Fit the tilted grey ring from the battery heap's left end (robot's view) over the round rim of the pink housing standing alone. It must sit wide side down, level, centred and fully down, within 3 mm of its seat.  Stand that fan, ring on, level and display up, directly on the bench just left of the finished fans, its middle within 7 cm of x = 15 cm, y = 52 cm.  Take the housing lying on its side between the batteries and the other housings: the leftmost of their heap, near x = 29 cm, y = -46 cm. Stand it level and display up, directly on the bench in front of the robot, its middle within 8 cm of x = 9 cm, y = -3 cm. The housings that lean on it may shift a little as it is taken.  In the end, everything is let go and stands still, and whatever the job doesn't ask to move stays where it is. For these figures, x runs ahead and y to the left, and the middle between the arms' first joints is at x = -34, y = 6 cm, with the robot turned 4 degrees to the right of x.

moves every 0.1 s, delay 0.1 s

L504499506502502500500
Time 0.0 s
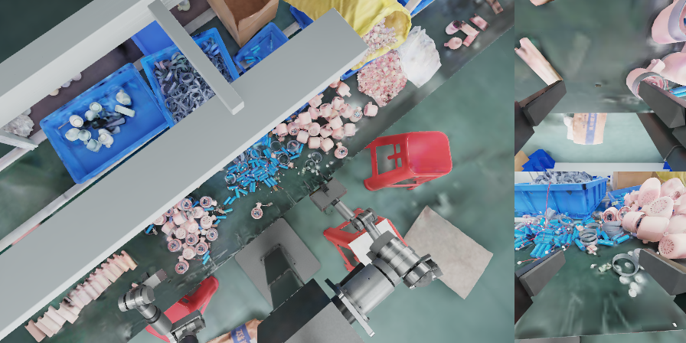C583 R573829285445541573580501560080e671799171 L392824165500600500579500561080e424801117

R502502500 L508496513504504500500
R503502500 L518492526509508500500
R502502501 L527489538513511500500
R502502501 L533488544514513499500
R502501500 L536487547516515499500e509502507
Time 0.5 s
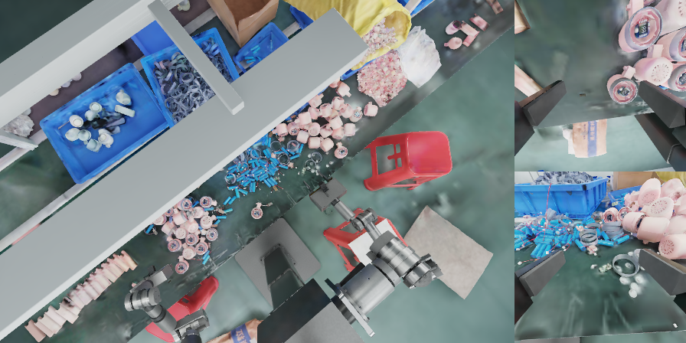C583 R573829285445541573580501560080e671799171 L403821180502599516588491547080e428802120

L537487548516515499500e509503505
L536488546515515499500
L537489548516515499500
L536491548516515499500
L536494548515515499500
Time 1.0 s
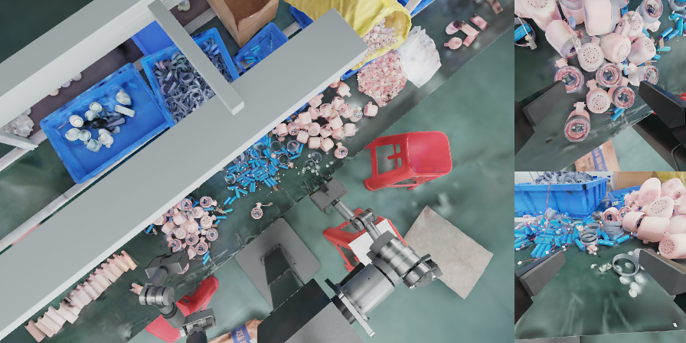C583 R573829285445541573580501560080e671799171 L422816206512589543597480515080e434804123

L536496548514514499500
L536500548514513499500
L535502548514513499500e503501502
L535506548512513499500e498499502
L532510547512513499500
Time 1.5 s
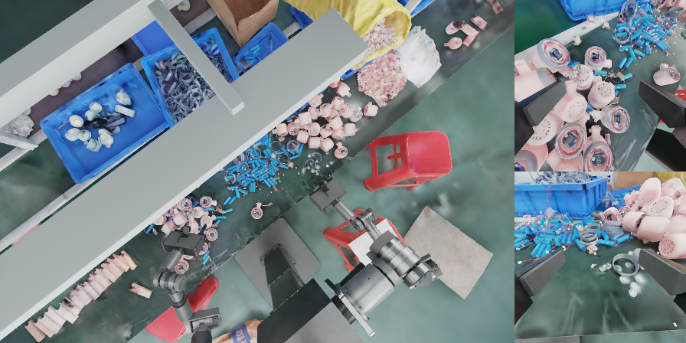C583 R573829284445541573580501560080e671799171 L441817233527575560596478483080e439805126

L531511547512512499500
L531512548511511499500
L531513547511511499500e494489515
L530513546511511499500e490486517
L522519539507508500500
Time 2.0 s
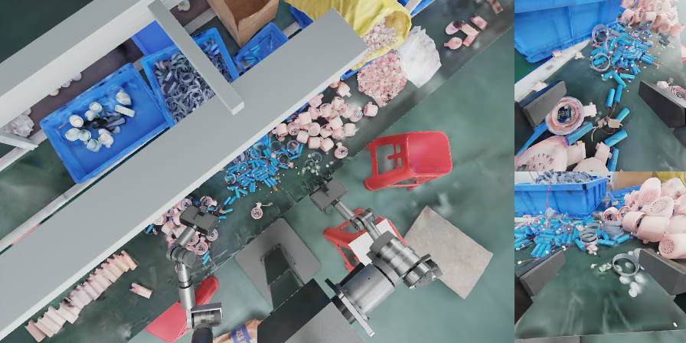C583 R573829284445541573580501560080e671799171 L458825259543560567589484457080e440802132

L519521535504504500500
L518523530502502499500
L515524525e497485518
L510517519e491486513
L505511512
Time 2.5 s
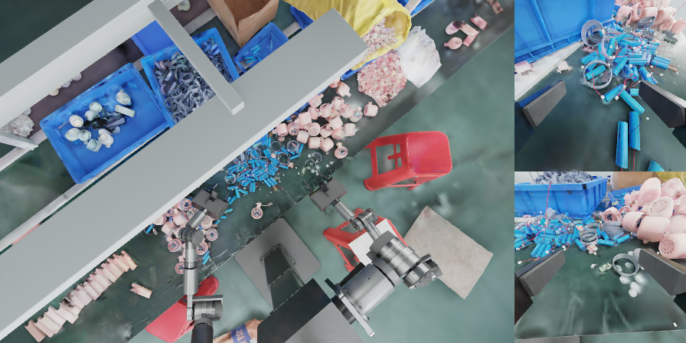C583 R573829284445541573580501560080e671799171 L467838273547557568587485453080e441796141

L502503507
L501498503
L499497502
L500496502
L500496502
L499496502
L499498501
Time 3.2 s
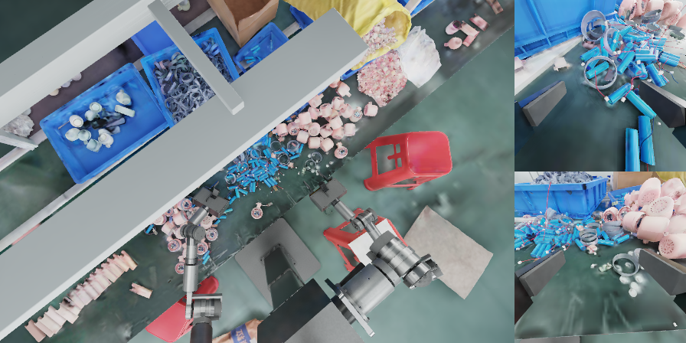C583 R573829284445541573580501560080e671799171 L467840274546557568587485453080e441793143

hold
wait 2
L503501505
L506503509
L511505515500500501493
L514508520500501502493e501478522
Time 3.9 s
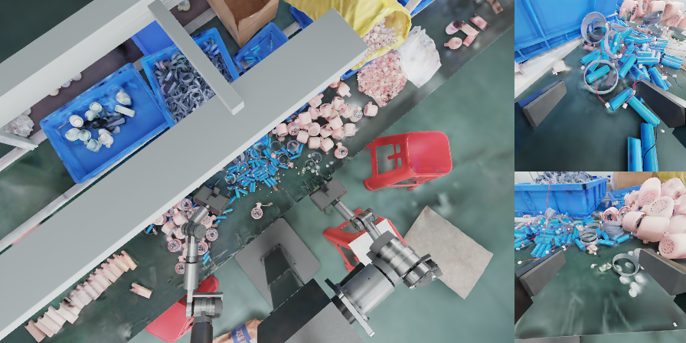C583 R573829284445541573580501560080e671799171 L469841278546557568587485453076e442790147

L513509518e498477522
L505512513
L504509509
L505505506
L503502503
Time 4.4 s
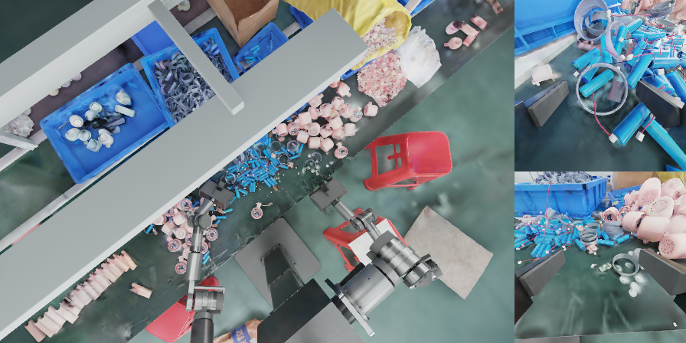C583 R573829284445541573580501560080e671799171 L473847285546558567587487452075e444782155

Le495496502
Le494497500
L498501499
hold
hold
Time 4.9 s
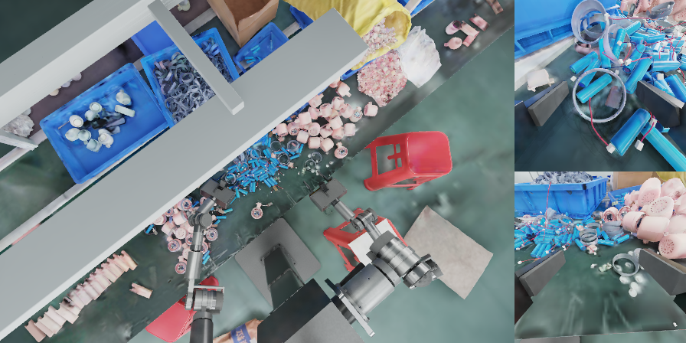C583 R573829284445541573580501560080e671799171 L474846285546558567587487452075e443781156

hold
hold
L500500500500500500474
L500500500500499500474
L500501500500500500492
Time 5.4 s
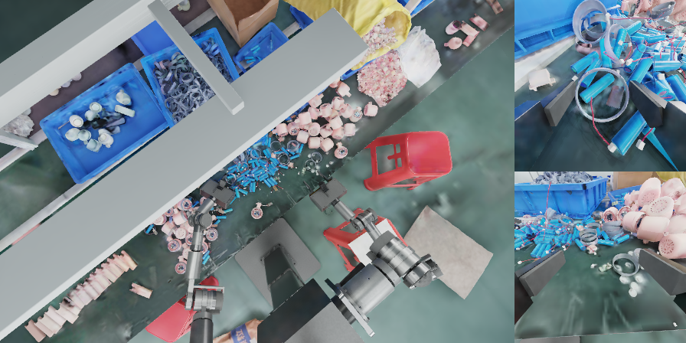C583 R573829284445541573580501560080e671799171 L474846285546558568587487453056e443781156

L500501500500500500493
L500499501500499500493
L500500500500500500493
L500495500
L500488501
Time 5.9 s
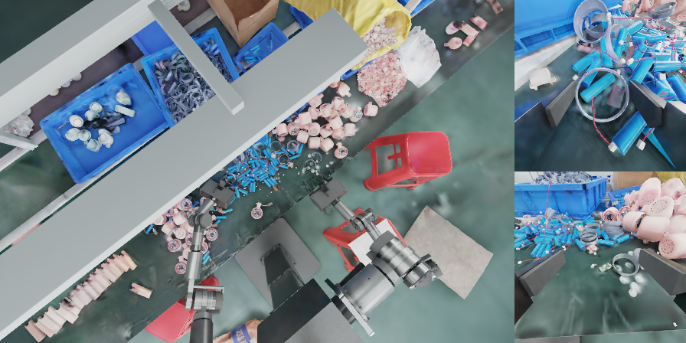C583 R573829284445541573580501560080e671799171 L474846285546558568587486452056e442781156

L500481500
L499474500
L499479500e482494497
L499487500e483492499
L496495499
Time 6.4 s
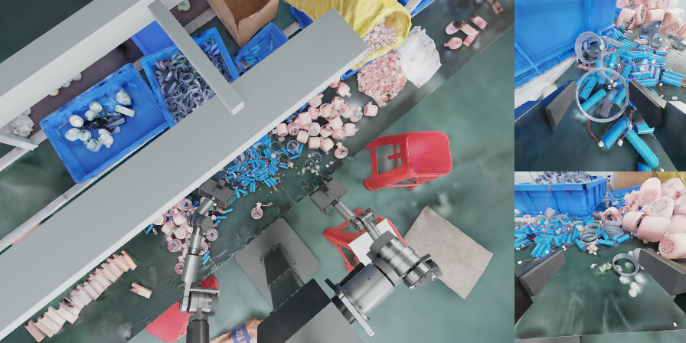C583 R573829284445541573580501560080e671799171 L474836285546558568587486452056e438781154

L498498500
hold
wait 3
L505498495499501501490
L509497489498501502490
L518492477497502505490
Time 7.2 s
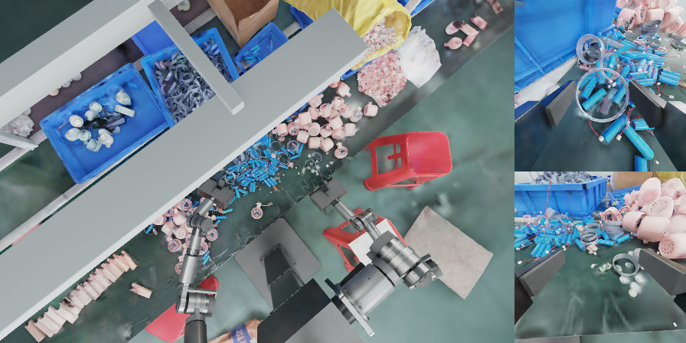C583 R573829284445541573580501560080e671799171 L475834283545559567587487452056e435782152

L526489466495503507490
L532488459495505508490
L535486457495505508490e510521486
L536484456494504508490e520522490
L540482456494504506490
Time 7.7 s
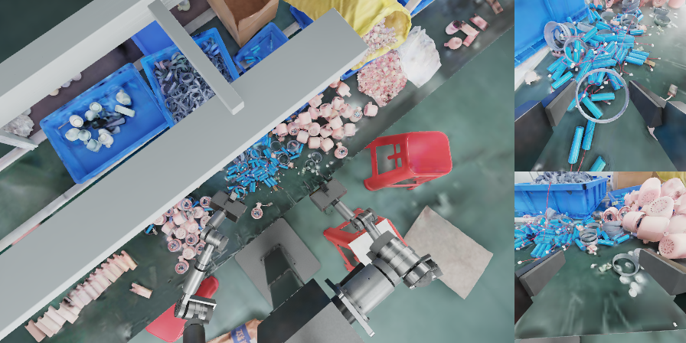C583 R573829284445541573580501560080e671799171 L490827262539573556585494448056e435789146

L539483457495505507490
L537484458494505508490e527510503
L530499468496504506490e533517498
L527513477498503502490
L513520486
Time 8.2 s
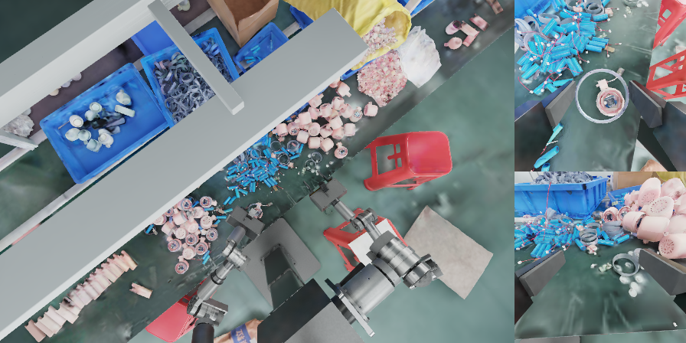C583 R573829284445541573580501560080e671799171 L507824243533582547582500442056e445795145

L504518496e517513490
L500511499e515510493
L503504498
hold
hold
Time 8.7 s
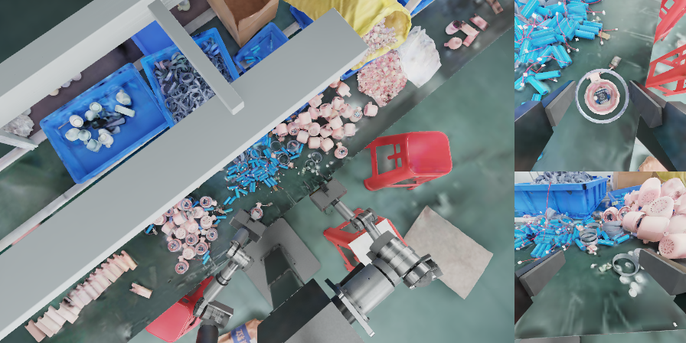C583 R573829284445541573580501560080e671799171 L508830241533583546582499443056e450799141

L500504500
L501509499
L500512499
L500512499e514509493
L500507499e514508494
L503502499
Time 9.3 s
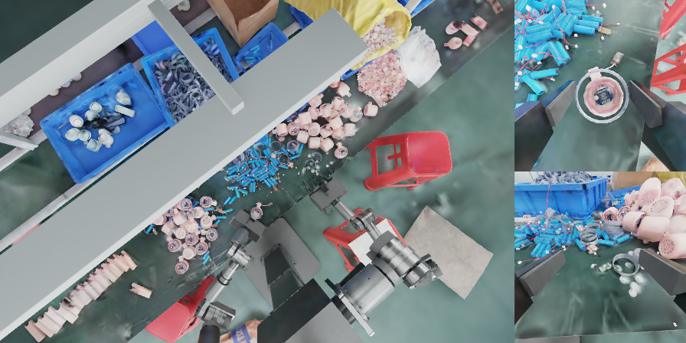C583 R573829284445541573580501560080e671799171 L508834241533582546582500442056e452801139

hold
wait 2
L499503500
L499507499
L499508499
L499509499e509505496
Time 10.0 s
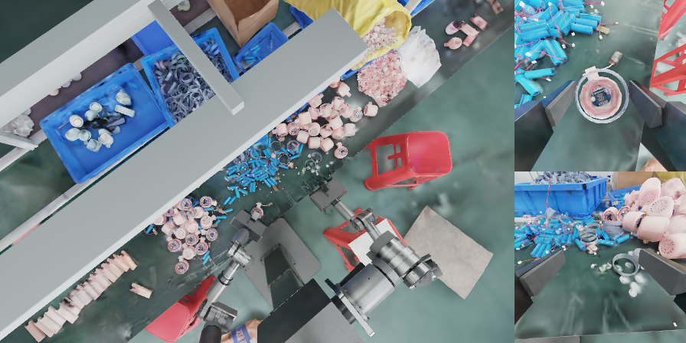C583 R573829284445541573580501560080e671799171 L508835241533582546582499442056e454802138

L500508500e511505495
L502507500
L501504499
L500502499
hold
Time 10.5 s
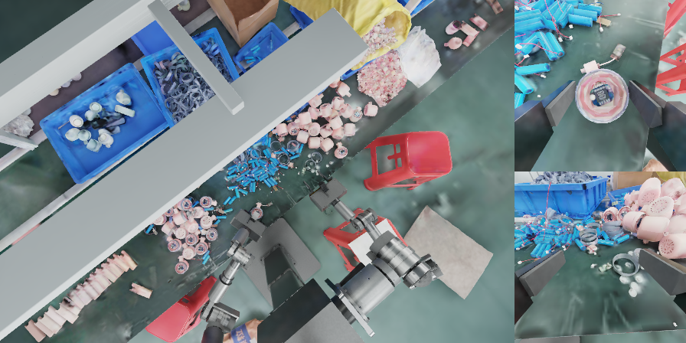C583 R573829284445541573580501560080e671799171 L508838241533582546582500442056e456804137

hold
L500500500500500500520
L500500500500500500520
L500500500500500500506
hold
hold
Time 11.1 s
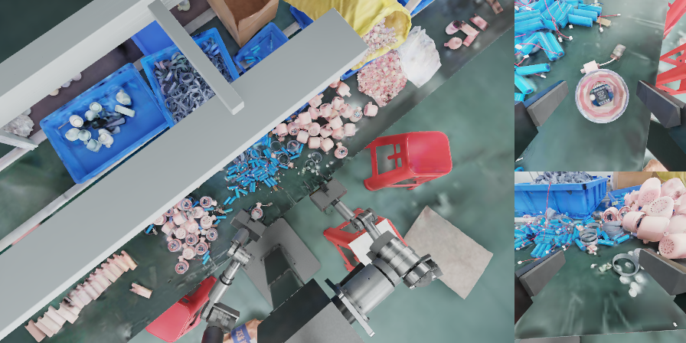C583 R573829284445541573580501560080e671799171 L508838241533582546582500442076e456805135

hold
L500503500502500499500
L500507500504500497500
L499515498508500494500
L499519498512500492500
L498519494508500494500e506518466
L498516494504500496500e509512477
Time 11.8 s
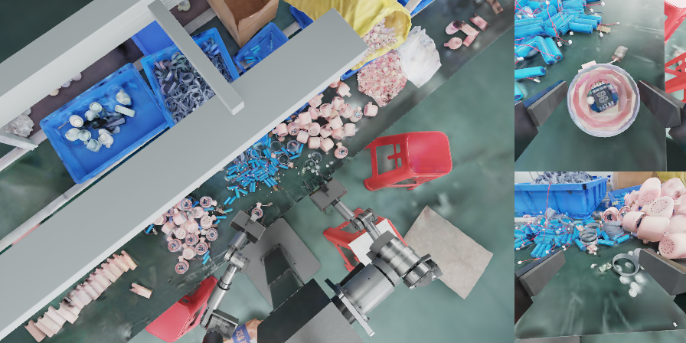C583 R573829284445541573580501560080e671799171 L508845241541571557581501441076e455810125

L501507498502500497472
L500503498500500499472
L499500500500500500490
L500500500500500500490
L500500500500500500490
L500495500
L500489500
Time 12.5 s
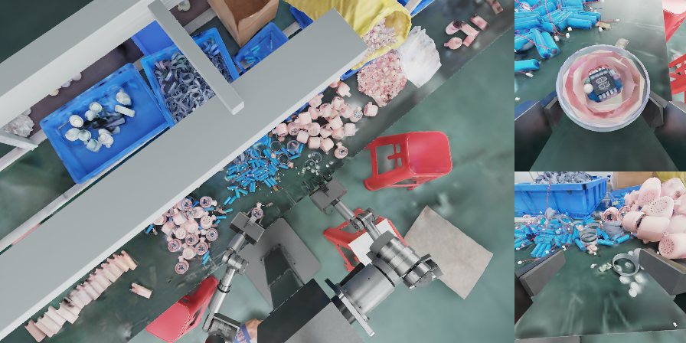C583 R573829284445541573580501560080e671799171 L508846241543569559581500441058e456813121

L500481500
L500473501
L500477502e504498507
L500484502e505499505
L501492501
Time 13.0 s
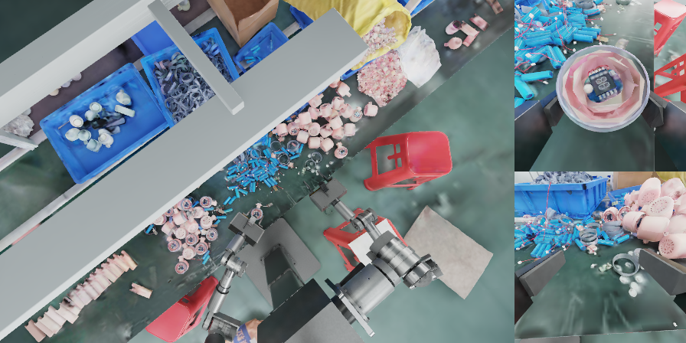C583 R573829284445541573580501560080e671799171 L508836241543569559581500441058e456812123

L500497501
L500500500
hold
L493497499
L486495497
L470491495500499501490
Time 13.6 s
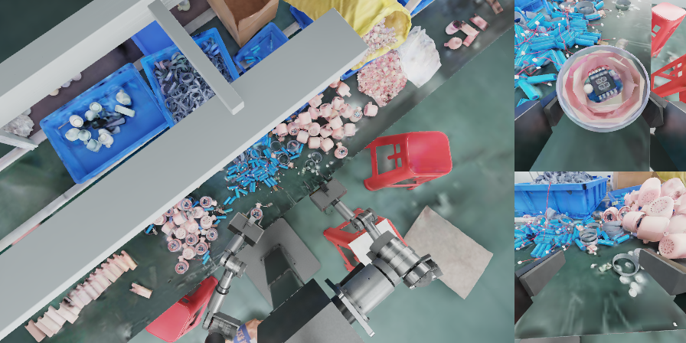C583 R573829284445541573580501560080e671799171 L506834240543568559581499441058e454811123

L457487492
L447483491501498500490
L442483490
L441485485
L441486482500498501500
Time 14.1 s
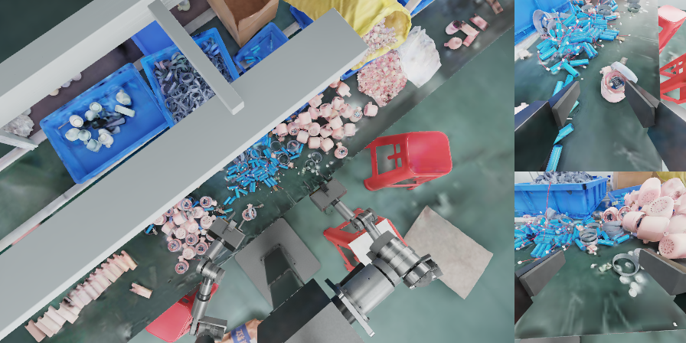C583 R573829284445541573580501560080e671799171 L480826234543568560582499443048e440809118

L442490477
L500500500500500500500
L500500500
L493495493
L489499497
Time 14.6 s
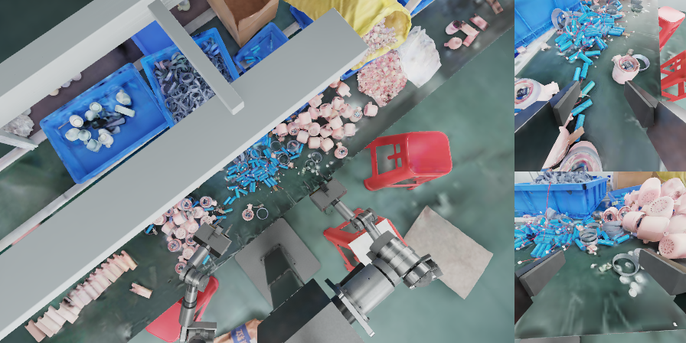C583 R573829284445541573580501560080e671799171 L467823229542568560583499444048e431808114

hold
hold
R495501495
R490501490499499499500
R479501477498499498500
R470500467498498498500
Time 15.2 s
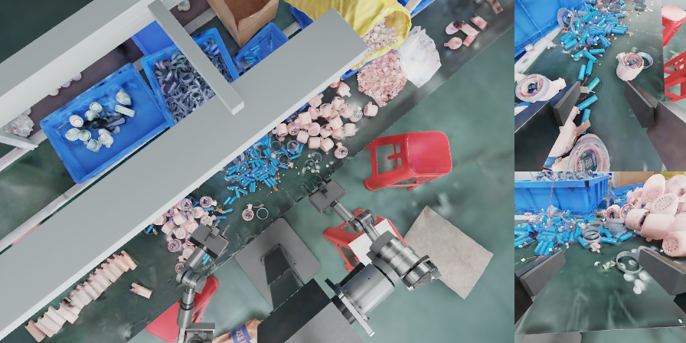C583 R569830280445543572579500561080e666799166 L467823229542568560583499444048e430807113

R463501459496498499500
R461501456496498498500e454496457
R459500455496498498500e452491455
R459501455495499499500
R458501455496498499500
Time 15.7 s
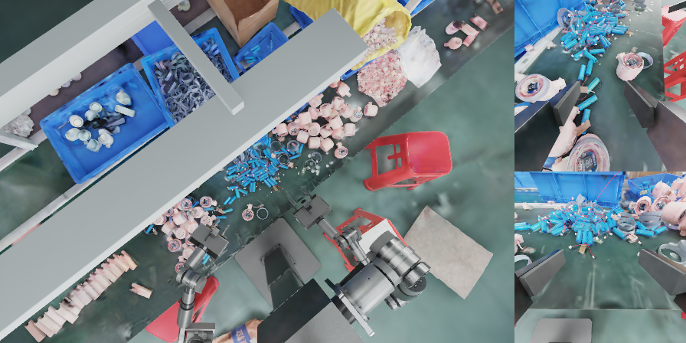C583 R549830258445550567577499564080e645796147 L467823229542568560583499444048e430807113

R459501455496498498500
R459502455495498498500
R459502456495498498500
R461508468497499499500e472487485
R463513479497500500500e476498497
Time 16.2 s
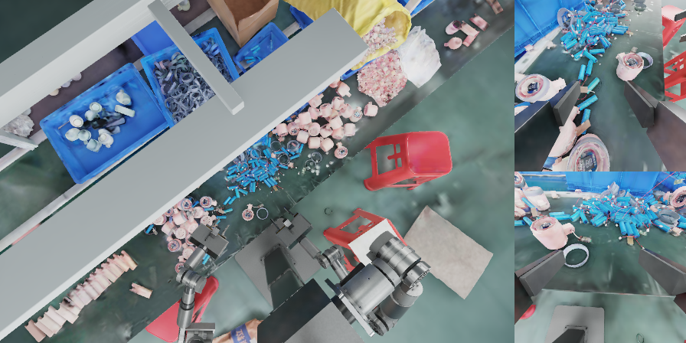C583 R528833236445557561574500567080e627786132 L467823229542568560583499444048e430807113

R472511489
R481508497
R491504500e498507506
R497500500e504507506
hold
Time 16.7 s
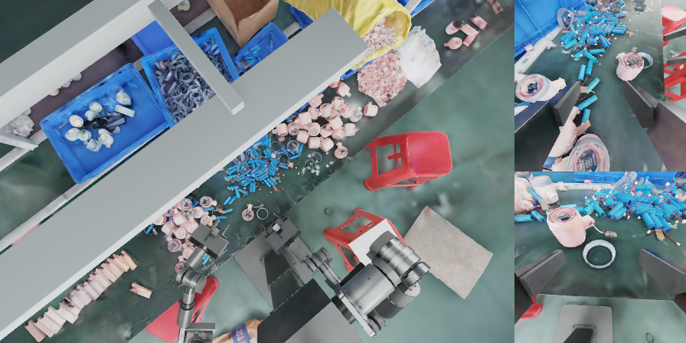C583 R520837233445558560574500567080e621787133 L467823229542568560583499444048e430807113

hold
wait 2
R497504503501498500500
R495509505501496500500
R491516509500494500492e517537538
R487520513500492500492e519544550
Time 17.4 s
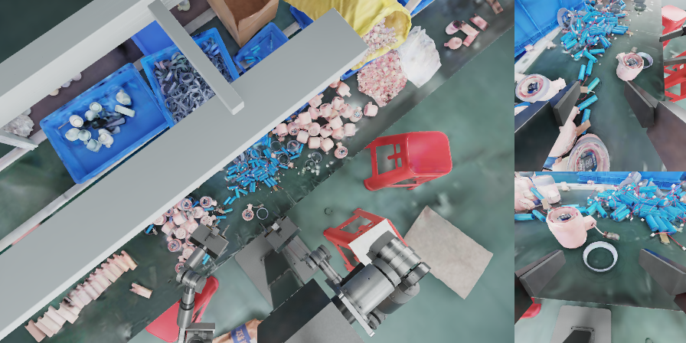C583 R518841235442558557571501570075e623793139 L467823229542568560583499444048e430807113

R488516516503493499500
R491515513502497499500
R493511508
R495507506e502510516
R498503503e504508512
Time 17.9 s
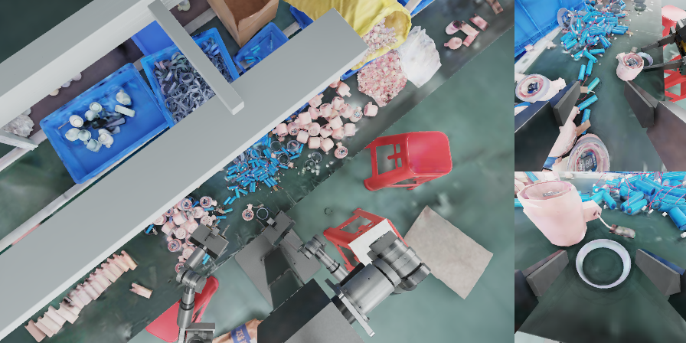C583 R513848240439558554567501575073e626804152 L467823229542568560583499444048e430807113

hold
hold
hold
hold
R500500500500500500475
R500500500500500500475
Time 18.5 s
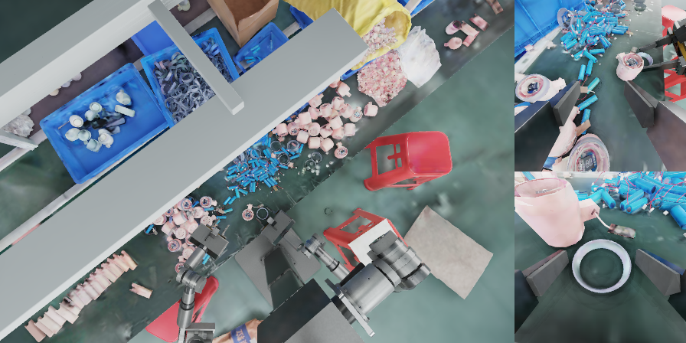C583 R513848240439557554566500575057e627806155 L467823229542568560583499444048e430807113

R499500499500500500491
R500500500500500500491
R500500500500500500491
R500494500
R500489499
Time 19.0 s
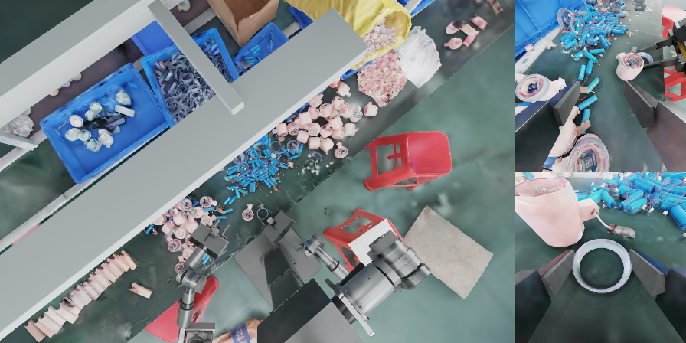C583 R513848240439558554566499575057e627806155 L467823229542568560583499444048e430807113

R501479499
R501470499e501502503
R500475499e502504507
R499482500
R500492500
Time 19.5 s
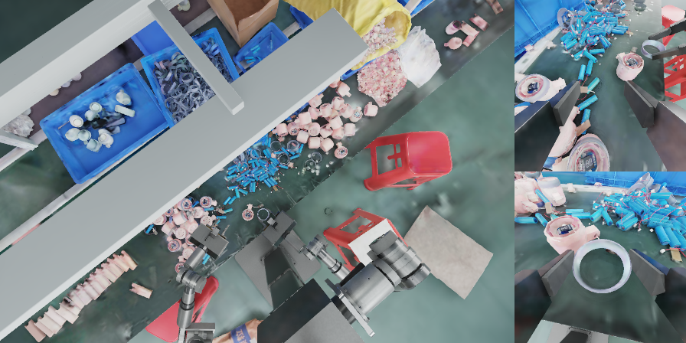C583 R513837239439558554566500575057e627806155 L467823229542568560583499444048e430807113

R500498500
hold
hold
R499497500497501502490 L504497499503501498500
R499495500494501504490 L508494498506501495500
R498489500489501509490e507510519 L512491495510502492509
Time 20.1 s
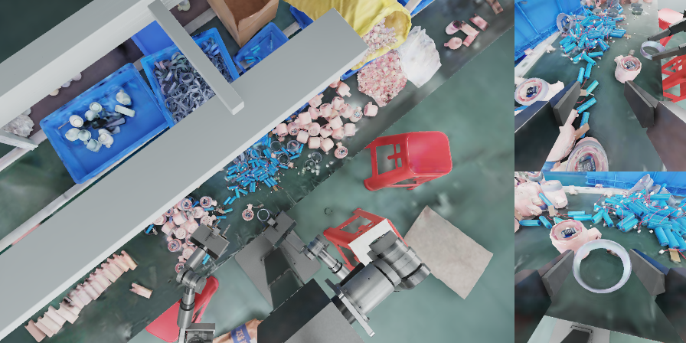C583 R513835238437558552566505575057e627808157 L470821230545564563582499443048e431809109

R498483501484501513490e509513525 L516488493513503490509
R499479503481501515490 L516489491513503489509
R499477504477502517490 L516489491513503488506
R498479504476503517490 L516489491512503488508
R497481504477503517490 L516489492512503489507
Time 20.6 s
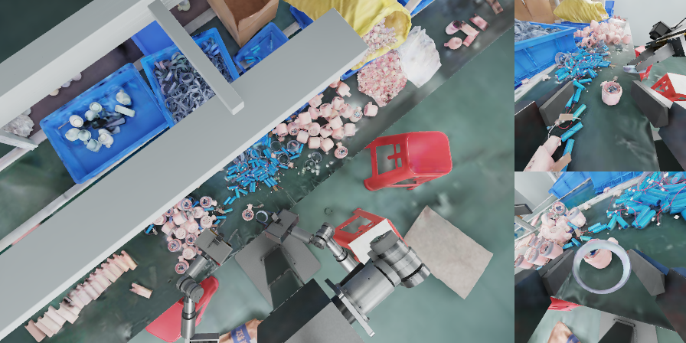C583 R511824237421554530559553560057e630812167 L479813226560534573577499437068e436814097

R495483503477502518490 L516489492513502489508
R495487503476502517490 L516489492513503489506
R495488503476502517490 L519491497511503490507
R494488502476502517490 L519492503510502491505
R494491501475502517490 L517495507505501494500
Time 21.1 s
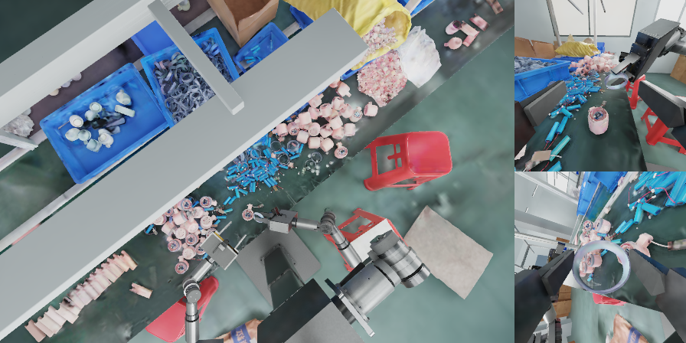C583 R507815237406533512534591524057e630814171 L489806224568504573573502432080e441816090

R493491501475502517490 L512500511
R493492501475502517490 L507499507
R492491500476502517490 L502499502
R491492500475502517490
R491491500475502518490e489497491
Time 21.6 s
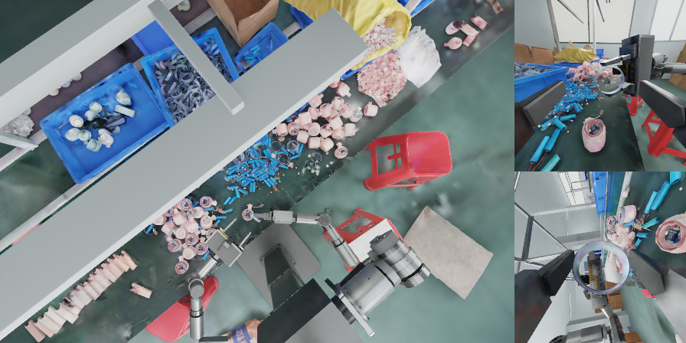C583 R503809238400503506502597477057e627813169 L492806227568502574574501432080e445817092

R492492500478502516490e492498493
R493495498481501513490
R495496499487501509490
R496497500492501506490
R498499500496500503490e504502503
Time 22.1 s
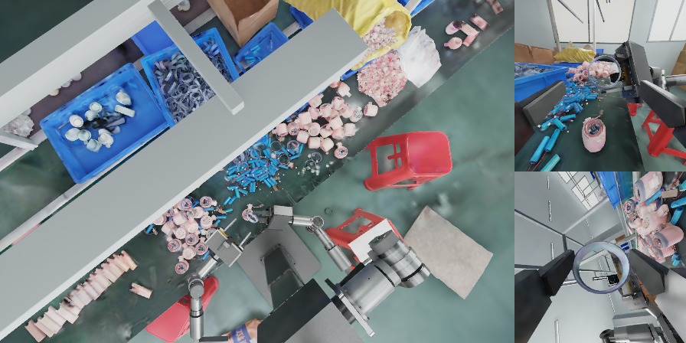C583 R500806237402483510480584449057e622811165 L492806227568502574574500432080e445817092

Re508503505
hold
hold
hold
L504498504
L509497508500500501500
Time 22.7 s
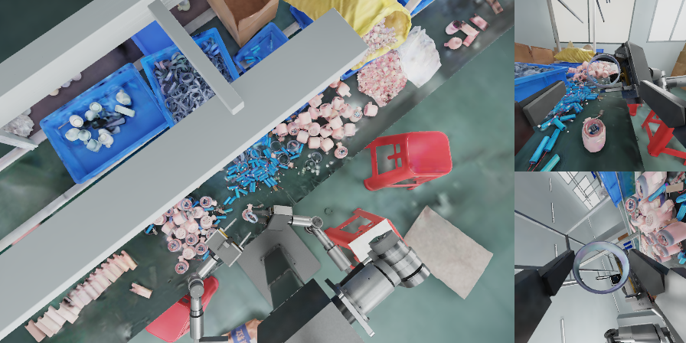C583 R500805237402482511479583448057e622812166 L492806228567502574574500433080e446817093

L514495512499499502494
L518494515499499502494
L518496515
L515497515
L510499511
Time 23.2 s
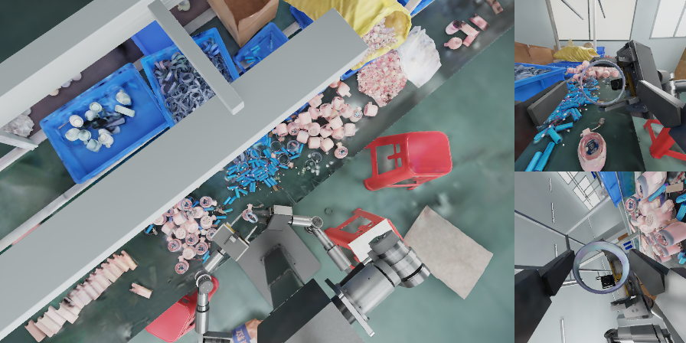C583 R500805237402482511479583448057e622812166 L500804235567505574574501433076e450818099

L507499507
L504499504
hold
hold
hold
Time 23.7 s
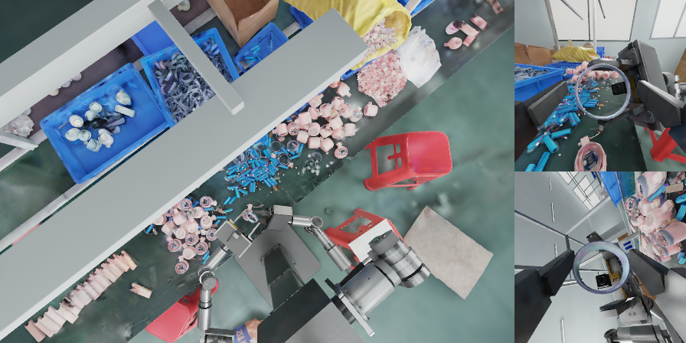C583 R500805237402482511479583448057e622812166 L502804237567504574574501433076e451818102

hold
L500500500500500500473
L500500500500500500473
L499500500500500500491
L500500499500500500492
L500500500500500500492
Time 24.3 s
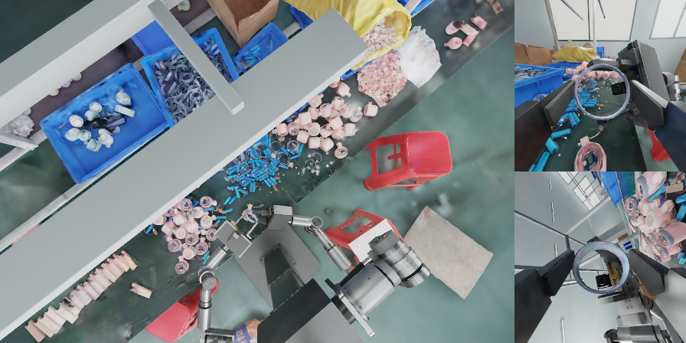C583 R500805238402482511479583448057e622812166 L502804237567505574574501433058e451817102

hold
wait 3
R500500500500500500523
R500500500500500500523
R500500500500500500510
hold
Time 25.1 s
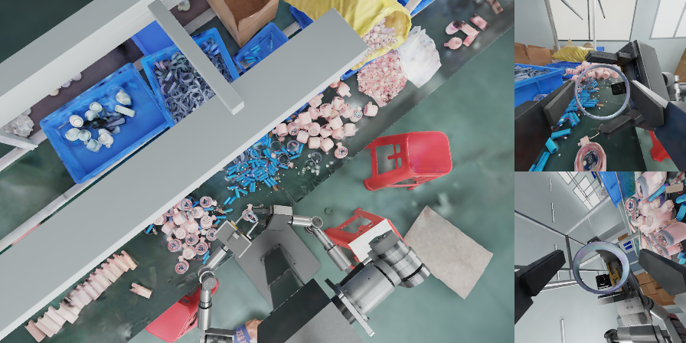C583 R500806238402482511479583448079e623812165 L502804237567505574574501433058e451817102

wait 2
R507501499
R513502498
R527506498501500499500
R540508497502499498500e537497500
R540508504510493495500e545506527 L499503500497499502490
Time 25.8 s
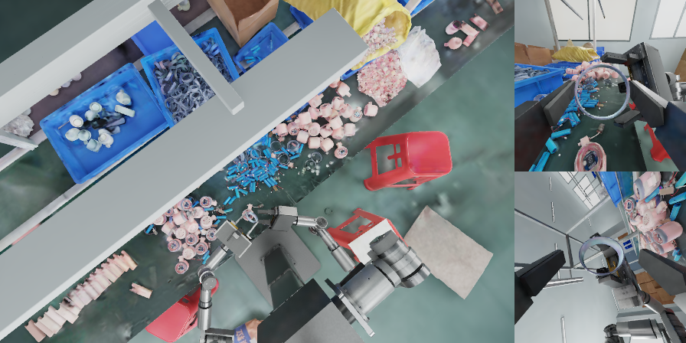C583 R510807237402483510480584449079e630812169 L502804237567505574574501433058e451817103

R536506510518487492500 L498505500494499505490
R527503517521486492500 L498509501489499510490
R520502519521486492500 L496513502484498513490
R518500520521486492500 L496511502483498514490
R517499519521486492500 L496511503482498515490e491488534
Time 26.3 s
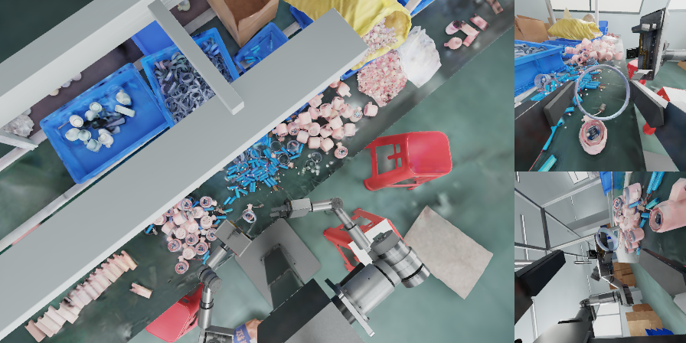C583 R524808242402498480502598479079e647815195 L499812237560537571577498436058e450815110

R517499520521486492500 L496510504482497516490e487483540
R517499520522486493500 L495511504482498517490
R516499521521486493500 L496512504482498516490
R516499521521486492500 L495513505482498516490
R515498519520487493500 L497518505484498514490
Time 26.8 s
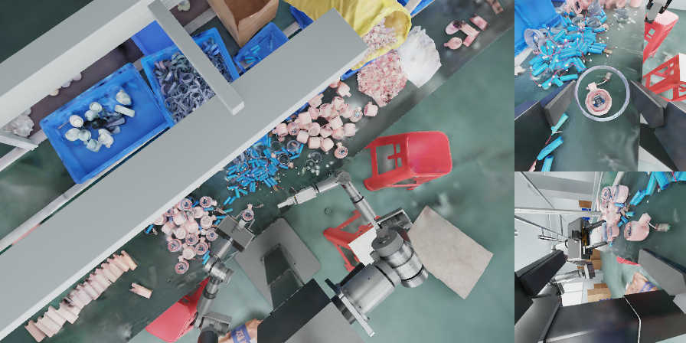C583 R533809251412524458516597520079e652813225 L496821237540576552580499440058e448806129

R514497518518488494500 L497523505487498512490
R510498514512492496500 L500521503493500506490e500491512
R505498510508495497500 L501516502e497500498
R502499504504498498500 L499511499
R500499502 L500504499
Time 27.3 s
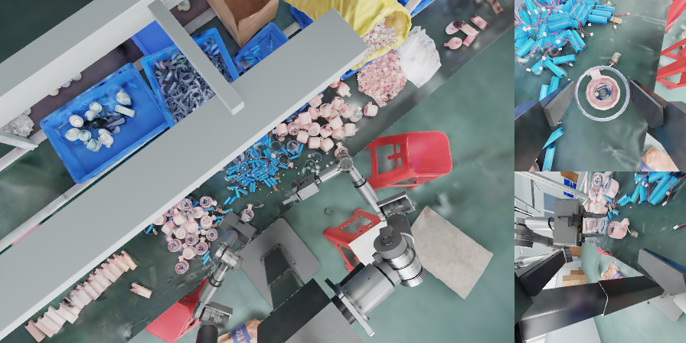C583 R538808257421539453519589542079e652808241 L495830238531585543581500442058e448801139

hold
hold
L501505500
L502509501
L502510501
L501511500
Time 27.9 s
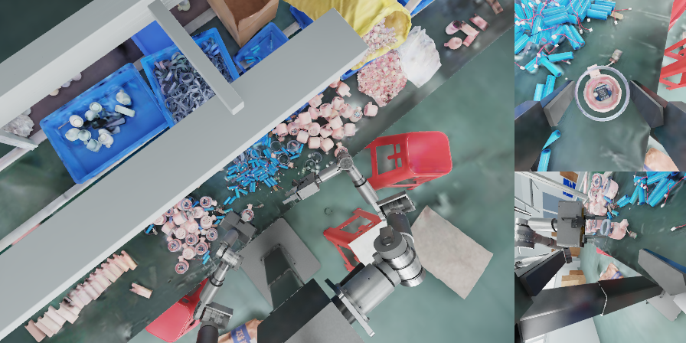C583 R538808257421539453519589542079e652807242 L496833239531585543581500442058e449801138

L500507499
L500502499
hold
hold
L500503500
L500506501
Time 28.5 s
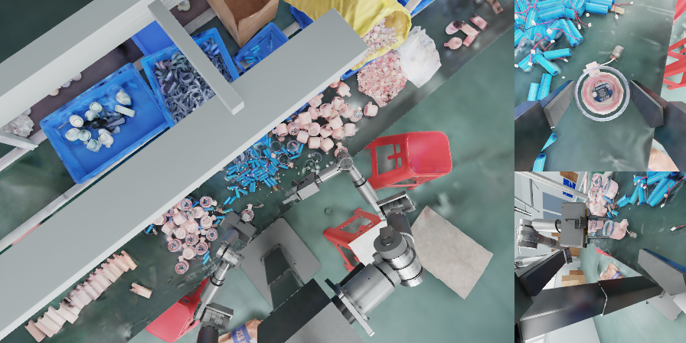C583 R538808257421539453519589542079e652807242 L496835239531585543581500442058e449802137

L501507500
L501507500
L500506500
L500506500
L500504500
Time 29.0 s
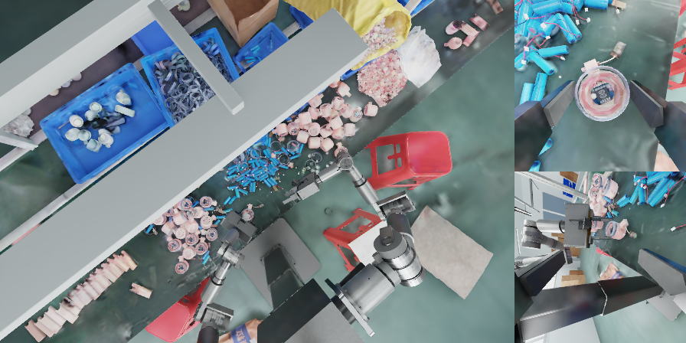C583 R538808257421539453519589542079e652807242 L496838239531585543581500442058e449803136

hold
hold
hold
L500500500500500500518
L500500500500500500518
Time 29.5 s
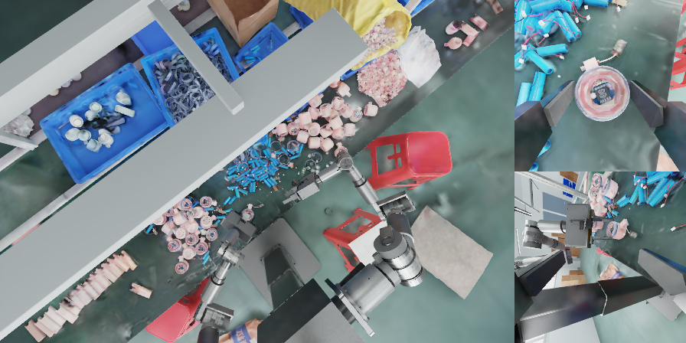C583 R538808257421539453519589542079e652807242 L496839239531585543581500442069e449803136

L500500500500500500506
hold
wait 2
L500503500503500498500
L500506500506500496500
L500514498510499493500
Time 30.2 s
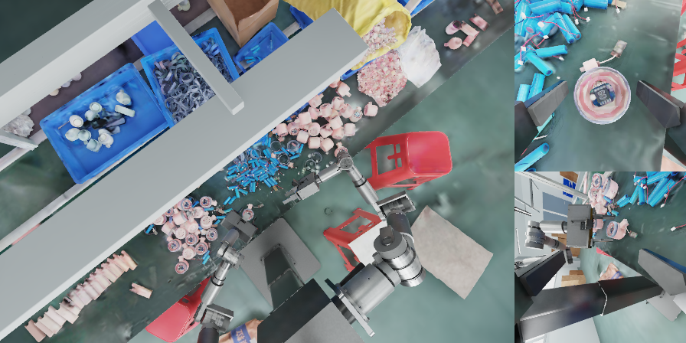C583 R538808257421539453519589542079e652807242 L497840239533582547581501441075e449805131

L499519498513499490500
L498519494509500492500
L498515494505500495500e506512475
L499507498503500497472e508507487
L501503498500499498472
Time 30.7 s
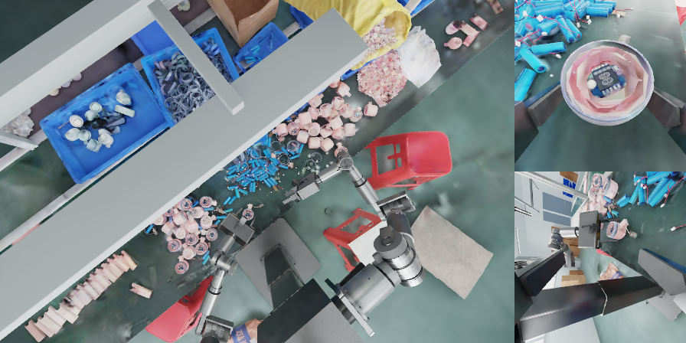C583 R538808257421539453519589542079e652807242 L496847239542569559581501442058e449812118

L500501499500500500490
L501500500500500500490
L500500500500500500490
L500495500
L500490500
L500480501
L500472501
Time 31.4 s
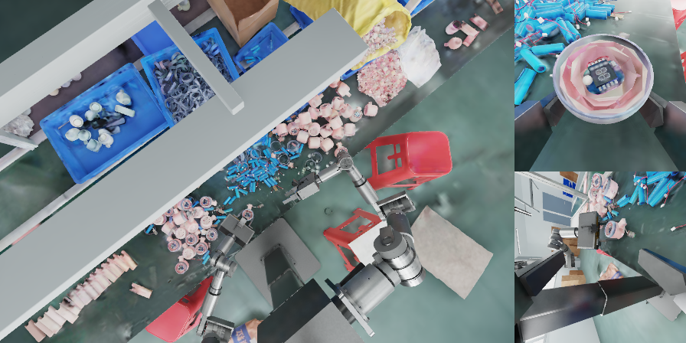C583 R538808257421539453519589542079e652807242 L496843238542569559581500442058e449813118

L501476502
L501484501
L500492501
L500498501
hold
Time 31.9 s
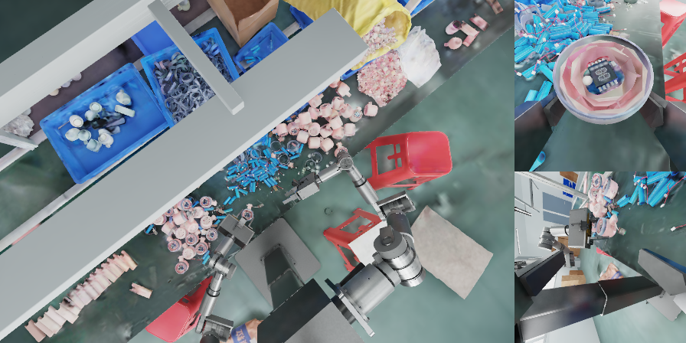C583 R538808257421539453519589542079e652807242 L496836239542569559581501441058e448811120

hold
L493497498
L487494496
L470490491500499500490
L457486486
L448483483500498501490
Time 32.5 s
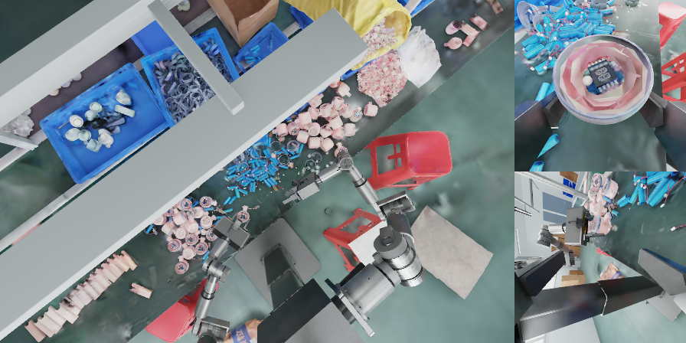C583 R538808257421539453519589542079e652807242 L486831235543568559581499442058e441810116

L444482482
L444484478
L443486475501498501490
L444490470e472493468
L446494467
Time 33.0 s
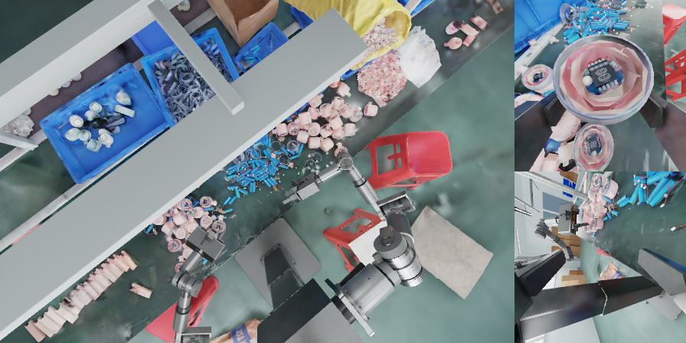C583 R538808257421539453519589542079e652807242 L457823222541568561583500444058e424806104

L448496465
L448498462
L450500460
L451502459
L451502458
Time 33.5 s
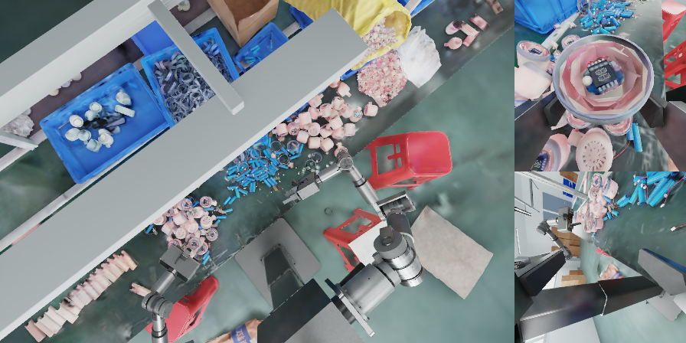C583 R538808257421539453519589542079e652807242 L432821203541568561583500444058e411800084

L451502457
L451502458e491486462
L451503458e495487466
L452502458
L452502458
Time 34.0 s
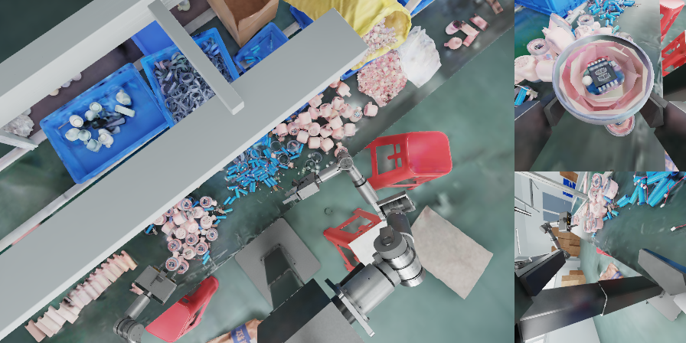C583 R538808257421539453519589542079e652807242 L407820181541567561583501444058e405792065

L452503458
L453504458
L455514461e502494486
L458524463e504500492
L472538476
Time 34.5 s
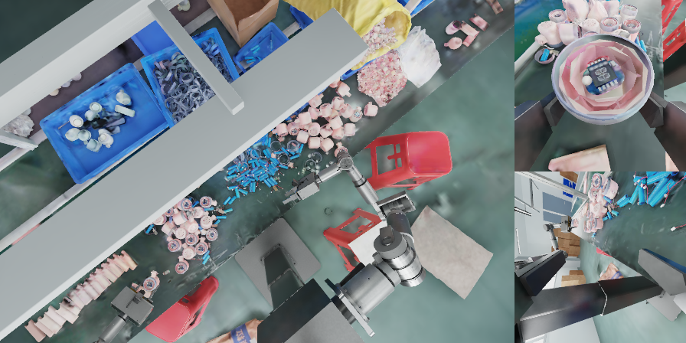C583 R538808257421539453519589542079e652807242 L384826159541568561583501444058e404787054

L484551486
L494545492
L498535496
L499522499
L500512500e505507506
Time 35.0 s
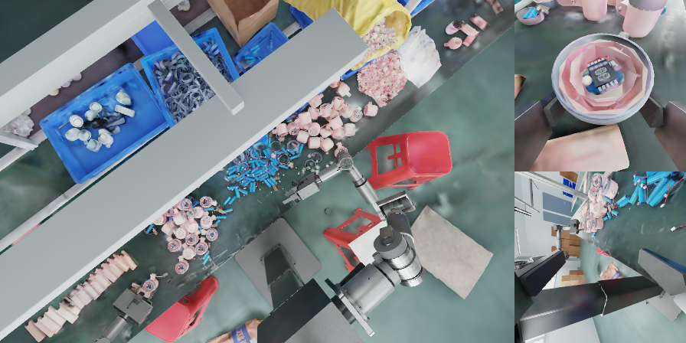C583 R538808257421539453519589542079e652807242 L379847154541568561583500445058e407790055

L501505501e504506504
hold
hold
hold
R501500507503498499500 L500500500500500500524
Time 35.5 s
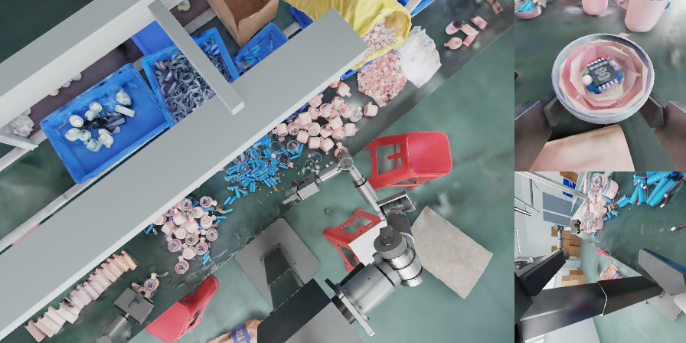C583 R538808257421539453519589542079e651806244 L379847155540568561583501444058e408792057

R501501514506496498500 L500500500500500500524
R502501531512491496500 L500501500500500500509
R504502545517488494500
R502500556520487494500 L498493496
R503500558521485493500 L496486493
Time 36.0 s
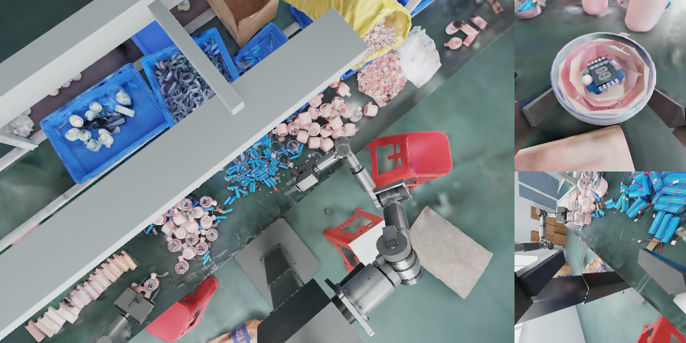C583 R540812273434558451517574565079e643799260 L379847154541568561583500444081e407791056

R502498559521486493500 L491470488
R502498559521486493500 L488455484
R502498558522485493500 L489449489
R502498558522485493500 L492448495
R502499557521486492500 L495462497e493491500
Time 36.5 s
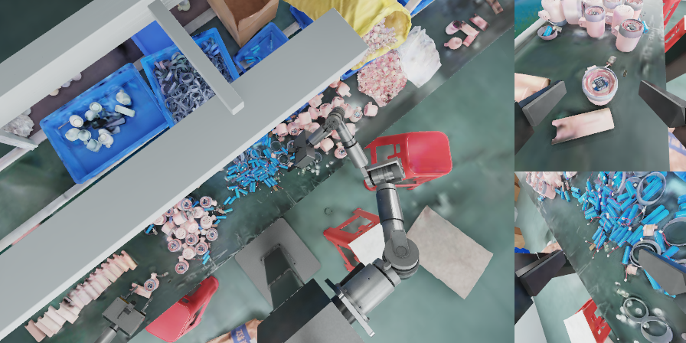C583 R544814305458584465501539592079e629783280 L375825149541568561583500444081e404785052

R502499556521486492500 L496476498e496497502
R503499556521485493500e474477515 L498488501
R503500556521485493500e475481510 L499497501
R500503551518487494500
R501507550517489494500
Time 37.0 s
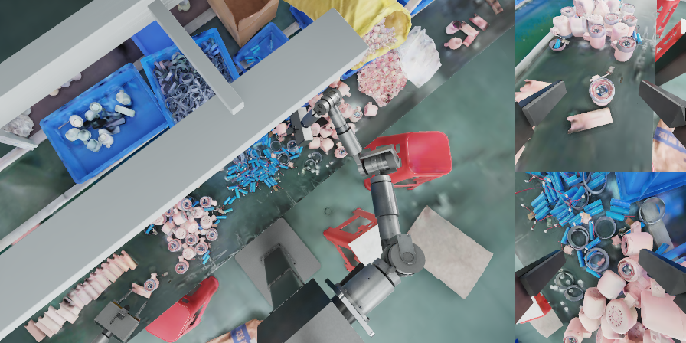C583 R546816335477597492477502597079e617771288 L374818149541568561583501444081e402783052

R500517538511493496500
R499525527505496498500e482503496
R499522516e482506494
R495517505
R497509503
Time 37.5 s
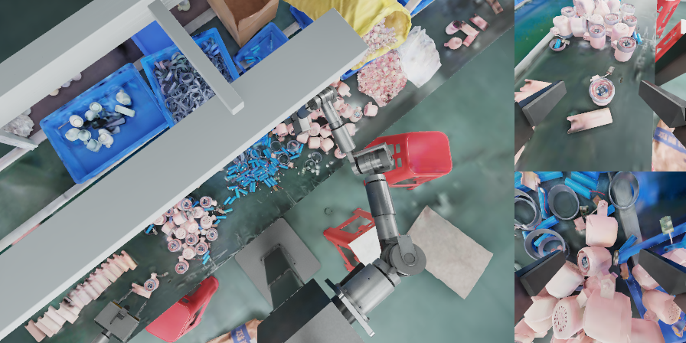C583 R546826349481598502470492595079e611769289 L374818149541568561583500444081e402783052

R499502500
hold
hold
R497505499500502500500
R495510497500503500500
R491519495500504500495
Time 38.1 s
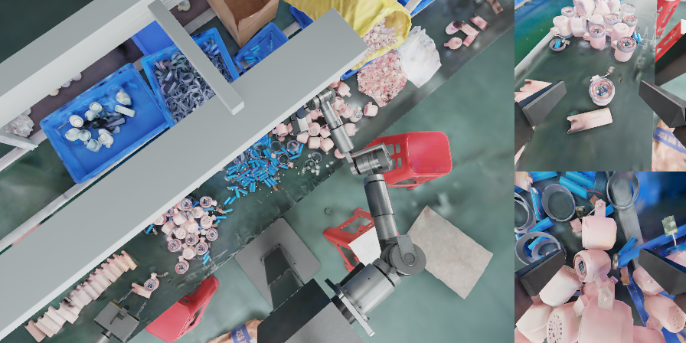C583 R545828349481598502472492596079e609771288 L374818149541568561583500444081e402782052

R489526495500506499495
R491527495499503499500e486513489
R493526497e487512490
R492524496
R495522498
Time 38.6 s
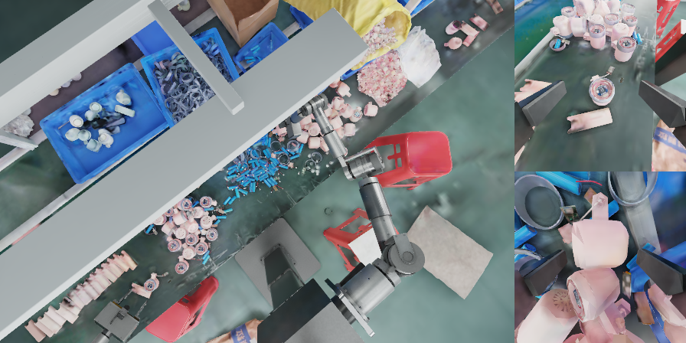C583 R541841348482598503477493597075e605775284 L374818149541568561583500444081e402782052

R497515499
R498511499
R499506499500500500470
R499501499500500500470
R500500500500500500487
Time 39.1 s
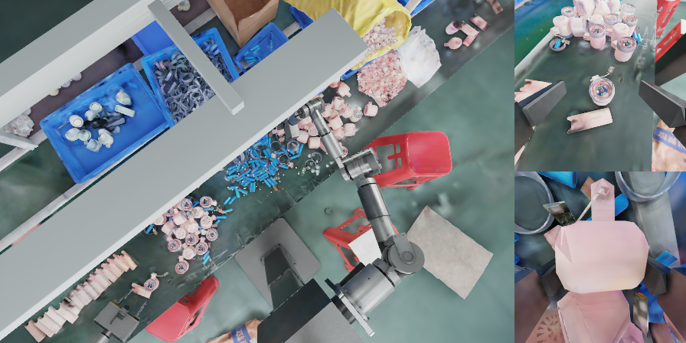C583 R540846348482598503477493597058e603776283 L374818149541568561583500444081e402782052

R500500500500500500488
R500500500500500500488
R499492500
R498484499
R496470500501500500489e495496501
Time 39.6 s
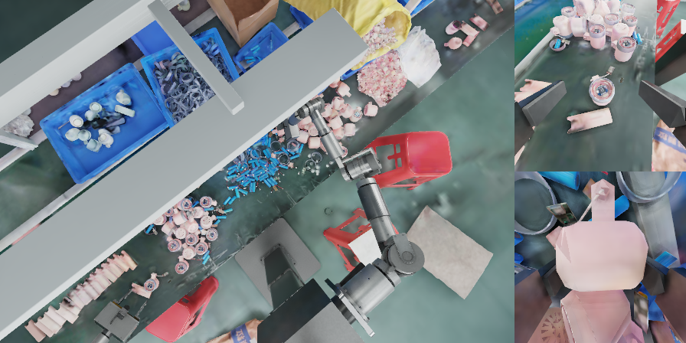C583 R539844347482598503477493597056e603775284 L374818149541568561583500444081e402782052

R495458500501500500490e493492502
R493465500500500502490
R495477501
R498489501
R499496501
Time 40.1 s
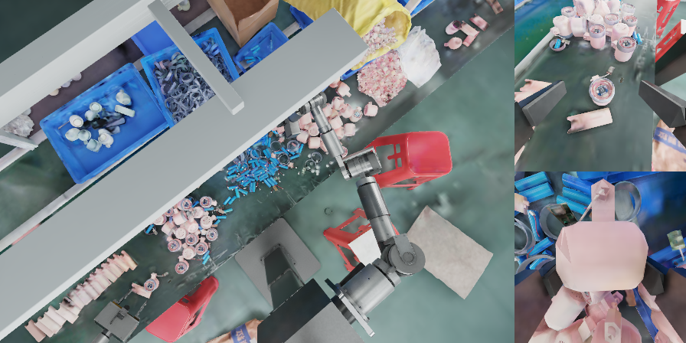C583 R538830347482598503477493597056e601773285 L374818149541568561583500444081e402783052

hold
hold
R499495495498502502490 L505499504
R498491488495504503490 L510499509
R496482476491508506490 L522498520
R493474465487512510490 L533496530
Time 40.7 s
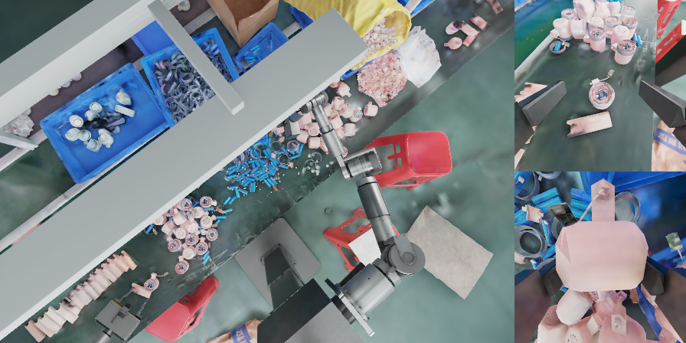C583 R536824341477597497485500599056e602774283 L378817153540568561584500445081e402784054

R489479458484514512490 L540495535
R486486453482515512490e502527480 L543495538500500500500
R482496450482515512490e499534473 L545494540e510521526
R476503447482515513490 L546494540e511522531
R477507446482515513490 L546492542
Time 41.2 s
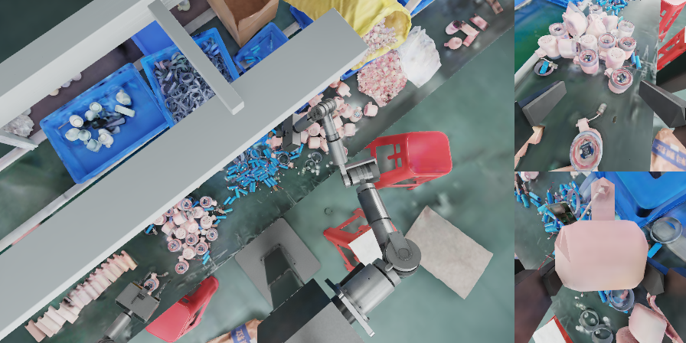C583 R528817317451584478511531594056e604787273 L400815173539569561584500446081e406792063

R477508446482515513490 L545493541
R477509445481515512490 L545493541
R476509445481515512490 L546492541
R476508445482515513490 L547492540e516517543
R477508444481515513490 L547493539e520517544
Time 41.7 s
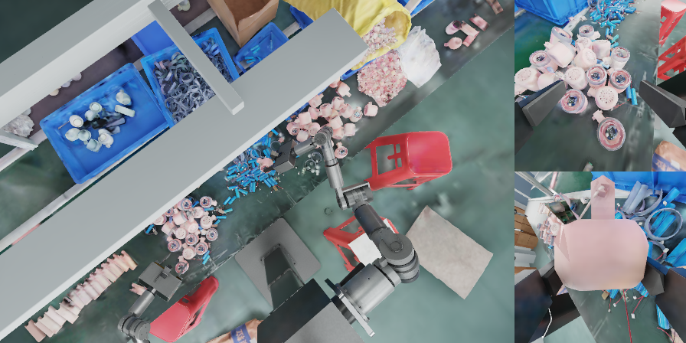C583 R514819290425560472524564572056e605806246 L423813194539569561584500446081e411799082

R477508443481515512490 L550493538501500499500
R476508443481515512490 L551494536
R476507443481515513490 L553495533
R477507443480515513490 L554495531
R477507443480515513490 L556496526
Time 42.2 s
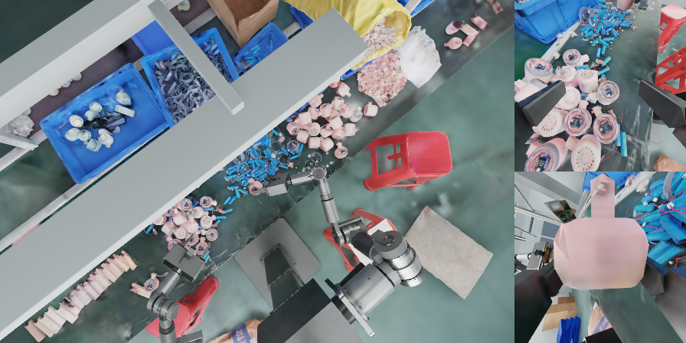C583 R501821262406530482522590538056e603816205 L449811213538569561585500447081e423806102

R476507443480516513490 L558498523
R477506445481515512490e506483419 L560500520
R479505448481513511490e510480431 L560500517
R487507460487508507490 L555503516
R491504475492505505490 L549505517
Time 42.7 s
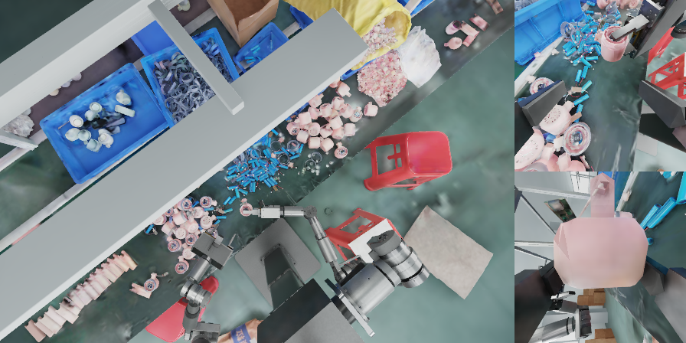C583 R490823238400507502507600505056e603811169 L477811224538569562585501447081e438810116

R495501488496502502490e513500493 L531508514
R499501496e522509506 L515510510
R501502498 L504507505
R500501499 L501503501
hold
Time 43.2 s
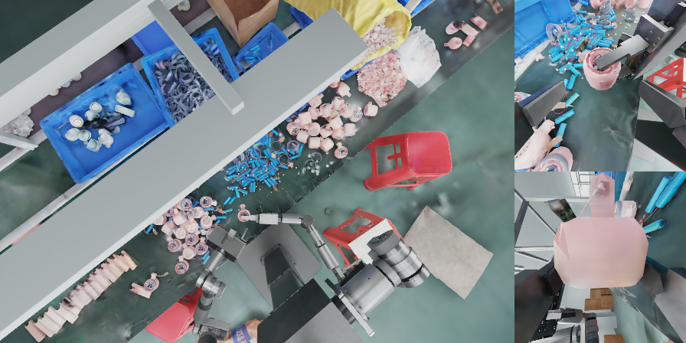C583 R489823235400505504505600501056e606809165 L486815228539569561585499447081e446811120

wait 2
L502503503
L504505507
L508510513501500500495
L511514517502500500495
L511515515
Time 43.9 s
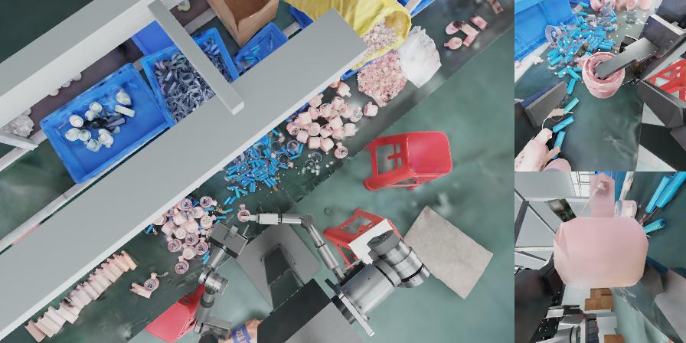C583 R489823235400505504505600501056e606809165 L489818234539567563585501447077e447811121

L510514513e499498505
L508511510e496497504
L504509507
L502505504499500500470
L501501501499500500470
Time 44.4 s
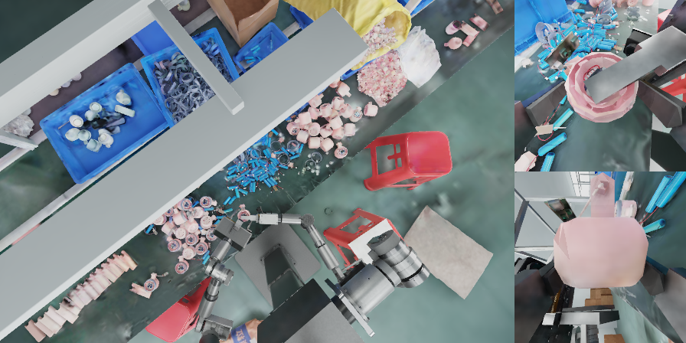C583 R489823235400505504505600501056e606809165 L492824238539568562584501446058e448811122

L500500501500500500489
L500500500500500499490
L500500500500500500490
hold
hold
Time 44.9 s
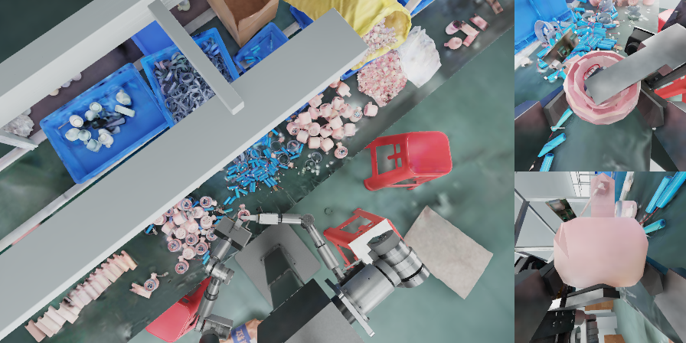C583 R489823236400505504505600502056e606809165 L492824238539568562584500446058e449810122

hold
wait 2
R500500500500500500514
R500500500500500500512
hold
hold
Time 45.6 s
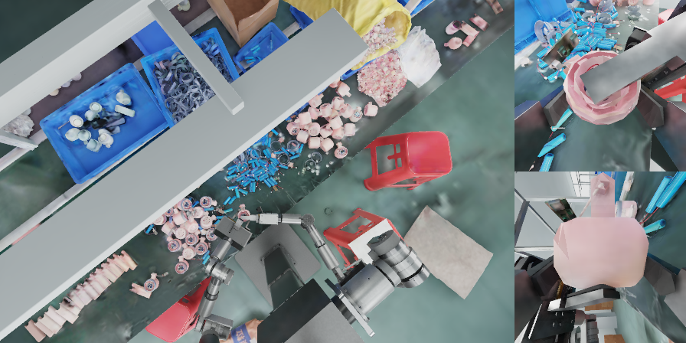C583 R489823236400505504505600501067e608810165 L492824238539568562584500446058e449810122

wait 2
R507500499
R513500499
R527500499e535506502
R540499499e549506502
R546503496 L500507500
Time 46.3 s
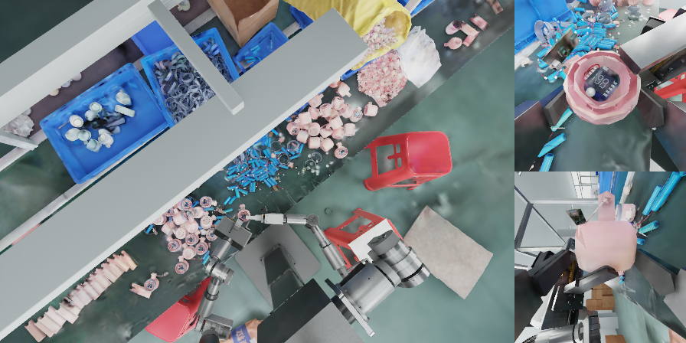C583 R499822235400504504504600501067e616810164 L492824238539568562584500446058e449811121

R545502496 L500515500
R532502498 L500532498
R520503499e525499501 L500545498
R510501499e520501504 L500544497
R503502498 L500536497498500500490
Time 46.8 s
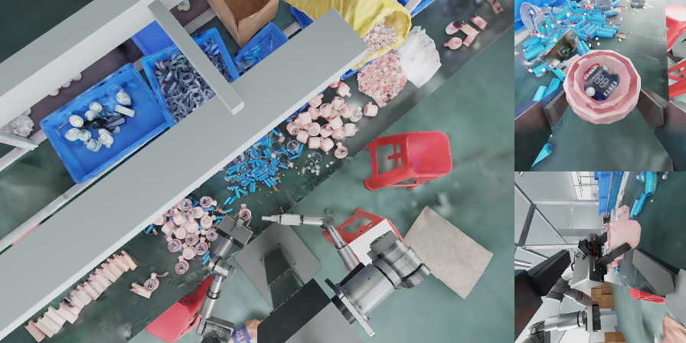C583 R514822234400505504505600502067e630810163 L493840239540567562584501446058e450813117

L500523498
L500513499
L500506499
Re505501502 L500502499
Re505500502
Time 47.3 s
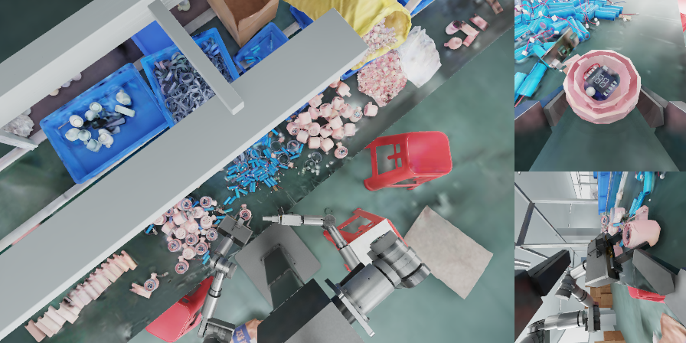C583 R514822234400505504505600501067e632810164 L493845239540568562584501446058e451814115

hold
hold
hold
L500501500500500500524
L500501500500500500524
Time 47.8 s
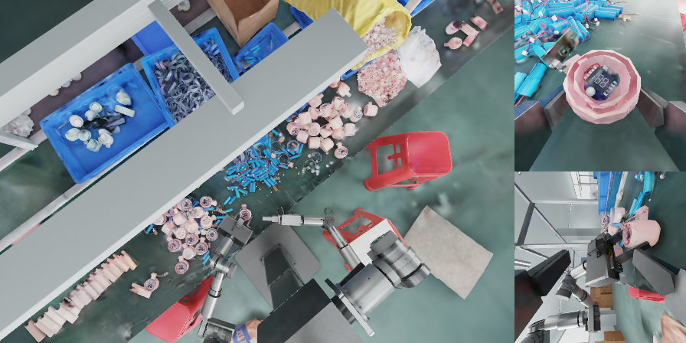C583 R514822234400505504505600502067e633810164 L493846238540568562584500446072e451814115

L500500500500500500509
hold
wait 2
L498495497
L497491495
L493480490
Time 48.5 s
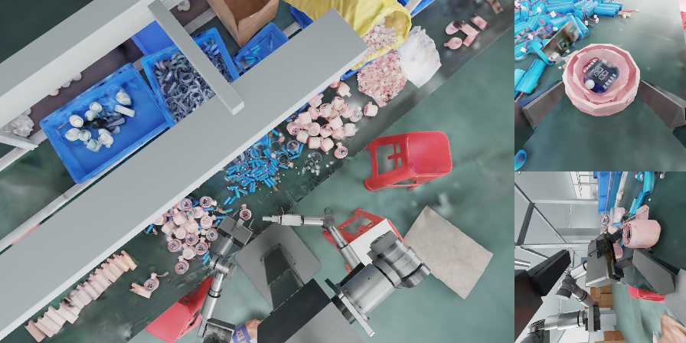C583 R514822234400505504505600502067e633810164 L492845237539568562584501445081e449814114

L490471486
L489469485
L489468484
L492477489e499500499
L495486494e503501500
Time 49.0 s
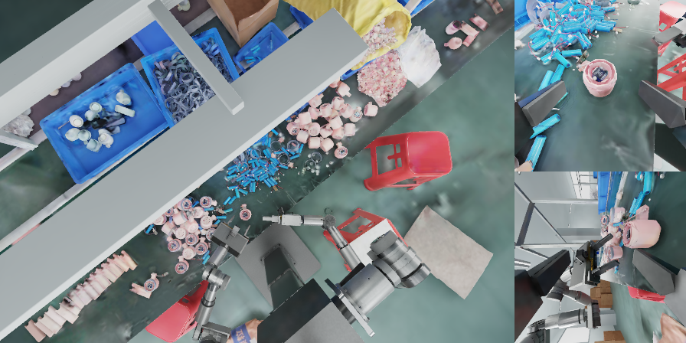C583 R514822234400505504505600502067e633810164 L487830229539568562584501446081e446814112

L499493498
L500498500
hold
hold
hold
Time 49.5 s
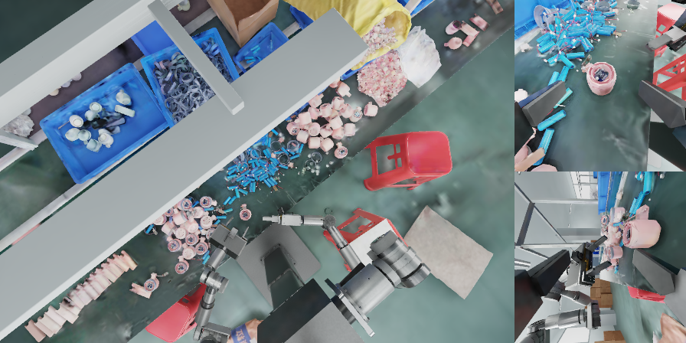C583 R514822234400505504505600502067e633810164 L487828229539568562584501446081e446814112

hold
hold
hold
hold
hold
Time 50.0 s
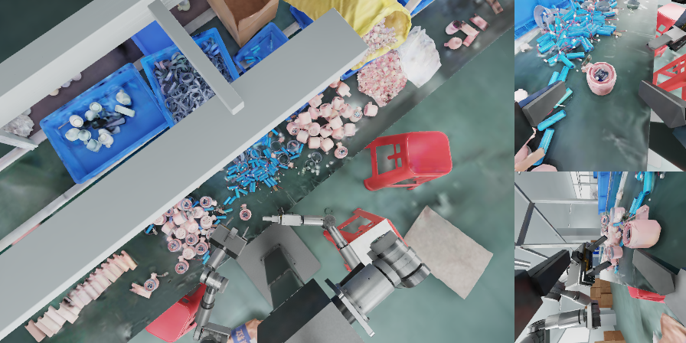C583 R514822234400505504505600502067e633810164 L487828229539568562584501446081e446814112

hold
hold
hold
hold
hold
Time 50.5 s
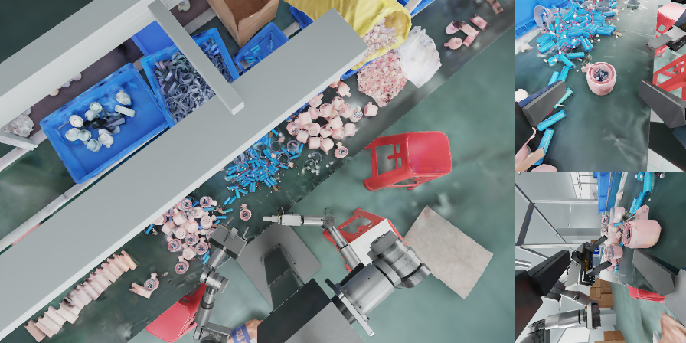C583 R514822234400505504505600502067e633810164 L487828229539568562584501446081e446814112

done
